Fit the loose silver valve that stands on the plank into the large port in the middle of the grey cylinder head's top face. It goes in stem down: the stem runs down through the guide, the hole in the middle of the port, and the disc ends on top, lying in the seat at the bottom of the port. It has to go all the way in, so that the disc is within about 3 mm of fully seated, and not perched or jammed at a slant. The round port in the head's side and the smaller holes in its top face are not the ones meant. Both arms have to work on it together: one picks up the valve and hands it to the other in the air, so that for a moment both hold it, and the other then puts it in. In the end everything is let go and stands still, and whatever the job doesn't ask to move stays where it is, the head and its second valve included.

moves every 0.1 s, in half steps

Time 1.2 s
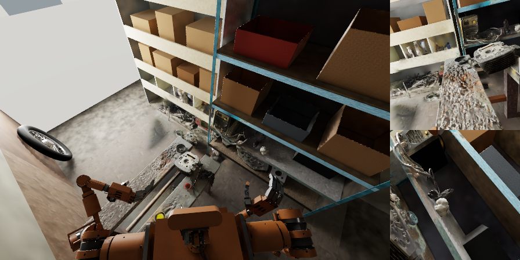C551 R605771352492535593400499491114e611769262 L389768351492535594593469519121e362754276

L521482492488496510482
L537466483474490518482
L548454486475490520496e490482524
L548456486475490520489e473472522
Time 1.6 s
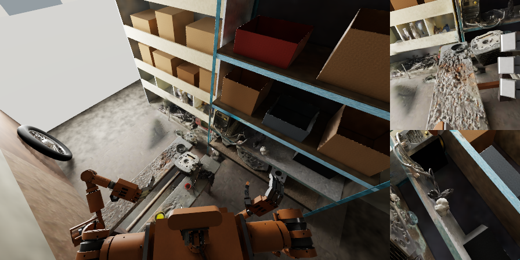C551 R605771352492535593400499491114e611769262 L397762348481550585594485530093e363752281

L545456485475490522493
L547456484475490522488
L548456486475488520493e499460559
L548456486473488521489e500454563
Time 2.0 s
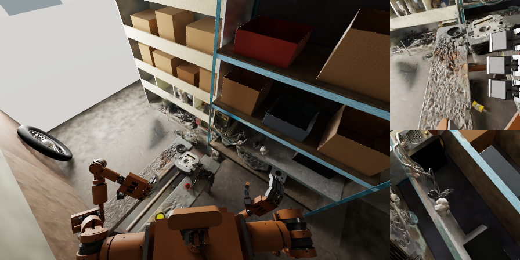C551 R605771352492535593400499491114e611769262 L407754343466562571592507538071e363745292

L544456487473490522492
L546456486475490520490
L527474494487494512500
L507492502
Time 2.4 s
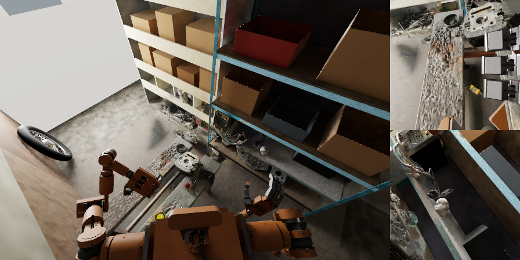C551 R605771352492535593400499491114e611769262 L415746342456566561589522541060e367738304

hold
L496502499
L496502499
L496502499
hold
L512508499496498499500e509504502
L552528493484494501500e538514508
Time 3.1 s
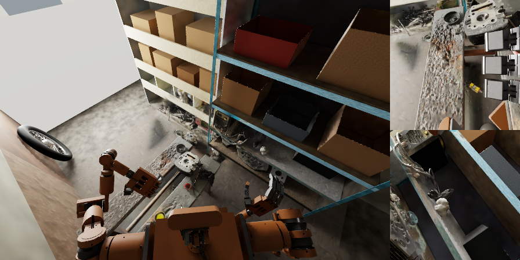C551 R605771352492535593400499491114e611769262 L415747342454566560588523541061e367738304

L602550485472490504500e573526516
L645564470465490510500e603530518
L672568453465490517500e622528516
L682562438471492521500e631520512
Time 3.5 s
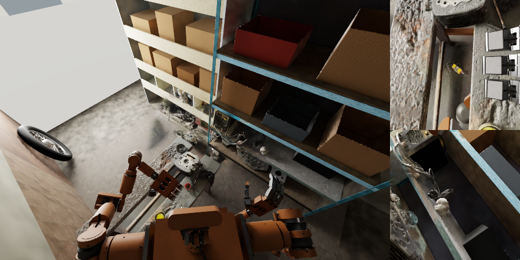C551 R605771352492535593400499491114e611769262 L442760335445574538582540540061e387744307

L673552430478496523500e629512506
L653538432488498522500e617502501
L617526443495498518500e591498496
L571514465499498511500e555496496
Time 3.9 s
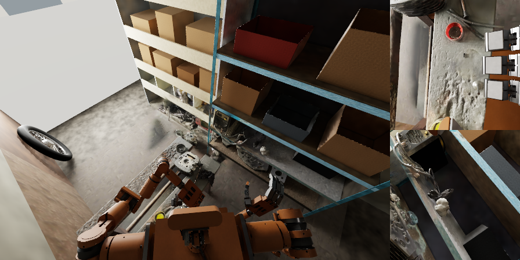C551 R605771352492535593400499491114e611769262 L474768321433569528574557537061e411745307

L527504486e520498498
L506500498
hold
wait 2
L509540495504500507500e503508489
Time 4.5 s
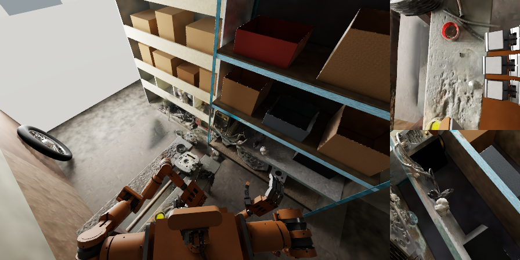C551 R605771352492535593400499491114e611769262 L477770319431566528572558538061e413745306

L520610490512500519500e510524470
L517624487515500523500e511526466
L508566491508500512500e507514481
L504514499
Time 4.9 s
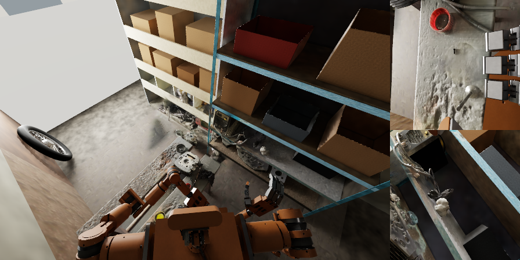C551 R605771352492535593400499491114e611769262 L480788317424556532565564542061e414749302

hold
hold
hold
L500506500500500500495
L498510501500500500495
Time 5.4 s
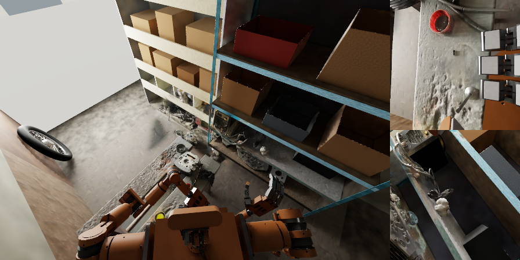C551 R605771352492535593400499491114e611769262 L480788318424556533565563542055e414749302

L498512501
L500510500
L498510501501500502496
L498508501501500502495
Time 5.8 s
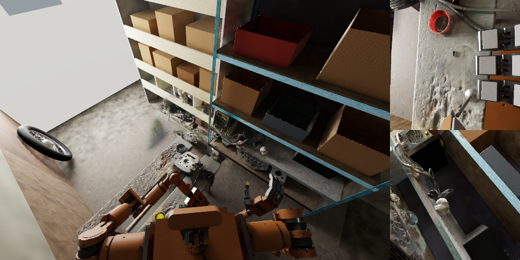C551 R605771352492535593400499491114e611769262 L480789318424556533565563543049e414749301

L498508501
L500508500
L500506500e489496505
L498506501e488496508
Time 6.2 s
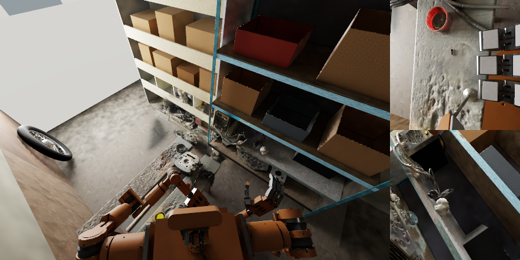C551 R605771352492535593400499491114e611769262 L480791318424556532564564542049e413749301

L499506502
L499506502500500500495
L499506502502500499495
L499506504
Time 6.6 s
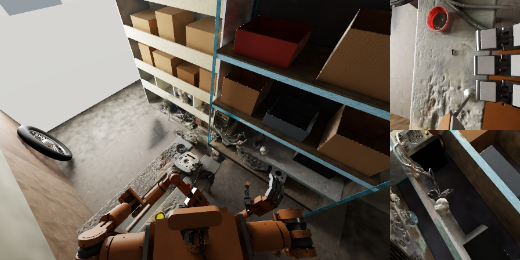C551 R605771352492535593400499491114e611769262 L480791318424556531564564543043e413748302

L495510504
L499504502
L490510503
L497504503
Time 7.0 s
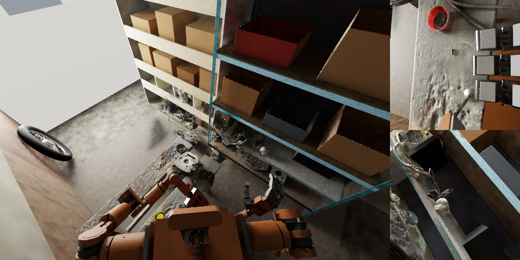C551 R605771352492535593400499491114e611769262 L480791318423556531564563543043e412749302

L499506504
L499506504
L499506504
L499504504
L499504504
L499504504
L499504504
L499504504
L499504504
L499504504
L499504504
L499498504
L499492504
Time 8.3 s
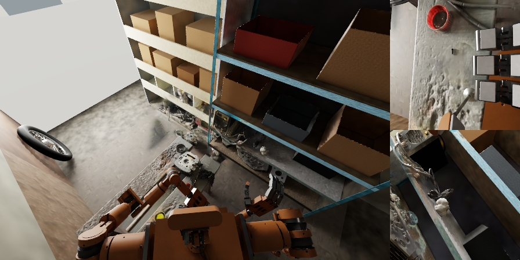C551 R605771352492535593400499491114e611769262 L480791318424556531564563543043e412749302

L499488504
L499484502
L501488502500502500508
L500492500500502500507
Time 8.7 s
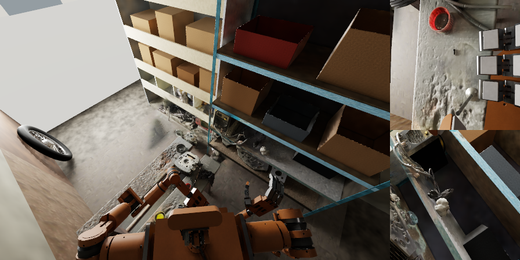C551 R605771352492535593400499491114e611769262 L479790318424556533565563543049e412748302

L500494500500500500507
L500498500500500500510
hold
hold
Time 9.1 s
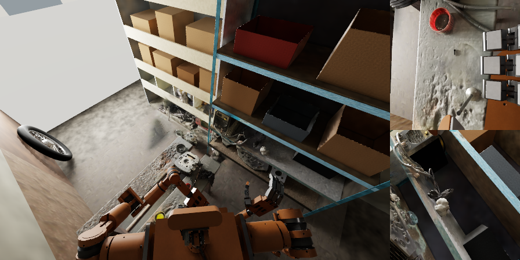C551 R605771352492535593400499491114e611769262 L479789318424556533565563543056e412748303

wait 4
L500502500
L498504499
L498504499
L500504500
L500506500498498501500
L500506500
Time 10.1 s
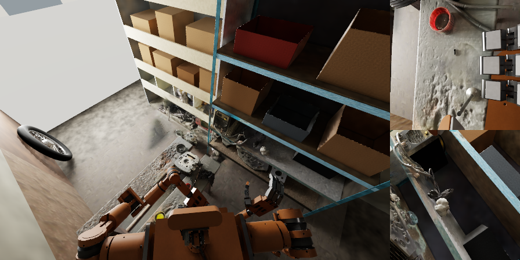C551 R605771352492535593400499491114e611769262 L479790318424556533565563542055e412748303

L500506500
hold
L500504500
L500504500
L500506500
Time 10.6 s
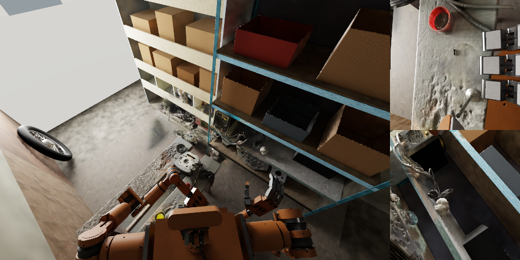C551 R605771352492535593400499491114e611769262 L479791318424556532564563543055e412748302

L500506500e491498505
L500506500e489496505
L498506501
L501504502
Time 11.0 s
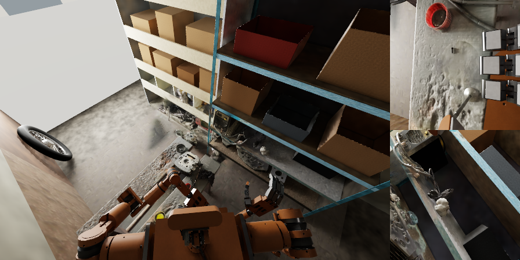C551 R605771352492535593400499491114e611769262 L479792317423556532564564542055e411748303

L500504500
L500504500
L500504500
L500506500
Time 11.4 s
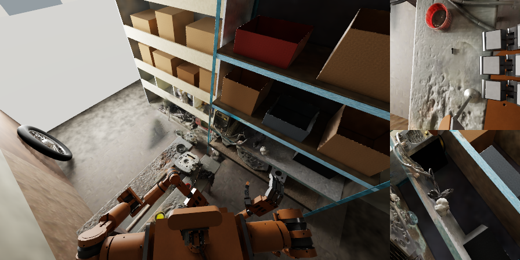C551 R605771352492535593400499491114e611769262 L479793318424556532564564542055e411748303

L500506500
L500504500
L500504500
L501504502499500498494
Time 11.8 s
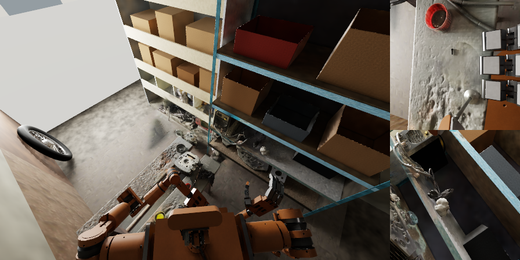C551 R605771352492535593400499491114e611769262 L479793318424556532565563543051e411748303

L501502502500500500494
L500500500500500500496
L500500500500500500494
hold
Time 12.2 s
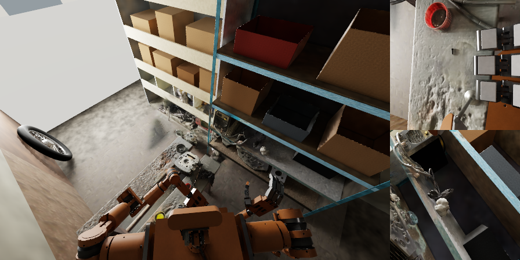C551 R605771352492535593400499491114e611769262 L479794318424556532564564543043e410748302

hold
hold
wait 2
L501500498e499502498
L503500495e501502498
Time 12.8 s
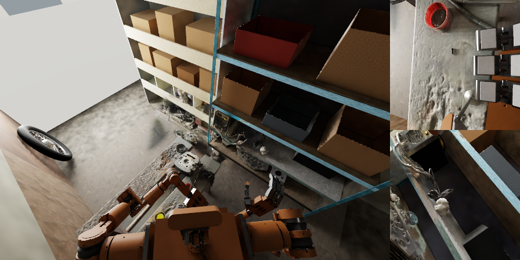C551 R605771352492535593400499491114e611769262 L479794318424556532564564543043e410748302

L503500495e501502498
Le500500500
hold
hold
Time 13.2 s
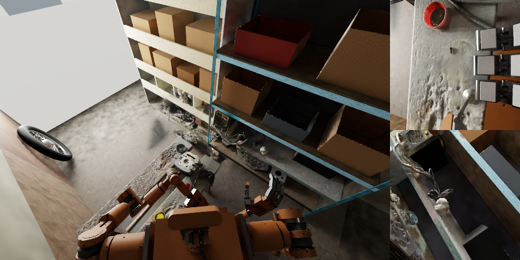C551 R605771352492535593400499491114e611769262 L479794318423556532564564543043e411749302

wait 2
L500500500500500500509
L500500500500500500509
L500500500500500500509
L500500500500500500509
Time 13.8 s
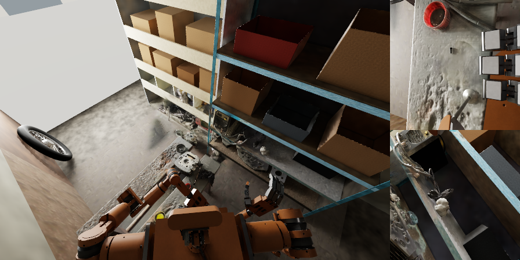C551 R605771352492535593400499491114e611769262 L479794318424556532564564543058e411749302

hold
hold
hold
hold
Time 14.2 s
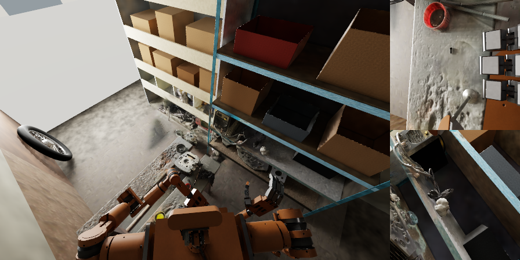C551 R605771352492535593400499491114e611769262 L479794318424556532564564543057e411749302

L500500500500500500493
L500500500500500500492
L500500500500500500496
L500500500500500500494
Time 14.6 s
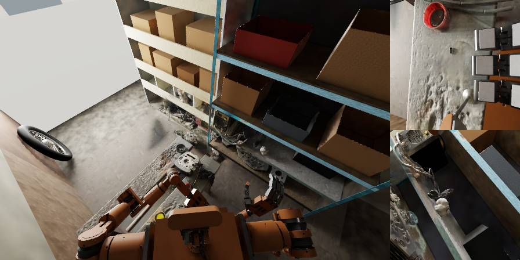C551 R605771352492535593400499491114e611769262 L479794317424556532564564543041e411749302

hold
hold
hold
hold
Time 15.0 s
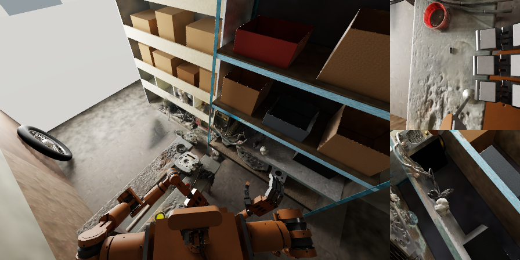C551 R605771352492535593400499491114e611769262 L479794317424556532564564543043e411749302

hold
hold
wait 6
L501500502
L499500502
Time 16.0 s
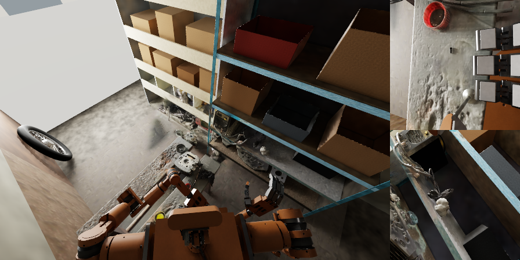C551 R605771352492535593400499491114e611769262 L479794318423556532564564543043e411749302

L498500501500500500495
L500500500500500500495
L500498500500500500496
L501498502500500500495
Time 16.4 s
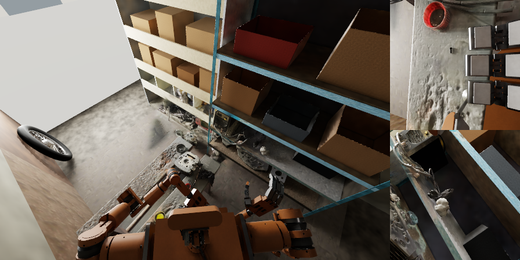C551 R605771352492535593400499491114e611769262 L479794318423556532564564543028e411749302

L500500500
hold
L498500501500500500494
L500500500500500500493
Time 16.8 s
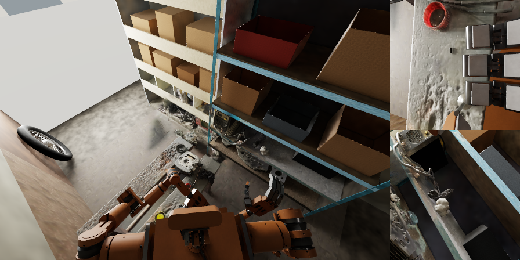C551 R605771352492535593400499491114e611769262 L479794318424556532564564543023e411749302

L500500500
hold
L500500500500500500492
L500498500500500500492
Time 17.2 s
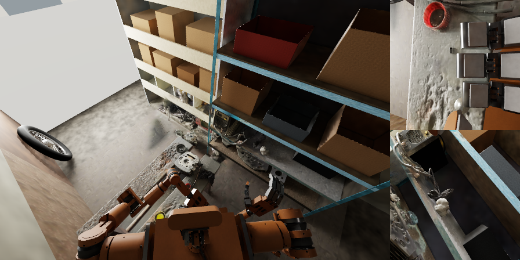C551 R605771352492535593400499491114e611769262 L479794318424556532564564543013e411749302

L500500500500500500496
L500500500500500500494
hold
L500500500500500500492
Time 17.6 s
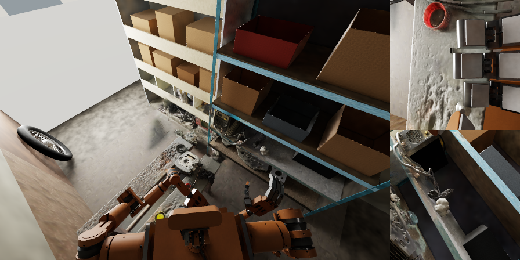C551 R605771352492535593400499491114e611769262 L479794318424556532564564543008e411749302

L500500500500500500495e494494508
Le494494508
hold
hold
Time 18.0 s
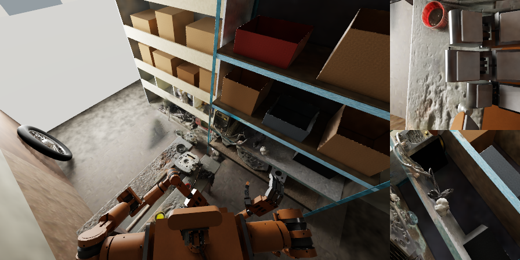C551 R605771352492535593400499491114e611769262 L480794317424556532565564542000e410748303

hold
hold
L500492500
L500486500
L500476500
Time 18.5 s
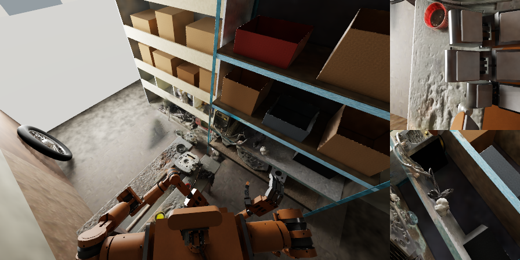C551 R605771352492535593400499491114e611769262 L479792317423556531564564542000e410748303

L500468500
L501478502
L500494500
hold
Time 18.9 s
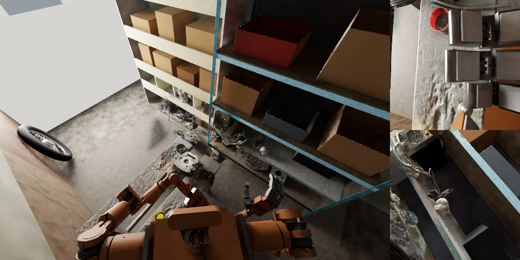C551 R605771352492535593400499491114e611769262 L479789317424556532564564542000e411746305

hold
R496496501 L500488500
R493494504500498500500 L500476500
R491492505 L501470502
R489490505498498499500 L503474510506502500500
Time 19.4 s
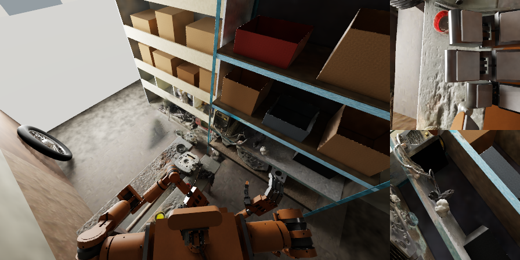C551 R604770352491536593400498491114e611769262 L479784318424556532564564543000e411745306

R487490506498496499500 L507478517513506502500
R487490506499496498500 L508480519516506504500
R489490505499496498500 L506480519515506502500
R489490505 L506482519513506502500
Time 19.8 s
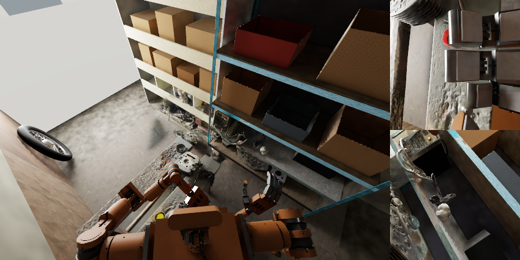C551 R601768354489537592401499488114e612769261 L481780321424551540565560546000e413741310

R476480511496492495492 L508472527522508504500
R462468520494486493492 L513462536531512507500e512460532
R465472517494486495496 L511470530526510505500e507464529
R476478511497490497493 L506480521518508503500
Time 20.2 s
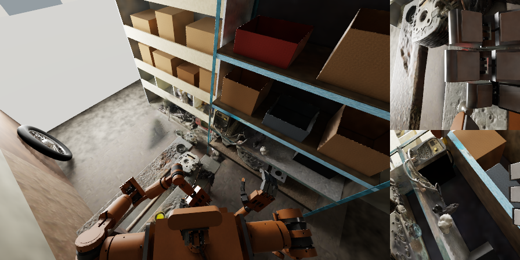C551 R595763357483540590402502481098e615768260 L483774327426541553566554551000e415736314

R480482510497492497500 L505484515513506502500
R480482510496492495500 L505488511511504503500
R478484511496492495500 L505486515513504502500
R483486507497494497500 L503488512511504501500
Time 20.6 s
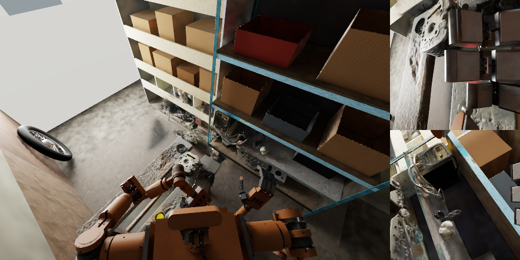C551 R591760359480543588403504475100e617768259 L484771330427534559567550554000e416733316

R483484507497492497495 L503488512511506501500
R482484509497492497495 L504488513511506503500e500478515
R480484510497492497500 L506486513513504502500e501474516
R478482511495490497500 L506486513513504502500
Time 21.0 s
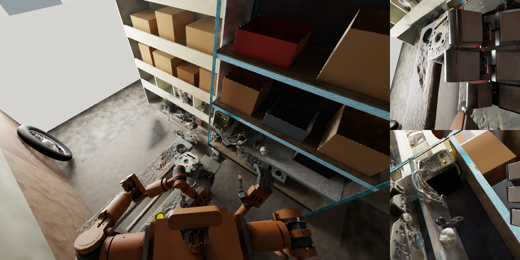C551 R587756361475546585405506469095e620767258 L484769333429527565569547556000e417730318

R478482511494490495500 L504486513513506502500
R484486509497492497500 L503488512511504503500
R484486509497492497495 L503488512511504503500
R482484509497492497495 L506488513511506503500
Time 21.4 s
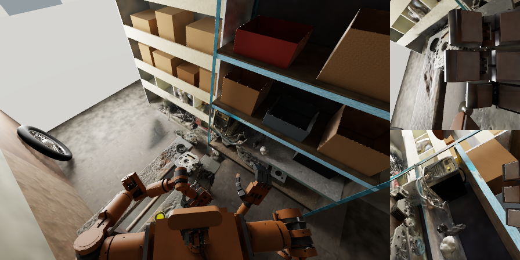C551 R583752363471549582407507463090e623767258 L485766335431520569570543557000e418727319

R480482510496492495500 L506486513513506502500
R480482510496490495500 L504486513513504502500
R480482510497490497500 L504486513513504502500
R483486507497492497500 L503490512511504501500
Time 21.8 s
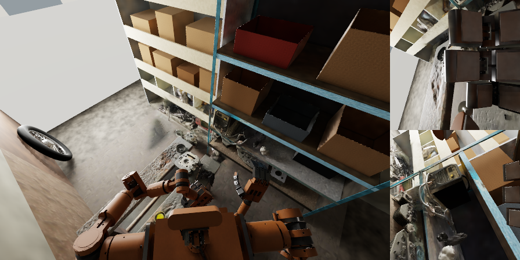C551 R579749365467552579410509457089e626766258 L486763338433513573571539559000e419725321

R481486508497492497495 L503490512511506501500
R482484509494492495495 L503488512511506503500
R480482510494490495500 L504486513513504502500
R480482510497490497500 L506486513513504502500
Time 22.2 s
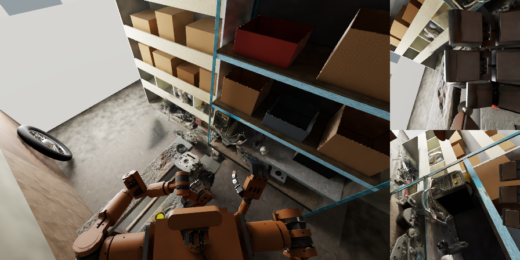C551 R575746366464555576413510451084e629765258 L487761340435506576572536559000e419724321

R481484512497490497500 L504488513513506502500
R484486509497492497500 L503490510511504503500e507508494
R484484509496492495495 L503488510511504501500e508510493
R482484509494490495495 L505488511511504501500
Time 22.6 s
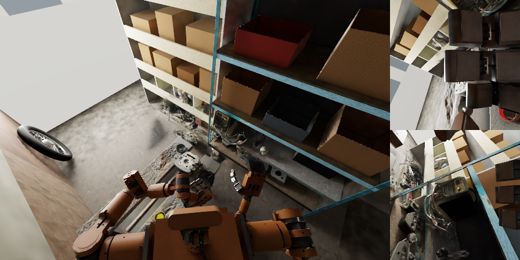C551 R571742368461558571417511445079e631764259 L488758343438497578574530560000e421723321

R480484510494490495500 L504488513511506503500
R480482510496490495500 L504488513513506502500
R480482510497490497500 L503488512513504502500
R484484509497492497500 L503490510511504503500e507508494
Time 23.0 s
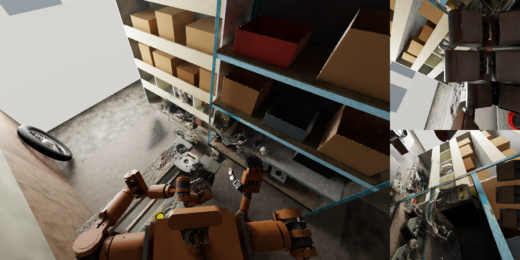C551 R567739370458562566422512439079e634763260 L488756346441489580576527560000e421722321

R484484509497492497495 L505488511511504503500e506512492
R480484510494490495495 L503490512511504501500
R478484511494490495500 L503488512511506503500
R480482510496490495500 L505488511513506502500
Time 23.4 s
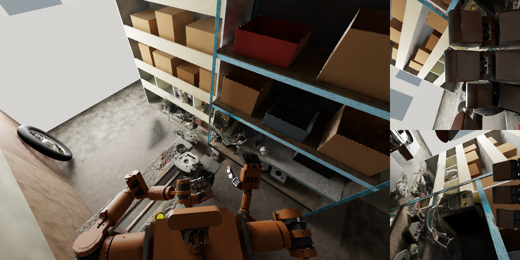C551 R563735372455565561427512433073e636763262 L489753348444482581577523559000e422723321

R480482510496490495500 L505488511513504502500
R484484509497490497500 L503488512511504501500e504512493
R484486509497490497495e497500497 L503490512511504501500e502516491
R482484509494490495495e494500495 L503492510511504503500
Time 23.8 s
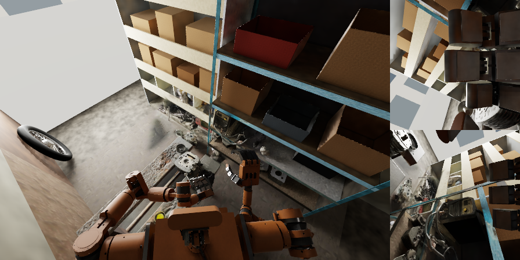C551 R559732375453568556432513428068e637762263 L490750351447474580579519558000e422724321

R480484510494490495500 L503488512511506503500
R480482510496490495500 L503488512513506502500
R478482511494490495500 L503488512513504502500e501508496
R482484509495490497500 L503490510511504503500e502514493
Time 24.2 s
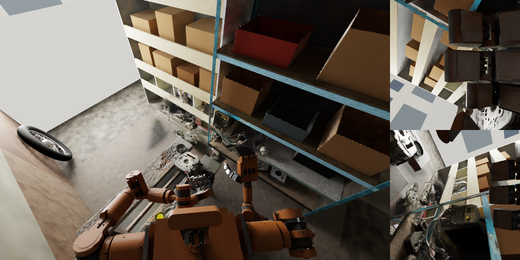C551 R555729377452572550438512423068e637762264 L491748353451465580581515557000e421724321

R484484509497490497495 L503490512511504501500
R482484509496490495495e487504498 L505490511511504501500
R480482510494490495500e480506496 L505488511511504503500
R479484508494490495500 L503486512513506502500
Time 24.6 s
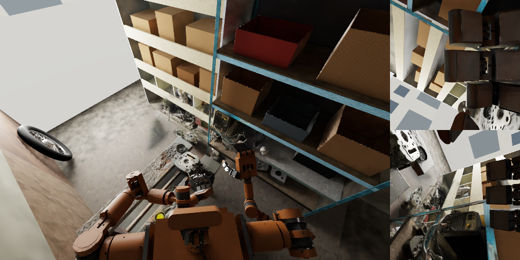C551 R552726379452575545443512419062e636763265 L492747354453460578582513556000e421724320

R478484509495488497500 L504486513513506502500e494512495
R482484509497490497500 L503490512511504503500e498516492
R484484509497490497495 L502492508511504501500
R482482509494490495495e466510498 L503490510511504501500
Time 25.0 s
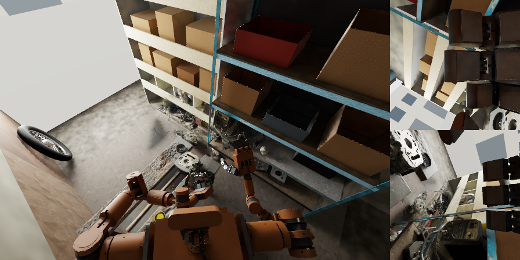C551 R548722381451578539450511414057e633764267 L493743357457451576584509553000e420725320

R480482510494488495500e452514493 L504488513511504503500
R478482509495488497500 L504488513513506502500
R478482509494488495500 L503488512513506502500e492512494
R481484506495490497500 L503490510511504503500e495518491
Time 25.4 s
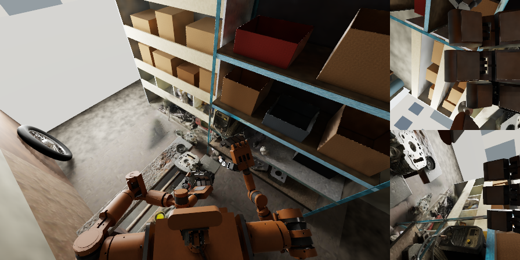C551 R544719383452582533457511410056e623766268 L494740360461443572586505551000e418725320

R478480502496488501495 L503492510511504501500
R479480508495488497495 L503490512511504501500
R480480510494486495500 L503488512511504503500
R480480510494488495500 L505488511513506502500
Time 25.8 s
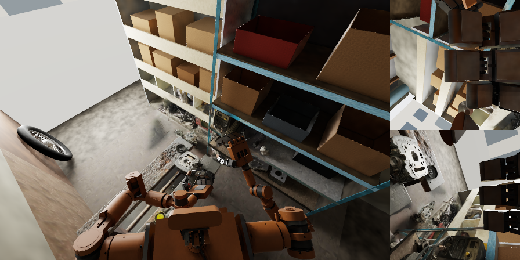C551 R539715385451584525465508407051e636761284 L494739362464437569588503548000e417726320

R480482510494488495500 L503488512513506502500e488512495
R481484508495490497500 L503490510511504503500e491516492
R484484509497490497495e520472553 L503492510511504501500
R482482509494488495495e520468554 L503490512511504501500
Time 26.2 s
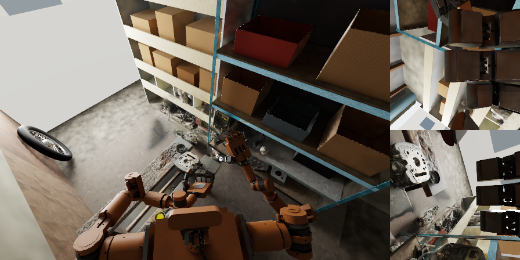C551 R536712386452585520472506404044e643755296 L495736364467431565589500546000e415727320

R480480510494488495500 L503488512513504502500
R478478509495488497500 L503488512513506502500
R480482510496488495500 L504488513513506502500e486510496
R484484509496490495500 L503490512511504503500e489514493
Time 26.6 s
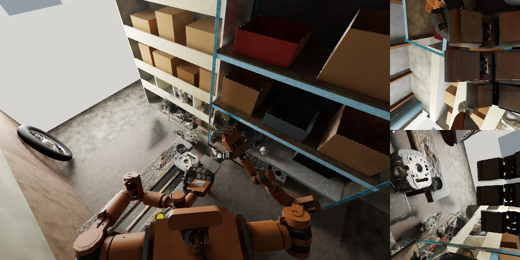C551 R531708388454588512481503402045e647746310 L496733367471424558591497542000e412727320

R484482509496490495500 L503492510509504502500
R480482510494490495500 L503490510511504501500
R481480512494490495500e505462544 L503488512513504502500
R480480510494488495500 L503488512513506502500
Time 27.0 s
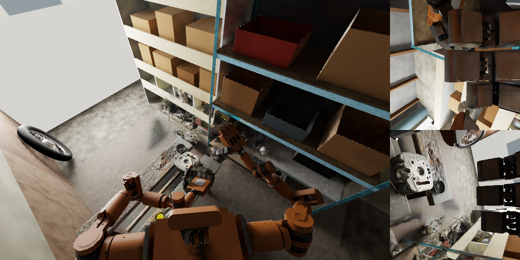C551 R527705391457590505488500401045e649737319 L497732369473420553592495539000e410728320

R480480510495488497500 L503490512513506502500e484508496
R484482509497490497500 L503492510511504503500e488512493
R484484509496490495500 L503490512511504503500
R479482508496488495500e495464533 L504488513511506503500
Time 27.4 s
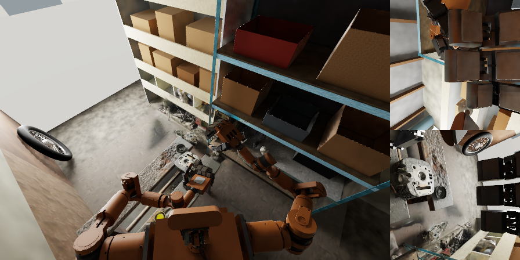C551 R524702393460592499496497400045e650729327 L498730371477415547594494535000e408729320

R480480510494488495500e493464533 L504488513513506502500
R478478509493488496500 L503488512515506502500e484508496
R478478509494488495500 L503486512515506502500e486510494
R486486502496490499500 L502492508509502502500
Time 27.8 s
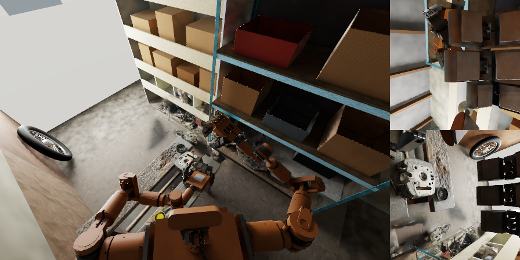C551 R520699396464593494503494400045e647724333 L498726374480410539595492531000e404728320

R474476504491484498500 L505486517516506504500
R463466515489478493500 L510472528529512506500
R451456510484472494500e391516547 L510468533535514506500
R448454507484470494500e374514546 L510466533538514508500e469496501
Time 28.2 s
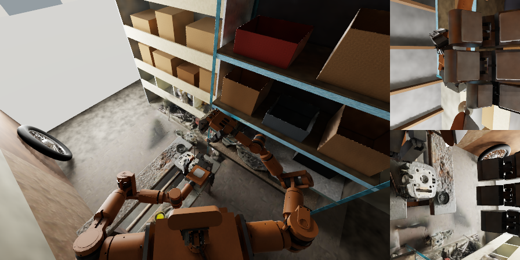C551 R516695400470595488511490401045e636725338 L500722378485404524597490523000e401727321

R458464498487474498500e397506532 L509474524531512507500e476504497
R474480497491484498500 L506480519522510504500
R482488501495490497500 L505484517518508503500
R487488506497494497500e448500509 L504486513516506504500
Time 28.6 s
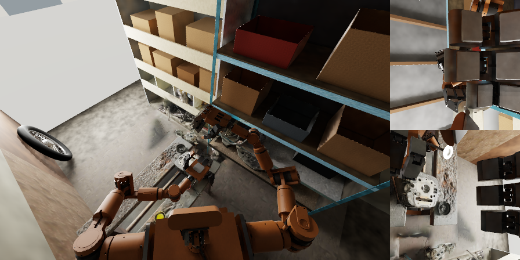C551 R510690401475594477524483404045e620725343 L502718383490401506599491513000e397727321

R488490501498494499500 L503486512516506504500
R492494500 L505488511513506502500e492510494
R494496502498496499500 L505490511511504503500e493512492
R494494502e457504502 L503490512511504503500
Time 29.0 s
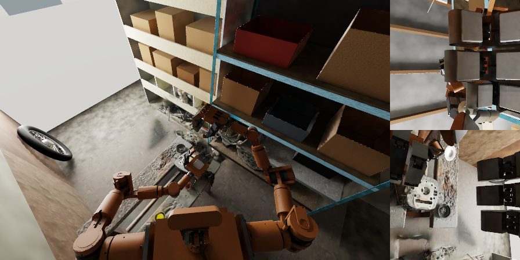C551 R508688401477594475526481405045e614725345 L502714386492400496599492509000e396727320

R494494502498496499500e454506501 L503492510511504501500
R492498500 L502492508509504502500
R494498500 L504494505507504502500
R498496501 L503494503507504502500
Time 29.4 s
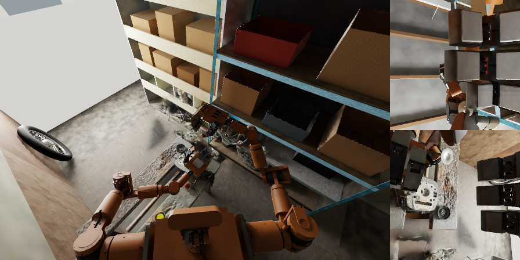C551 R507688401478594473528480406045e608725345 L503713387493401491600492505000e396727320

R499498502499498498500e468504497 L502494506507502502500
Re462506497 L502496506507502502500e500512492
R495500497 L503496503506502500500e499514490
L501496504504502501500
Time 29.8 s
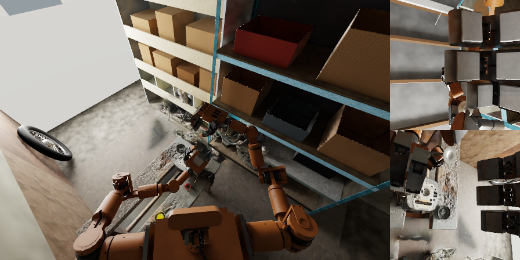C551 R507687401479594473528480406045e603726345 L503712388494401486600493504000e395728319

R500498500 L501496504504502501500
Re474504495 L501496504
R498498501e467504495 L503498503502502501500
R496500499498498501500 L503498503504504501500
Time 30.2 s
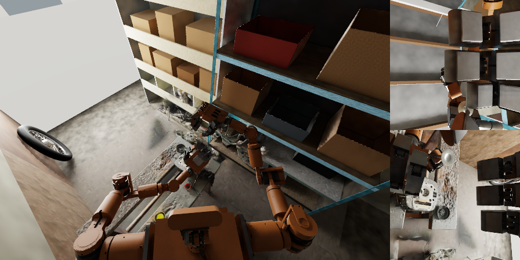C551 R506687402479594473529480406045e600726344 L503711389494402484600493502000e396729319

L501498502
L501496502505502503500
R501498502e469502494 L503496503
R499498502e465500496 L503498503504502501500e502510493
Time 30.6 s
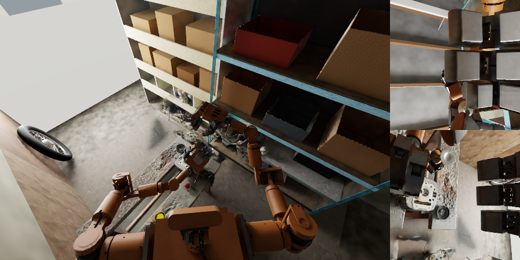C551 R507686402479594473529480406045e598726344 L504710390494402481600494501000e396729319

L501498502e502512491
L501496502504500501500
R500500500499498498500 L501498504
Re472498498 L501500502502502501500
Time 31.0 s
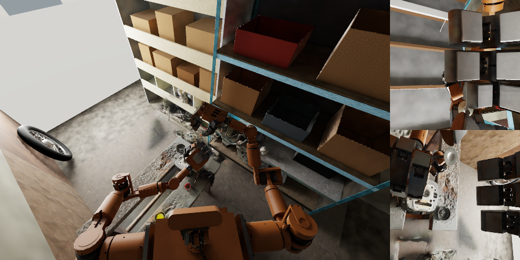C551 R507687402479594472529479407045e596726344 L504710391495402478600495500000e396730318

Re476500495
hold
hold
hold
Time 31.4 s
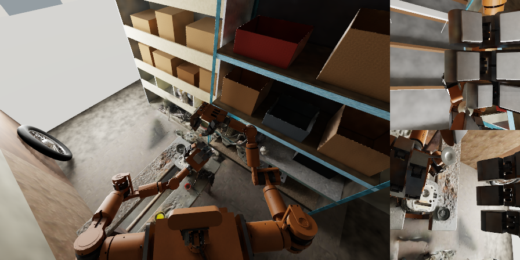C551 R506686402480594472530479407045e594726343 L504710390495403478600495499000e396730318

hold
hold
hold
hold
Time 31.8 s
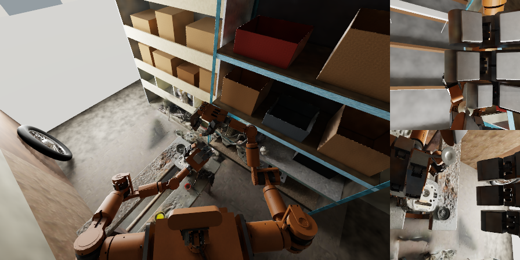C551 R506686402480594472530479407045e594726343 L504710390495403478600495499000e396730318

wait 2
R500504500
R498504499
R498504499
R499504498e481504493
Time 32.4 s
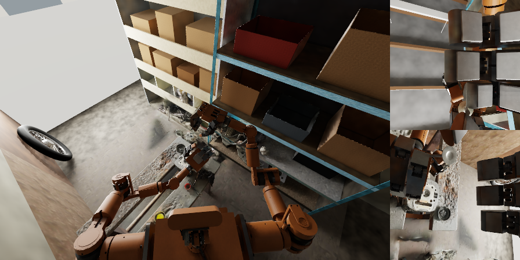C551 R506687402480594472530479407045e593727343 L504710390495403478600495499000e396730318

R499506498e477504492
R497506497
R499506498
R499504498
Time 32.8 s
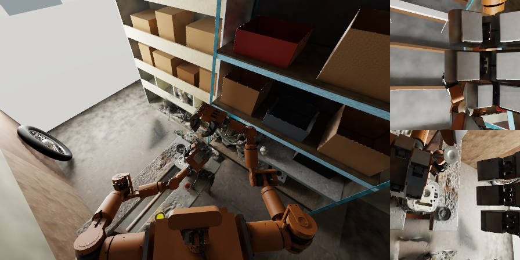C551 R506688401480594472530479407045e590728342 L504710390495403478600495499000e396730318

R499504498
R499504498501498498500e484500496
R499504498e482500495
R497504497
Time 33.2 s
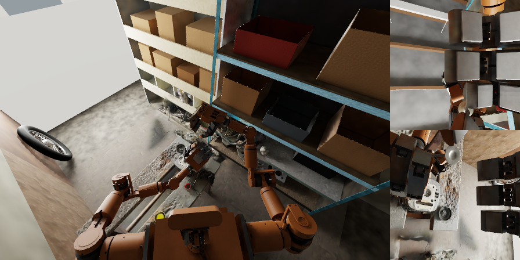C551 R506689401481594473530479407045e588728341 L504710390495403478600495499000e396730318

R498504499
R499506498
R500504500
R500504500
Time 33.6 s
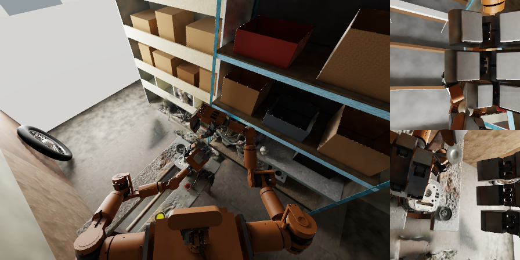C551 R506690401481594473530479407045e588728341 L504710390495403478600495499000e396730318

R499506498e484504494
R499506498e481504493
R497504497
R498504499
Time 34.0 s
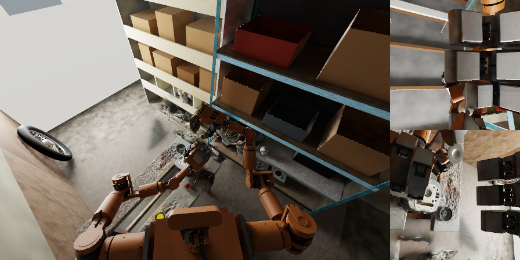C551 R505691400481594473530479407045e586729340 L504710390495403478600495499000e396730318

R499504498
R499504498
R498504499
R498506499499500498500
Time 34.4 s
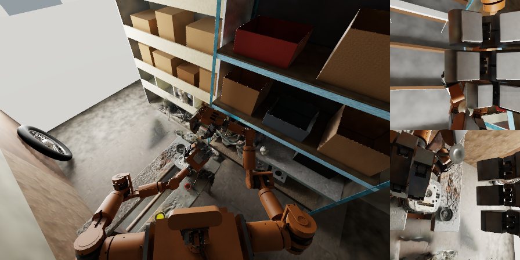C551 R505692400481594473530479407045e585730339 L504710390495403478600495499000e396730318

R499504498
R499504498e486500494
R499504498e483502492
R499506498
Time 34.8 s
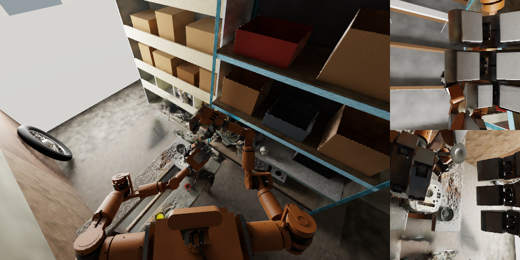C551 R505693400482594472530479407045e584730338 L504710390495403478600495499000e396730318

R499504498
R499504498
R499504498
R498506499501500498500
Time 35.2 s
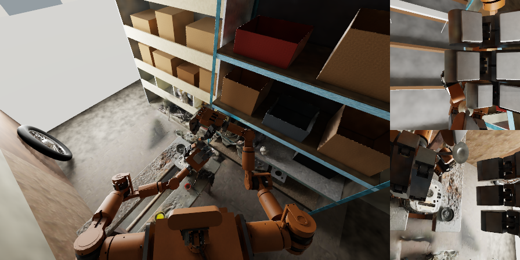C551 R505694399482594472530479407045e584731338 L504710390495403478600495499000e396730318

R498504499
R499504498
R499504498
R499504498
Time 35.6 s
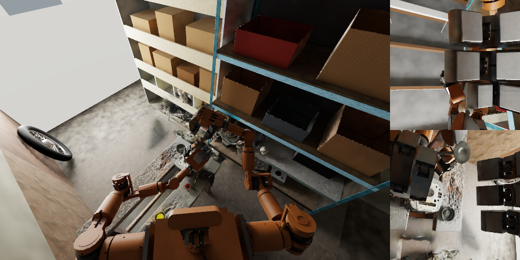C551 R505694399483595473530479407045e584731338 L504710390495403478600495499000e396730318

R499504498
R499506498
R499506498
R498504499e489500497
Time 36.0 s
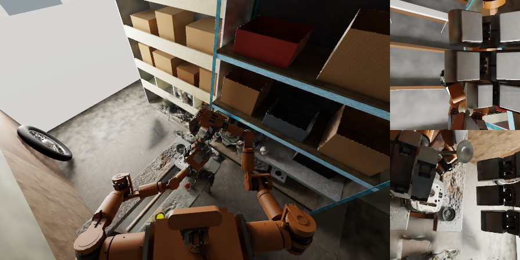C551 R505696399483595473530479407045e583732337 L504710390495403478600495499000e396730318

R498504499e489498497
R499504498499498498500
R499504498
R499506498
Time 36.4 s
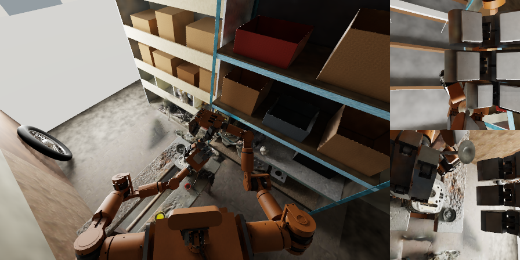C551 R504697398484595473530478407045e582732337 L504710390495403478600495499000e396730318

hold
hold
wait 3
L498502499
L498502499
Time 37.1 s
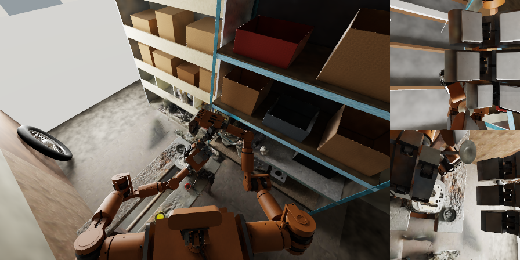C551 R504697398484595473530478407045e582732336 L504710390495403478600495499000e396730318

L498502499
L497502497
L498502499
hold
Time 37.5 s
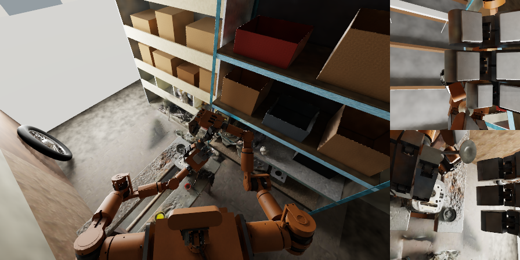C551 R504697398484595473530478407045e582732336 L503710390495403478600495499000e395730318

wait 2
R500498500500500500491
R500498500500500500491
R500500500500500500496
R500500500500500500492
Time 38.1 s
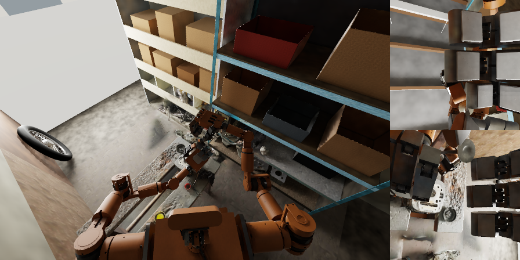C551 R504697398484595473530478407029e582732336 L503710390495403478600495499000e395730318

R500498500500500500496
R500498500500500500494
R500500500500500500493
R501500502500500500491
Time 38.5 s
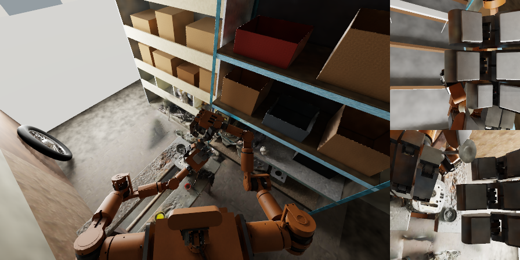C551 R504697398485595473531478407015e582732336 L503710390494403478600494499000e395730318

hold
hold
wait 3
L500498500
L501496502
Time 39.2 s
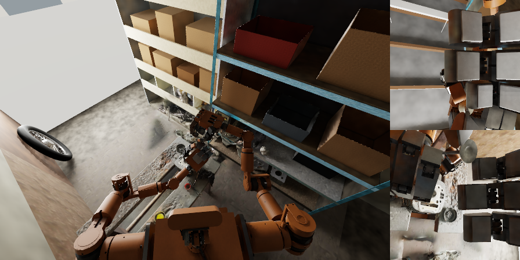C551 R504697398485595472531478407015e582732336 L503710390494403478600494499000e395730318

hold
hold
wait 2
L501496502
L501494502
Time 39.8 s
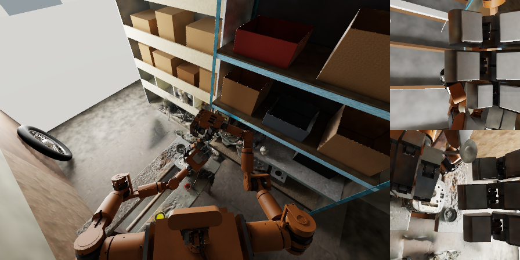C551 R504697398485595473530478407015e582732336 L503710390495403478600495500000e395730318

L501496502
hold
hold
hold
L500500500500500500540
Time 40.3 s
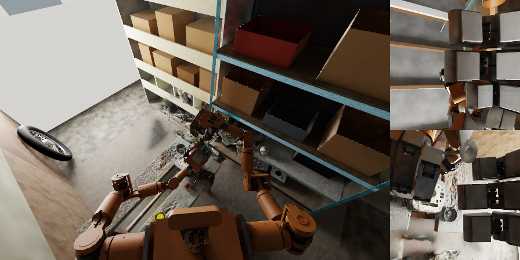C551 R504697398485595473530478407015e582732337 L503710391495402479600494500012e395730318

L500500500500500500540
L500500500500500500521
hold
hold
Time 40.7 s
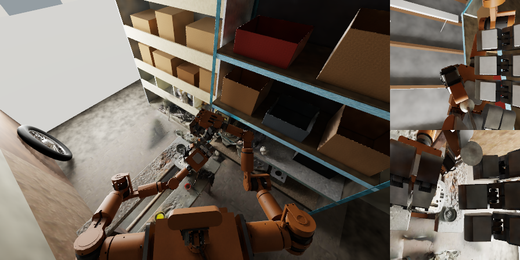C551 R504697398485595473530478407015e582732337 L503710391495402479600494500045e395730318

hold
hold
hold
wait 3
L496506501e499504496
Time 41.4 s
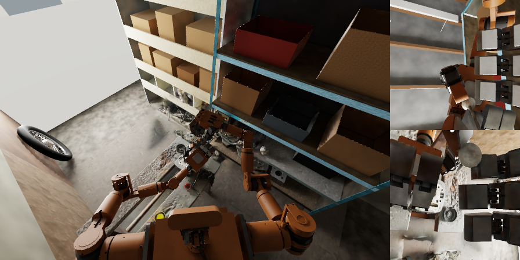C551 R504697398485595473530478407015e582732337 L503710391494402479600494499045e395730318

L482524503e494516487
L470544503e489528478
L465558502e490536472
L472558498e492534473
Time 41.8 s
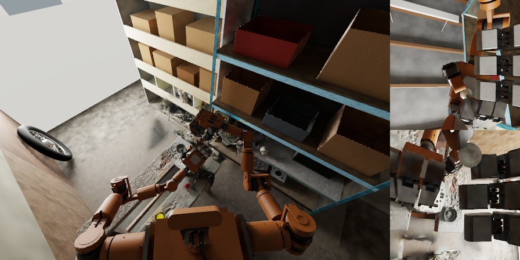C551 R504697398485595473530478407015e582732337 L497718391494403478600494499045e393735315

L482540497e497522482
L495518497e500510492
L500504500
hold
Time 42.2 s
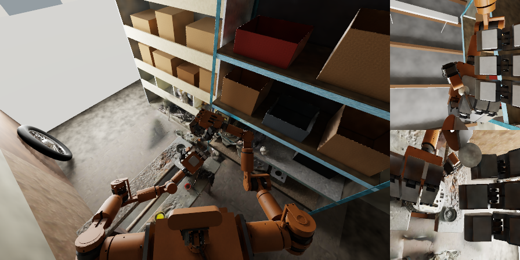C551 R504697398485595473530478407015e582732337 L496722391495403478600495500045e391737312

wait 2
L488506489e488504495
L456524465502500501500e454510480
L415544431506498505500e415516458
L384556397504498505500e383514436
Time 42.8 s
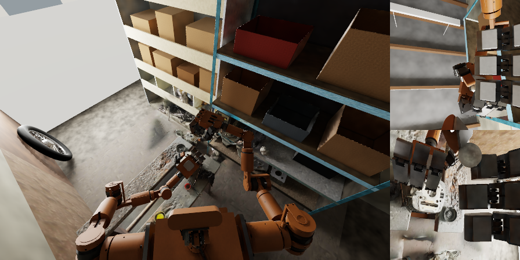C551 R504697398485595473530478407015e582732337 L487726384496403476600496500045e383739308

L370550371e369506422
L370536363e372492413
L380518371498500499500e388482416
L406504394495500497500e413476430
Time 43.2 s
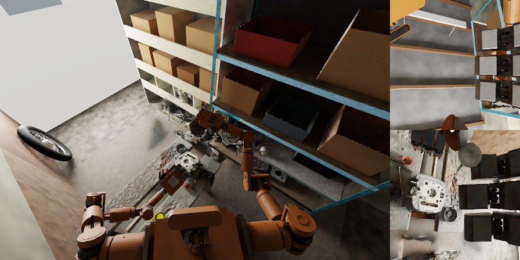C551 R504697398485595473530478407015e582732337 L459734354496403477600496499045e357738291

L443498433e447482455
L476500474e480492481
L494500495
hold
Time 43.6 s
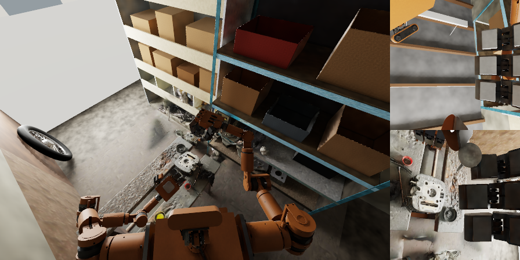C551 R504697398485595473530478407015e582732336 L454734348495402478600495499045e351736286

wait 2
R491516505e496506495
R466562520503506495500e486522481
R437622535503510489500e476538461
R418676534503512482500e468550447
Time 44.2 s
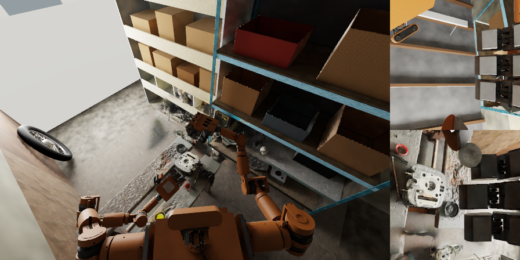C551 R498709403487596476526480406015e580736333 L454734348495402478600495499045e351736286

R413710524504514478500e462554434
R418720505505512474500e463550430
R432704489505510474500e466542433
R452664479503508476500e473532443
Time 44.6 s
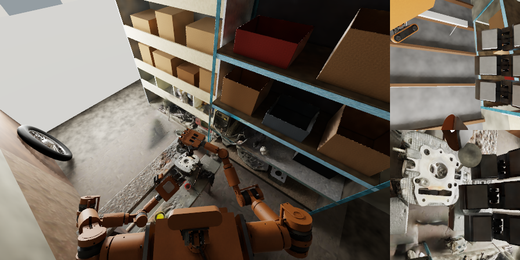C551 R481757405506598481512481403015e572746318 L454734348495402478600495499045e351736286

R471602479502506485500e483520463
R488542489500502494500e494508485
R498506499
hold
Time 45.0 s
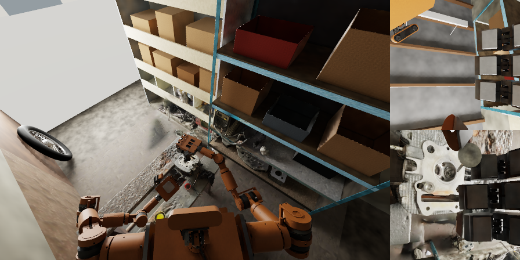C551 R478766403510598482510481402015e570748314 L454734348495402478600495499045e351736286

hold
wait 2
R501508498
R505514494
R505514494
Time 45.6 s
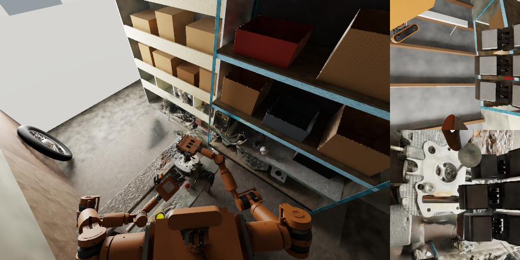C551 R479768402510598481510480402015e571749314 L454734348495402478600495499045e351736286

R505514494e521510502
R503510497e525510507
R502512501
R499508502
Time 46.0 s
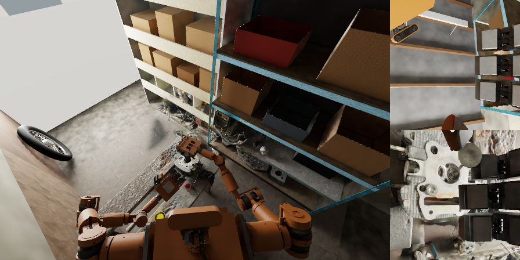C551 R479770402510598481510480402015e573750314 L454734348495402478600495499045e351736286

R496510501
R496508501
R498508501e515502508
R498508501e520504511
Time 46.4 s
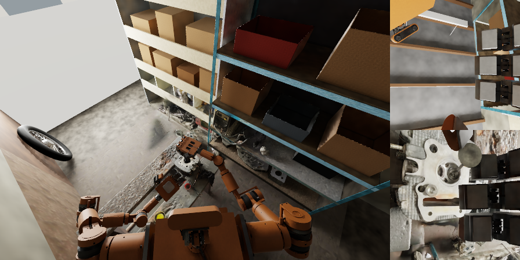C551 R478771402510598481510481402015e574750315 L454734348495402478600495499045e351736286

R498504499
R501504502
R499506502
R498506501
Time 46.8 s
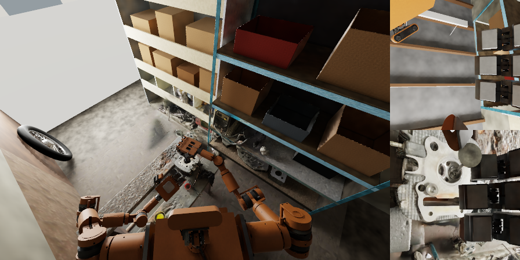C551 R478773402510598481510480402015e576750316 L454734348495402478600495499045e351736286

R498504501
R498504501e513502509
R498504501e515502510
R501504502
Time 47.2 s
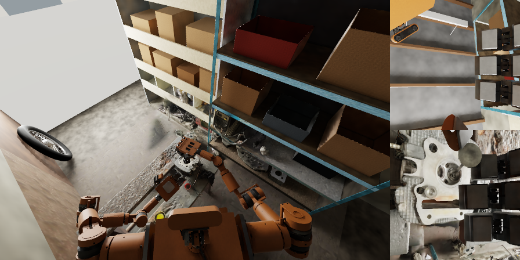C551 R477774402510598481511480403015e577750317 L454734348495402478600495499045e351736286

R501504502
R498504501
R498504501
R498504501
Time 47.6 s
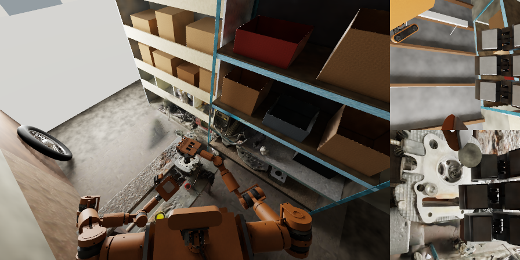C551 R478775403510598481510480402015e577750317 L454734348495402478600495499045e351736286

R498504501
R500504500e513502509
Re515502508
hold
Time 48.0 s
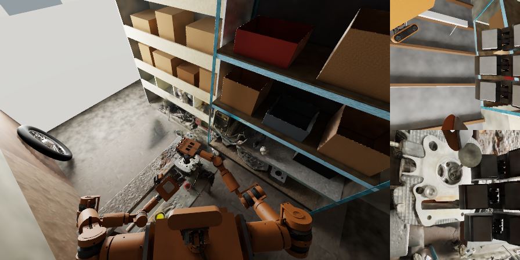C551 R477776402510598481511480403015e578750318 L454734348495402478600495499045e351736286

hold
hold
hold
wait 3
R501502502
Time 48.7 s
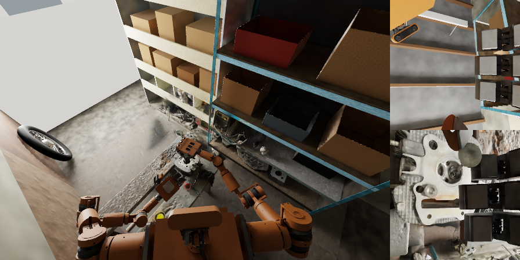C551 R477775402510598481511480403015e578750318 L454734348495402478600495499045e351736286

R503502503
R503502503
R503504503
R503504503
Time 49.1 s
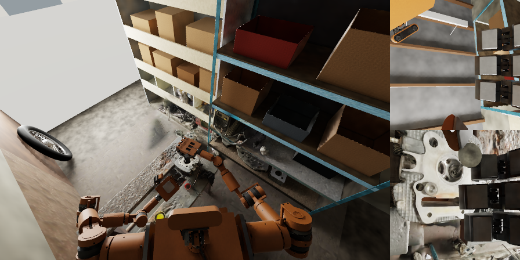C551 R478776403510598481510480402015e578750318 L454734348495402478600495499045e351736286

R502502501
hold
R501504502e512500507
R501506502e512500507
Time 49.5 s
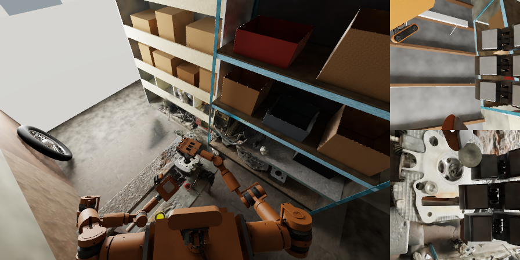C551 R478776403510598482511481402015e579750318 L454734348495402478600495499045e351736286

R501506502
R498504501
R498504501
R500506500
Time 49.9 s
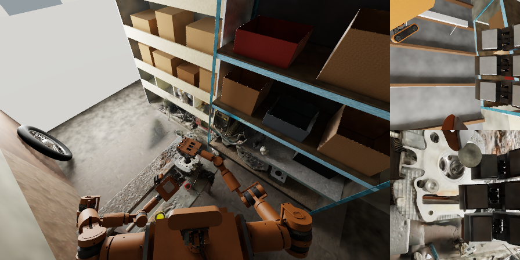C551 R479778404510598482510481402015e580750319 L454734348495402478600495499045e351736286

R500504500
hold
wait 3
R498502501
R498504499
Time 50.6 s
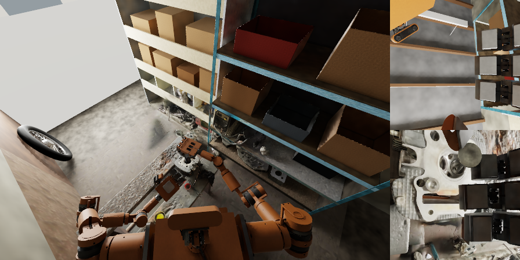C551 R479778404510598482510481402015e580750319 L454734348495402478600495499045e351736286

R497502497
R498502499
hold
hold
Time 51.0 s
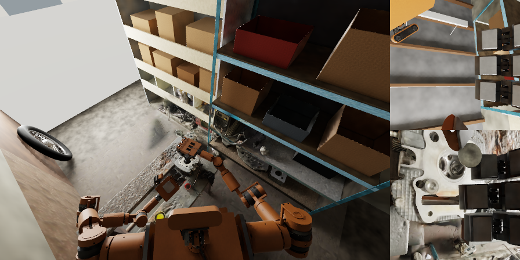C551 R478778404510598482510481402015e579750319 L454734348495402478600495499045e351736286

hold
hold
R499502498
hold
R499502498
R500500500
hold
hold
hold
R501500498
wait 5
R501500498
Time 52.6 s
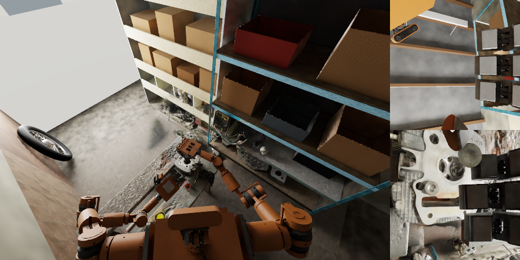C551 R478778403509598481510481402015e579751318 L454734348495402478600495499045e351736286

R503502497
R502502499
R500502500
R498502501
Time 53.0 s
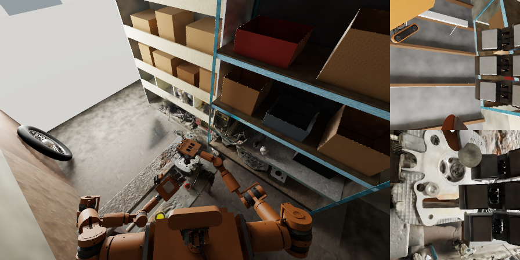C551 R478779403510598482510481402015e579751318 L454734348495402478600495499045e351736286

R498504501
hold
R499502498
R500504500e511500507
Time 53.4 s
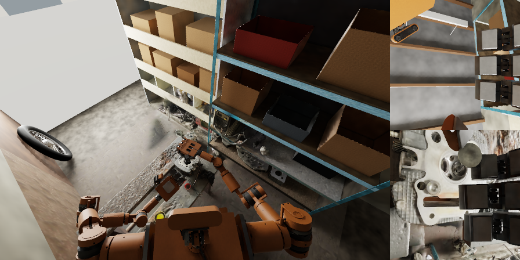C551 R478780403510598482510481402015e580751318 L454734348495402478600495499045e351736286

Re511498507
R500502500
R501502502
hold
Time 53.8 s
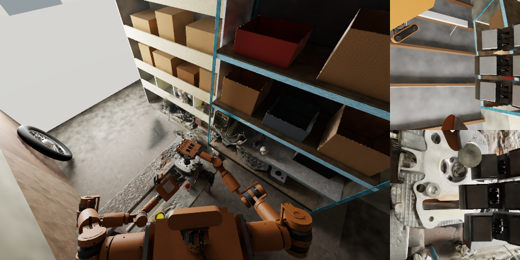C551 R478780403510598481511480403015e580751318 L454734348495402478600495499045e351736286

hold
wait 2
R498502501
R499504502
R501506502
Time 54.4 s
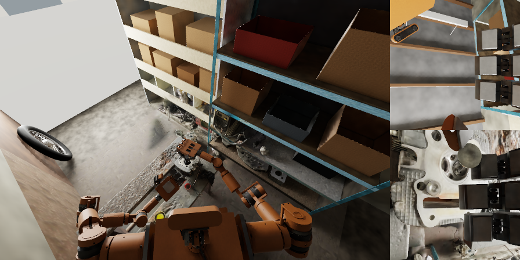C551 R478781403510598481510480402015e580751319 L454734348495402478600495499045e351736286

R501504502
R499502502
R499504502
R499504502
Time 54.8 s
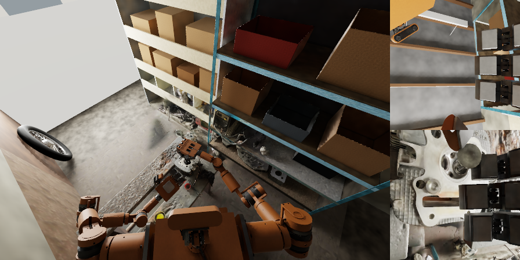C551 R478782404510598481510480402014e580751319 L454734348495402478600495499045e351736286

R498504501
R498506501
R499506502e506498507
R499504502e509498508
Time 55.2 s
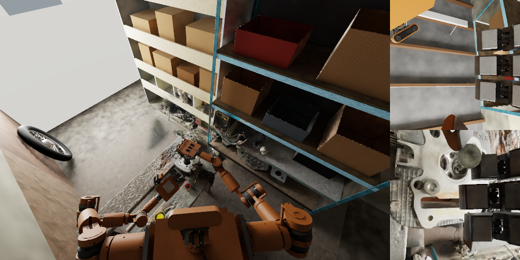C551 R477783404510598481510480402015e580750319 L454734348495402478600495499045e351736286

R501504502
hold
R500502500
R498504501
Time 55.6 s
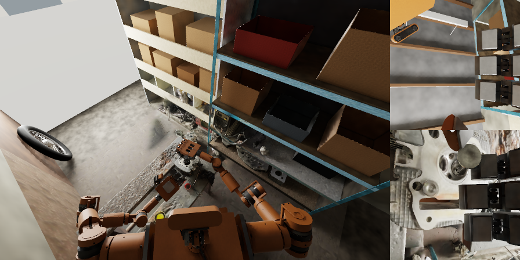C551 R477783404510598481511480402015e580750319 L454734348495402478600495499045e351736286

R498506501
R498504501
R501504502
R500506500
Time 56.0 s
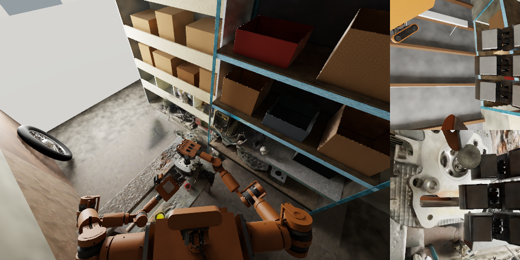C551 R478784405510598482510481402014e579750319 L454734348495402478600495499045e351736286

R498506501
R498504501
R498504501
R500504500
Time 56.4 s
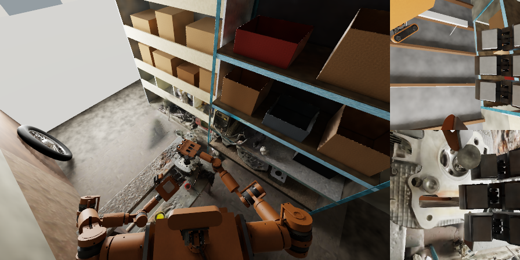C551 R477785405510598482510481402014e579750319 L454734348495402478600495499045e351736286

R498504501e506498507
R499504502e506498507
R501504502
R500504500
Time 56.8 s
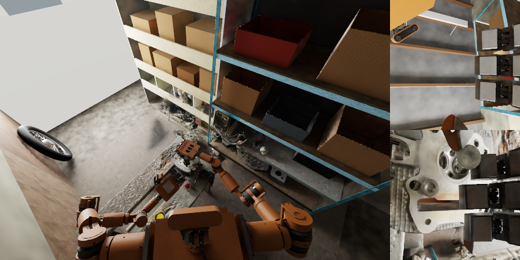C551 R476786404510598481511480403014e579750320 L454734348495402478600495499045e351736286

R498504501
R498504501
R500500500
R500500500
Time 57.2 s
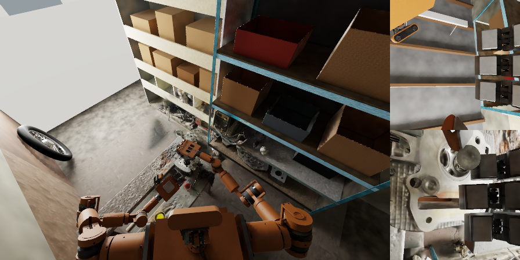C551 R477786405510598481510480402014e579750320 L454734348495402478600495499045e351736286

hold
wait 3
R498500501
R496502501
R496502499
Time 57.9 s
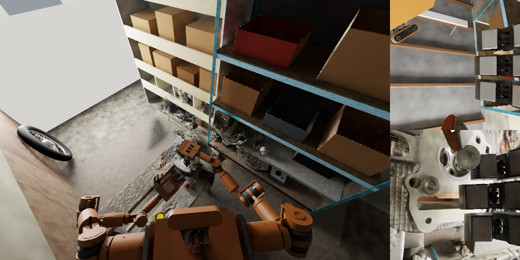C551 R477787405510598482510481402014e578750319 L454734348495402478600495499045e351736286

hold
R498502501
R496504501
R496504499
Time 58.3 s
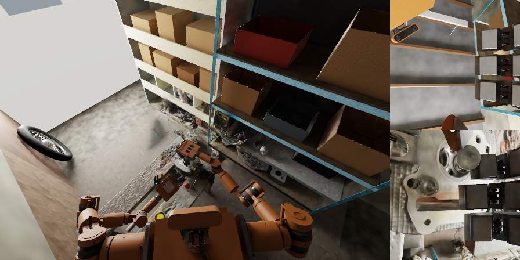C551 R476788405510598481510480402014e578749319 L454734348495402478600495499045e351736286

hold
R498502501
R498504501
R498504501
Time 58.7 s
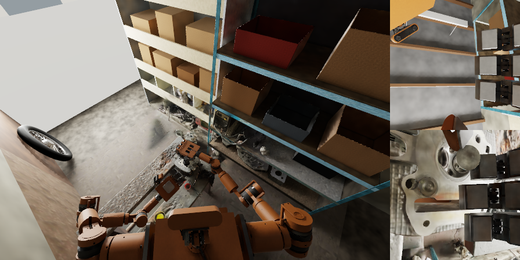C551 R476788405510598481510480402014e577749319 L454734348495402478600495499045e351736286

R498504501
R498506501
R498504501
R498504501e506498507
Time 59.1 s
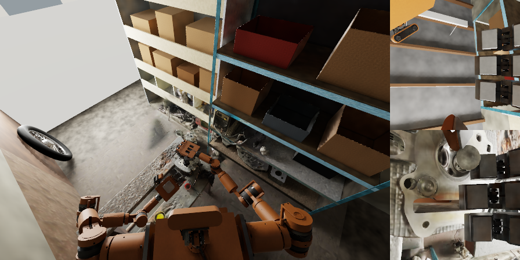C551 R475789405510598481510480402014e576749319 L454734348495402478600495499045e351736286

R498504501e506498507
hold
R499504502
R499506502
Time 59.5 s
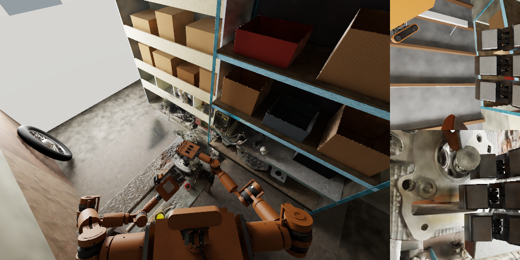C551 R475790405509598481510480403014e577749320 L454734348495402478600495499045e351736286

R498504501
R500500500
hold
hold
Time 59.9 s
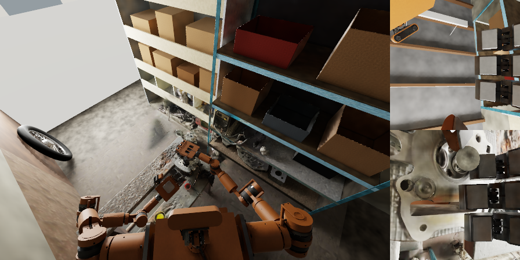C551 R475790405509598481510480403014e576749320 L454734348495402478600495499045e351736286

hold
hold
R500498500500500500505
R500496500500500500505
R502494499500500500508
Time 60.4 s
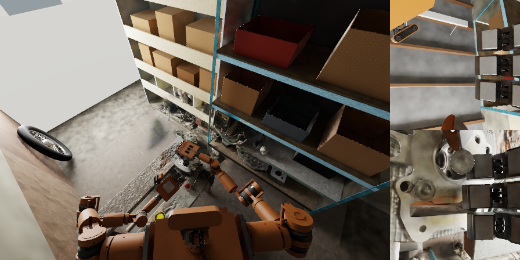C551 R474789405509598481511480403022e577749320 L454734348495402478600495499045e351736286

R501494498500500500509
R502492499500500500508
R502492499500500500507
R502494499500500500508
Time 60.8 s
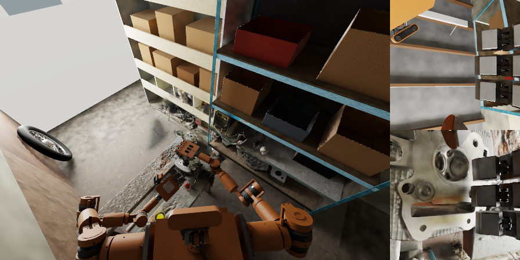C551 R475787404509598481511480403036e578749320 L454734348495402478600495499045e351736286

R502494499500500500507
R502496499500500500507
R502496499500500500507
R502494499
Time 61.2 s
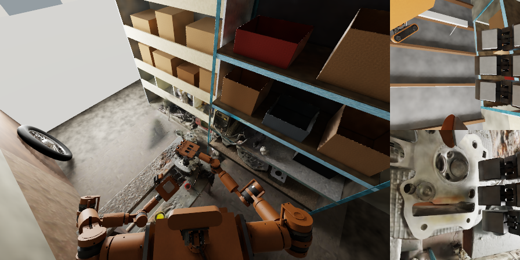C551 R475787404509598481511480403046e578749320 L454734348495402478600495499045e351736286

R502492499
R506478498
R507468496
R513454496
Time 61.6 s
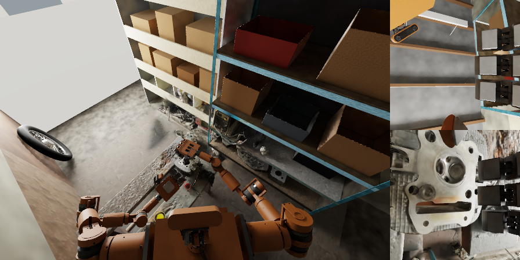C551 R476781403508598480511479403046e583749322 L454734348495402478600495499045e351736286

R517442493e553490532
R517442495e548488528
R518450497
R512472499
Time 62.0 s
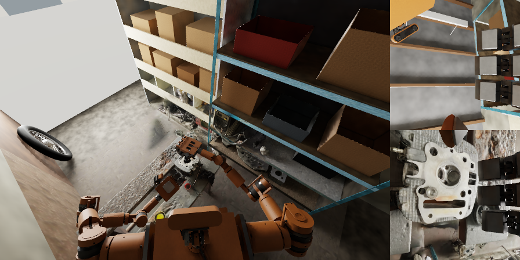C551 R478771401508598480511479403046e591747327 L454734348495402478600495499045e351736286

R505494503
hold
hold
hold
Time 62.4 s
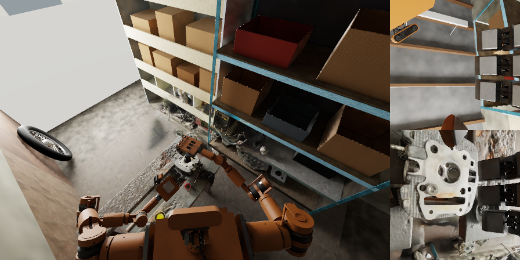C551 R479770402509598481510480403046e591747327 L454734348495402478600495499045e351736286

hold
hold
hold
hold
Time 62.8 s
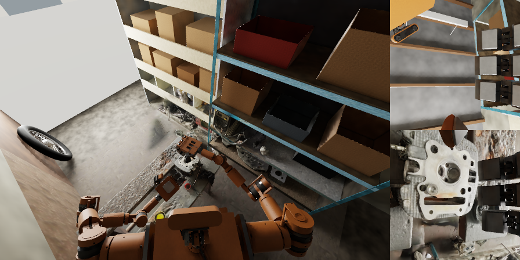C551 R479770402509598481510480403046e591747327 L454734348495402478600495499045e351736286

hold
hold
hold
hold
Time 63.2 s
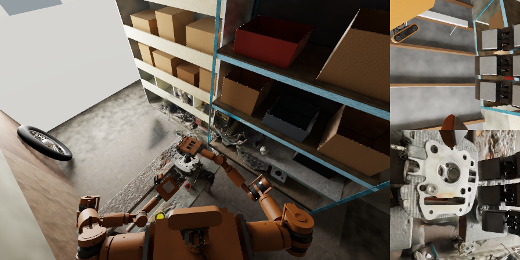C551 R479770402509598481510480403046e591747327 L454734348495402478600495499045e351736286

hold
hold
hold
hold
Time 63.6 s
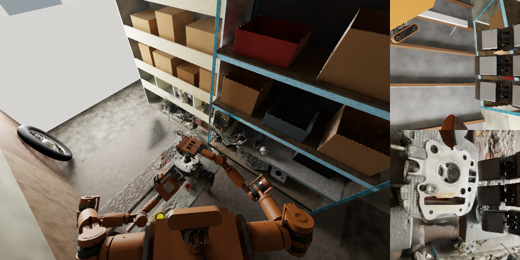C551 R479770402509598481510480403046e591747327 L454734348495402478600495499045e351736286

done
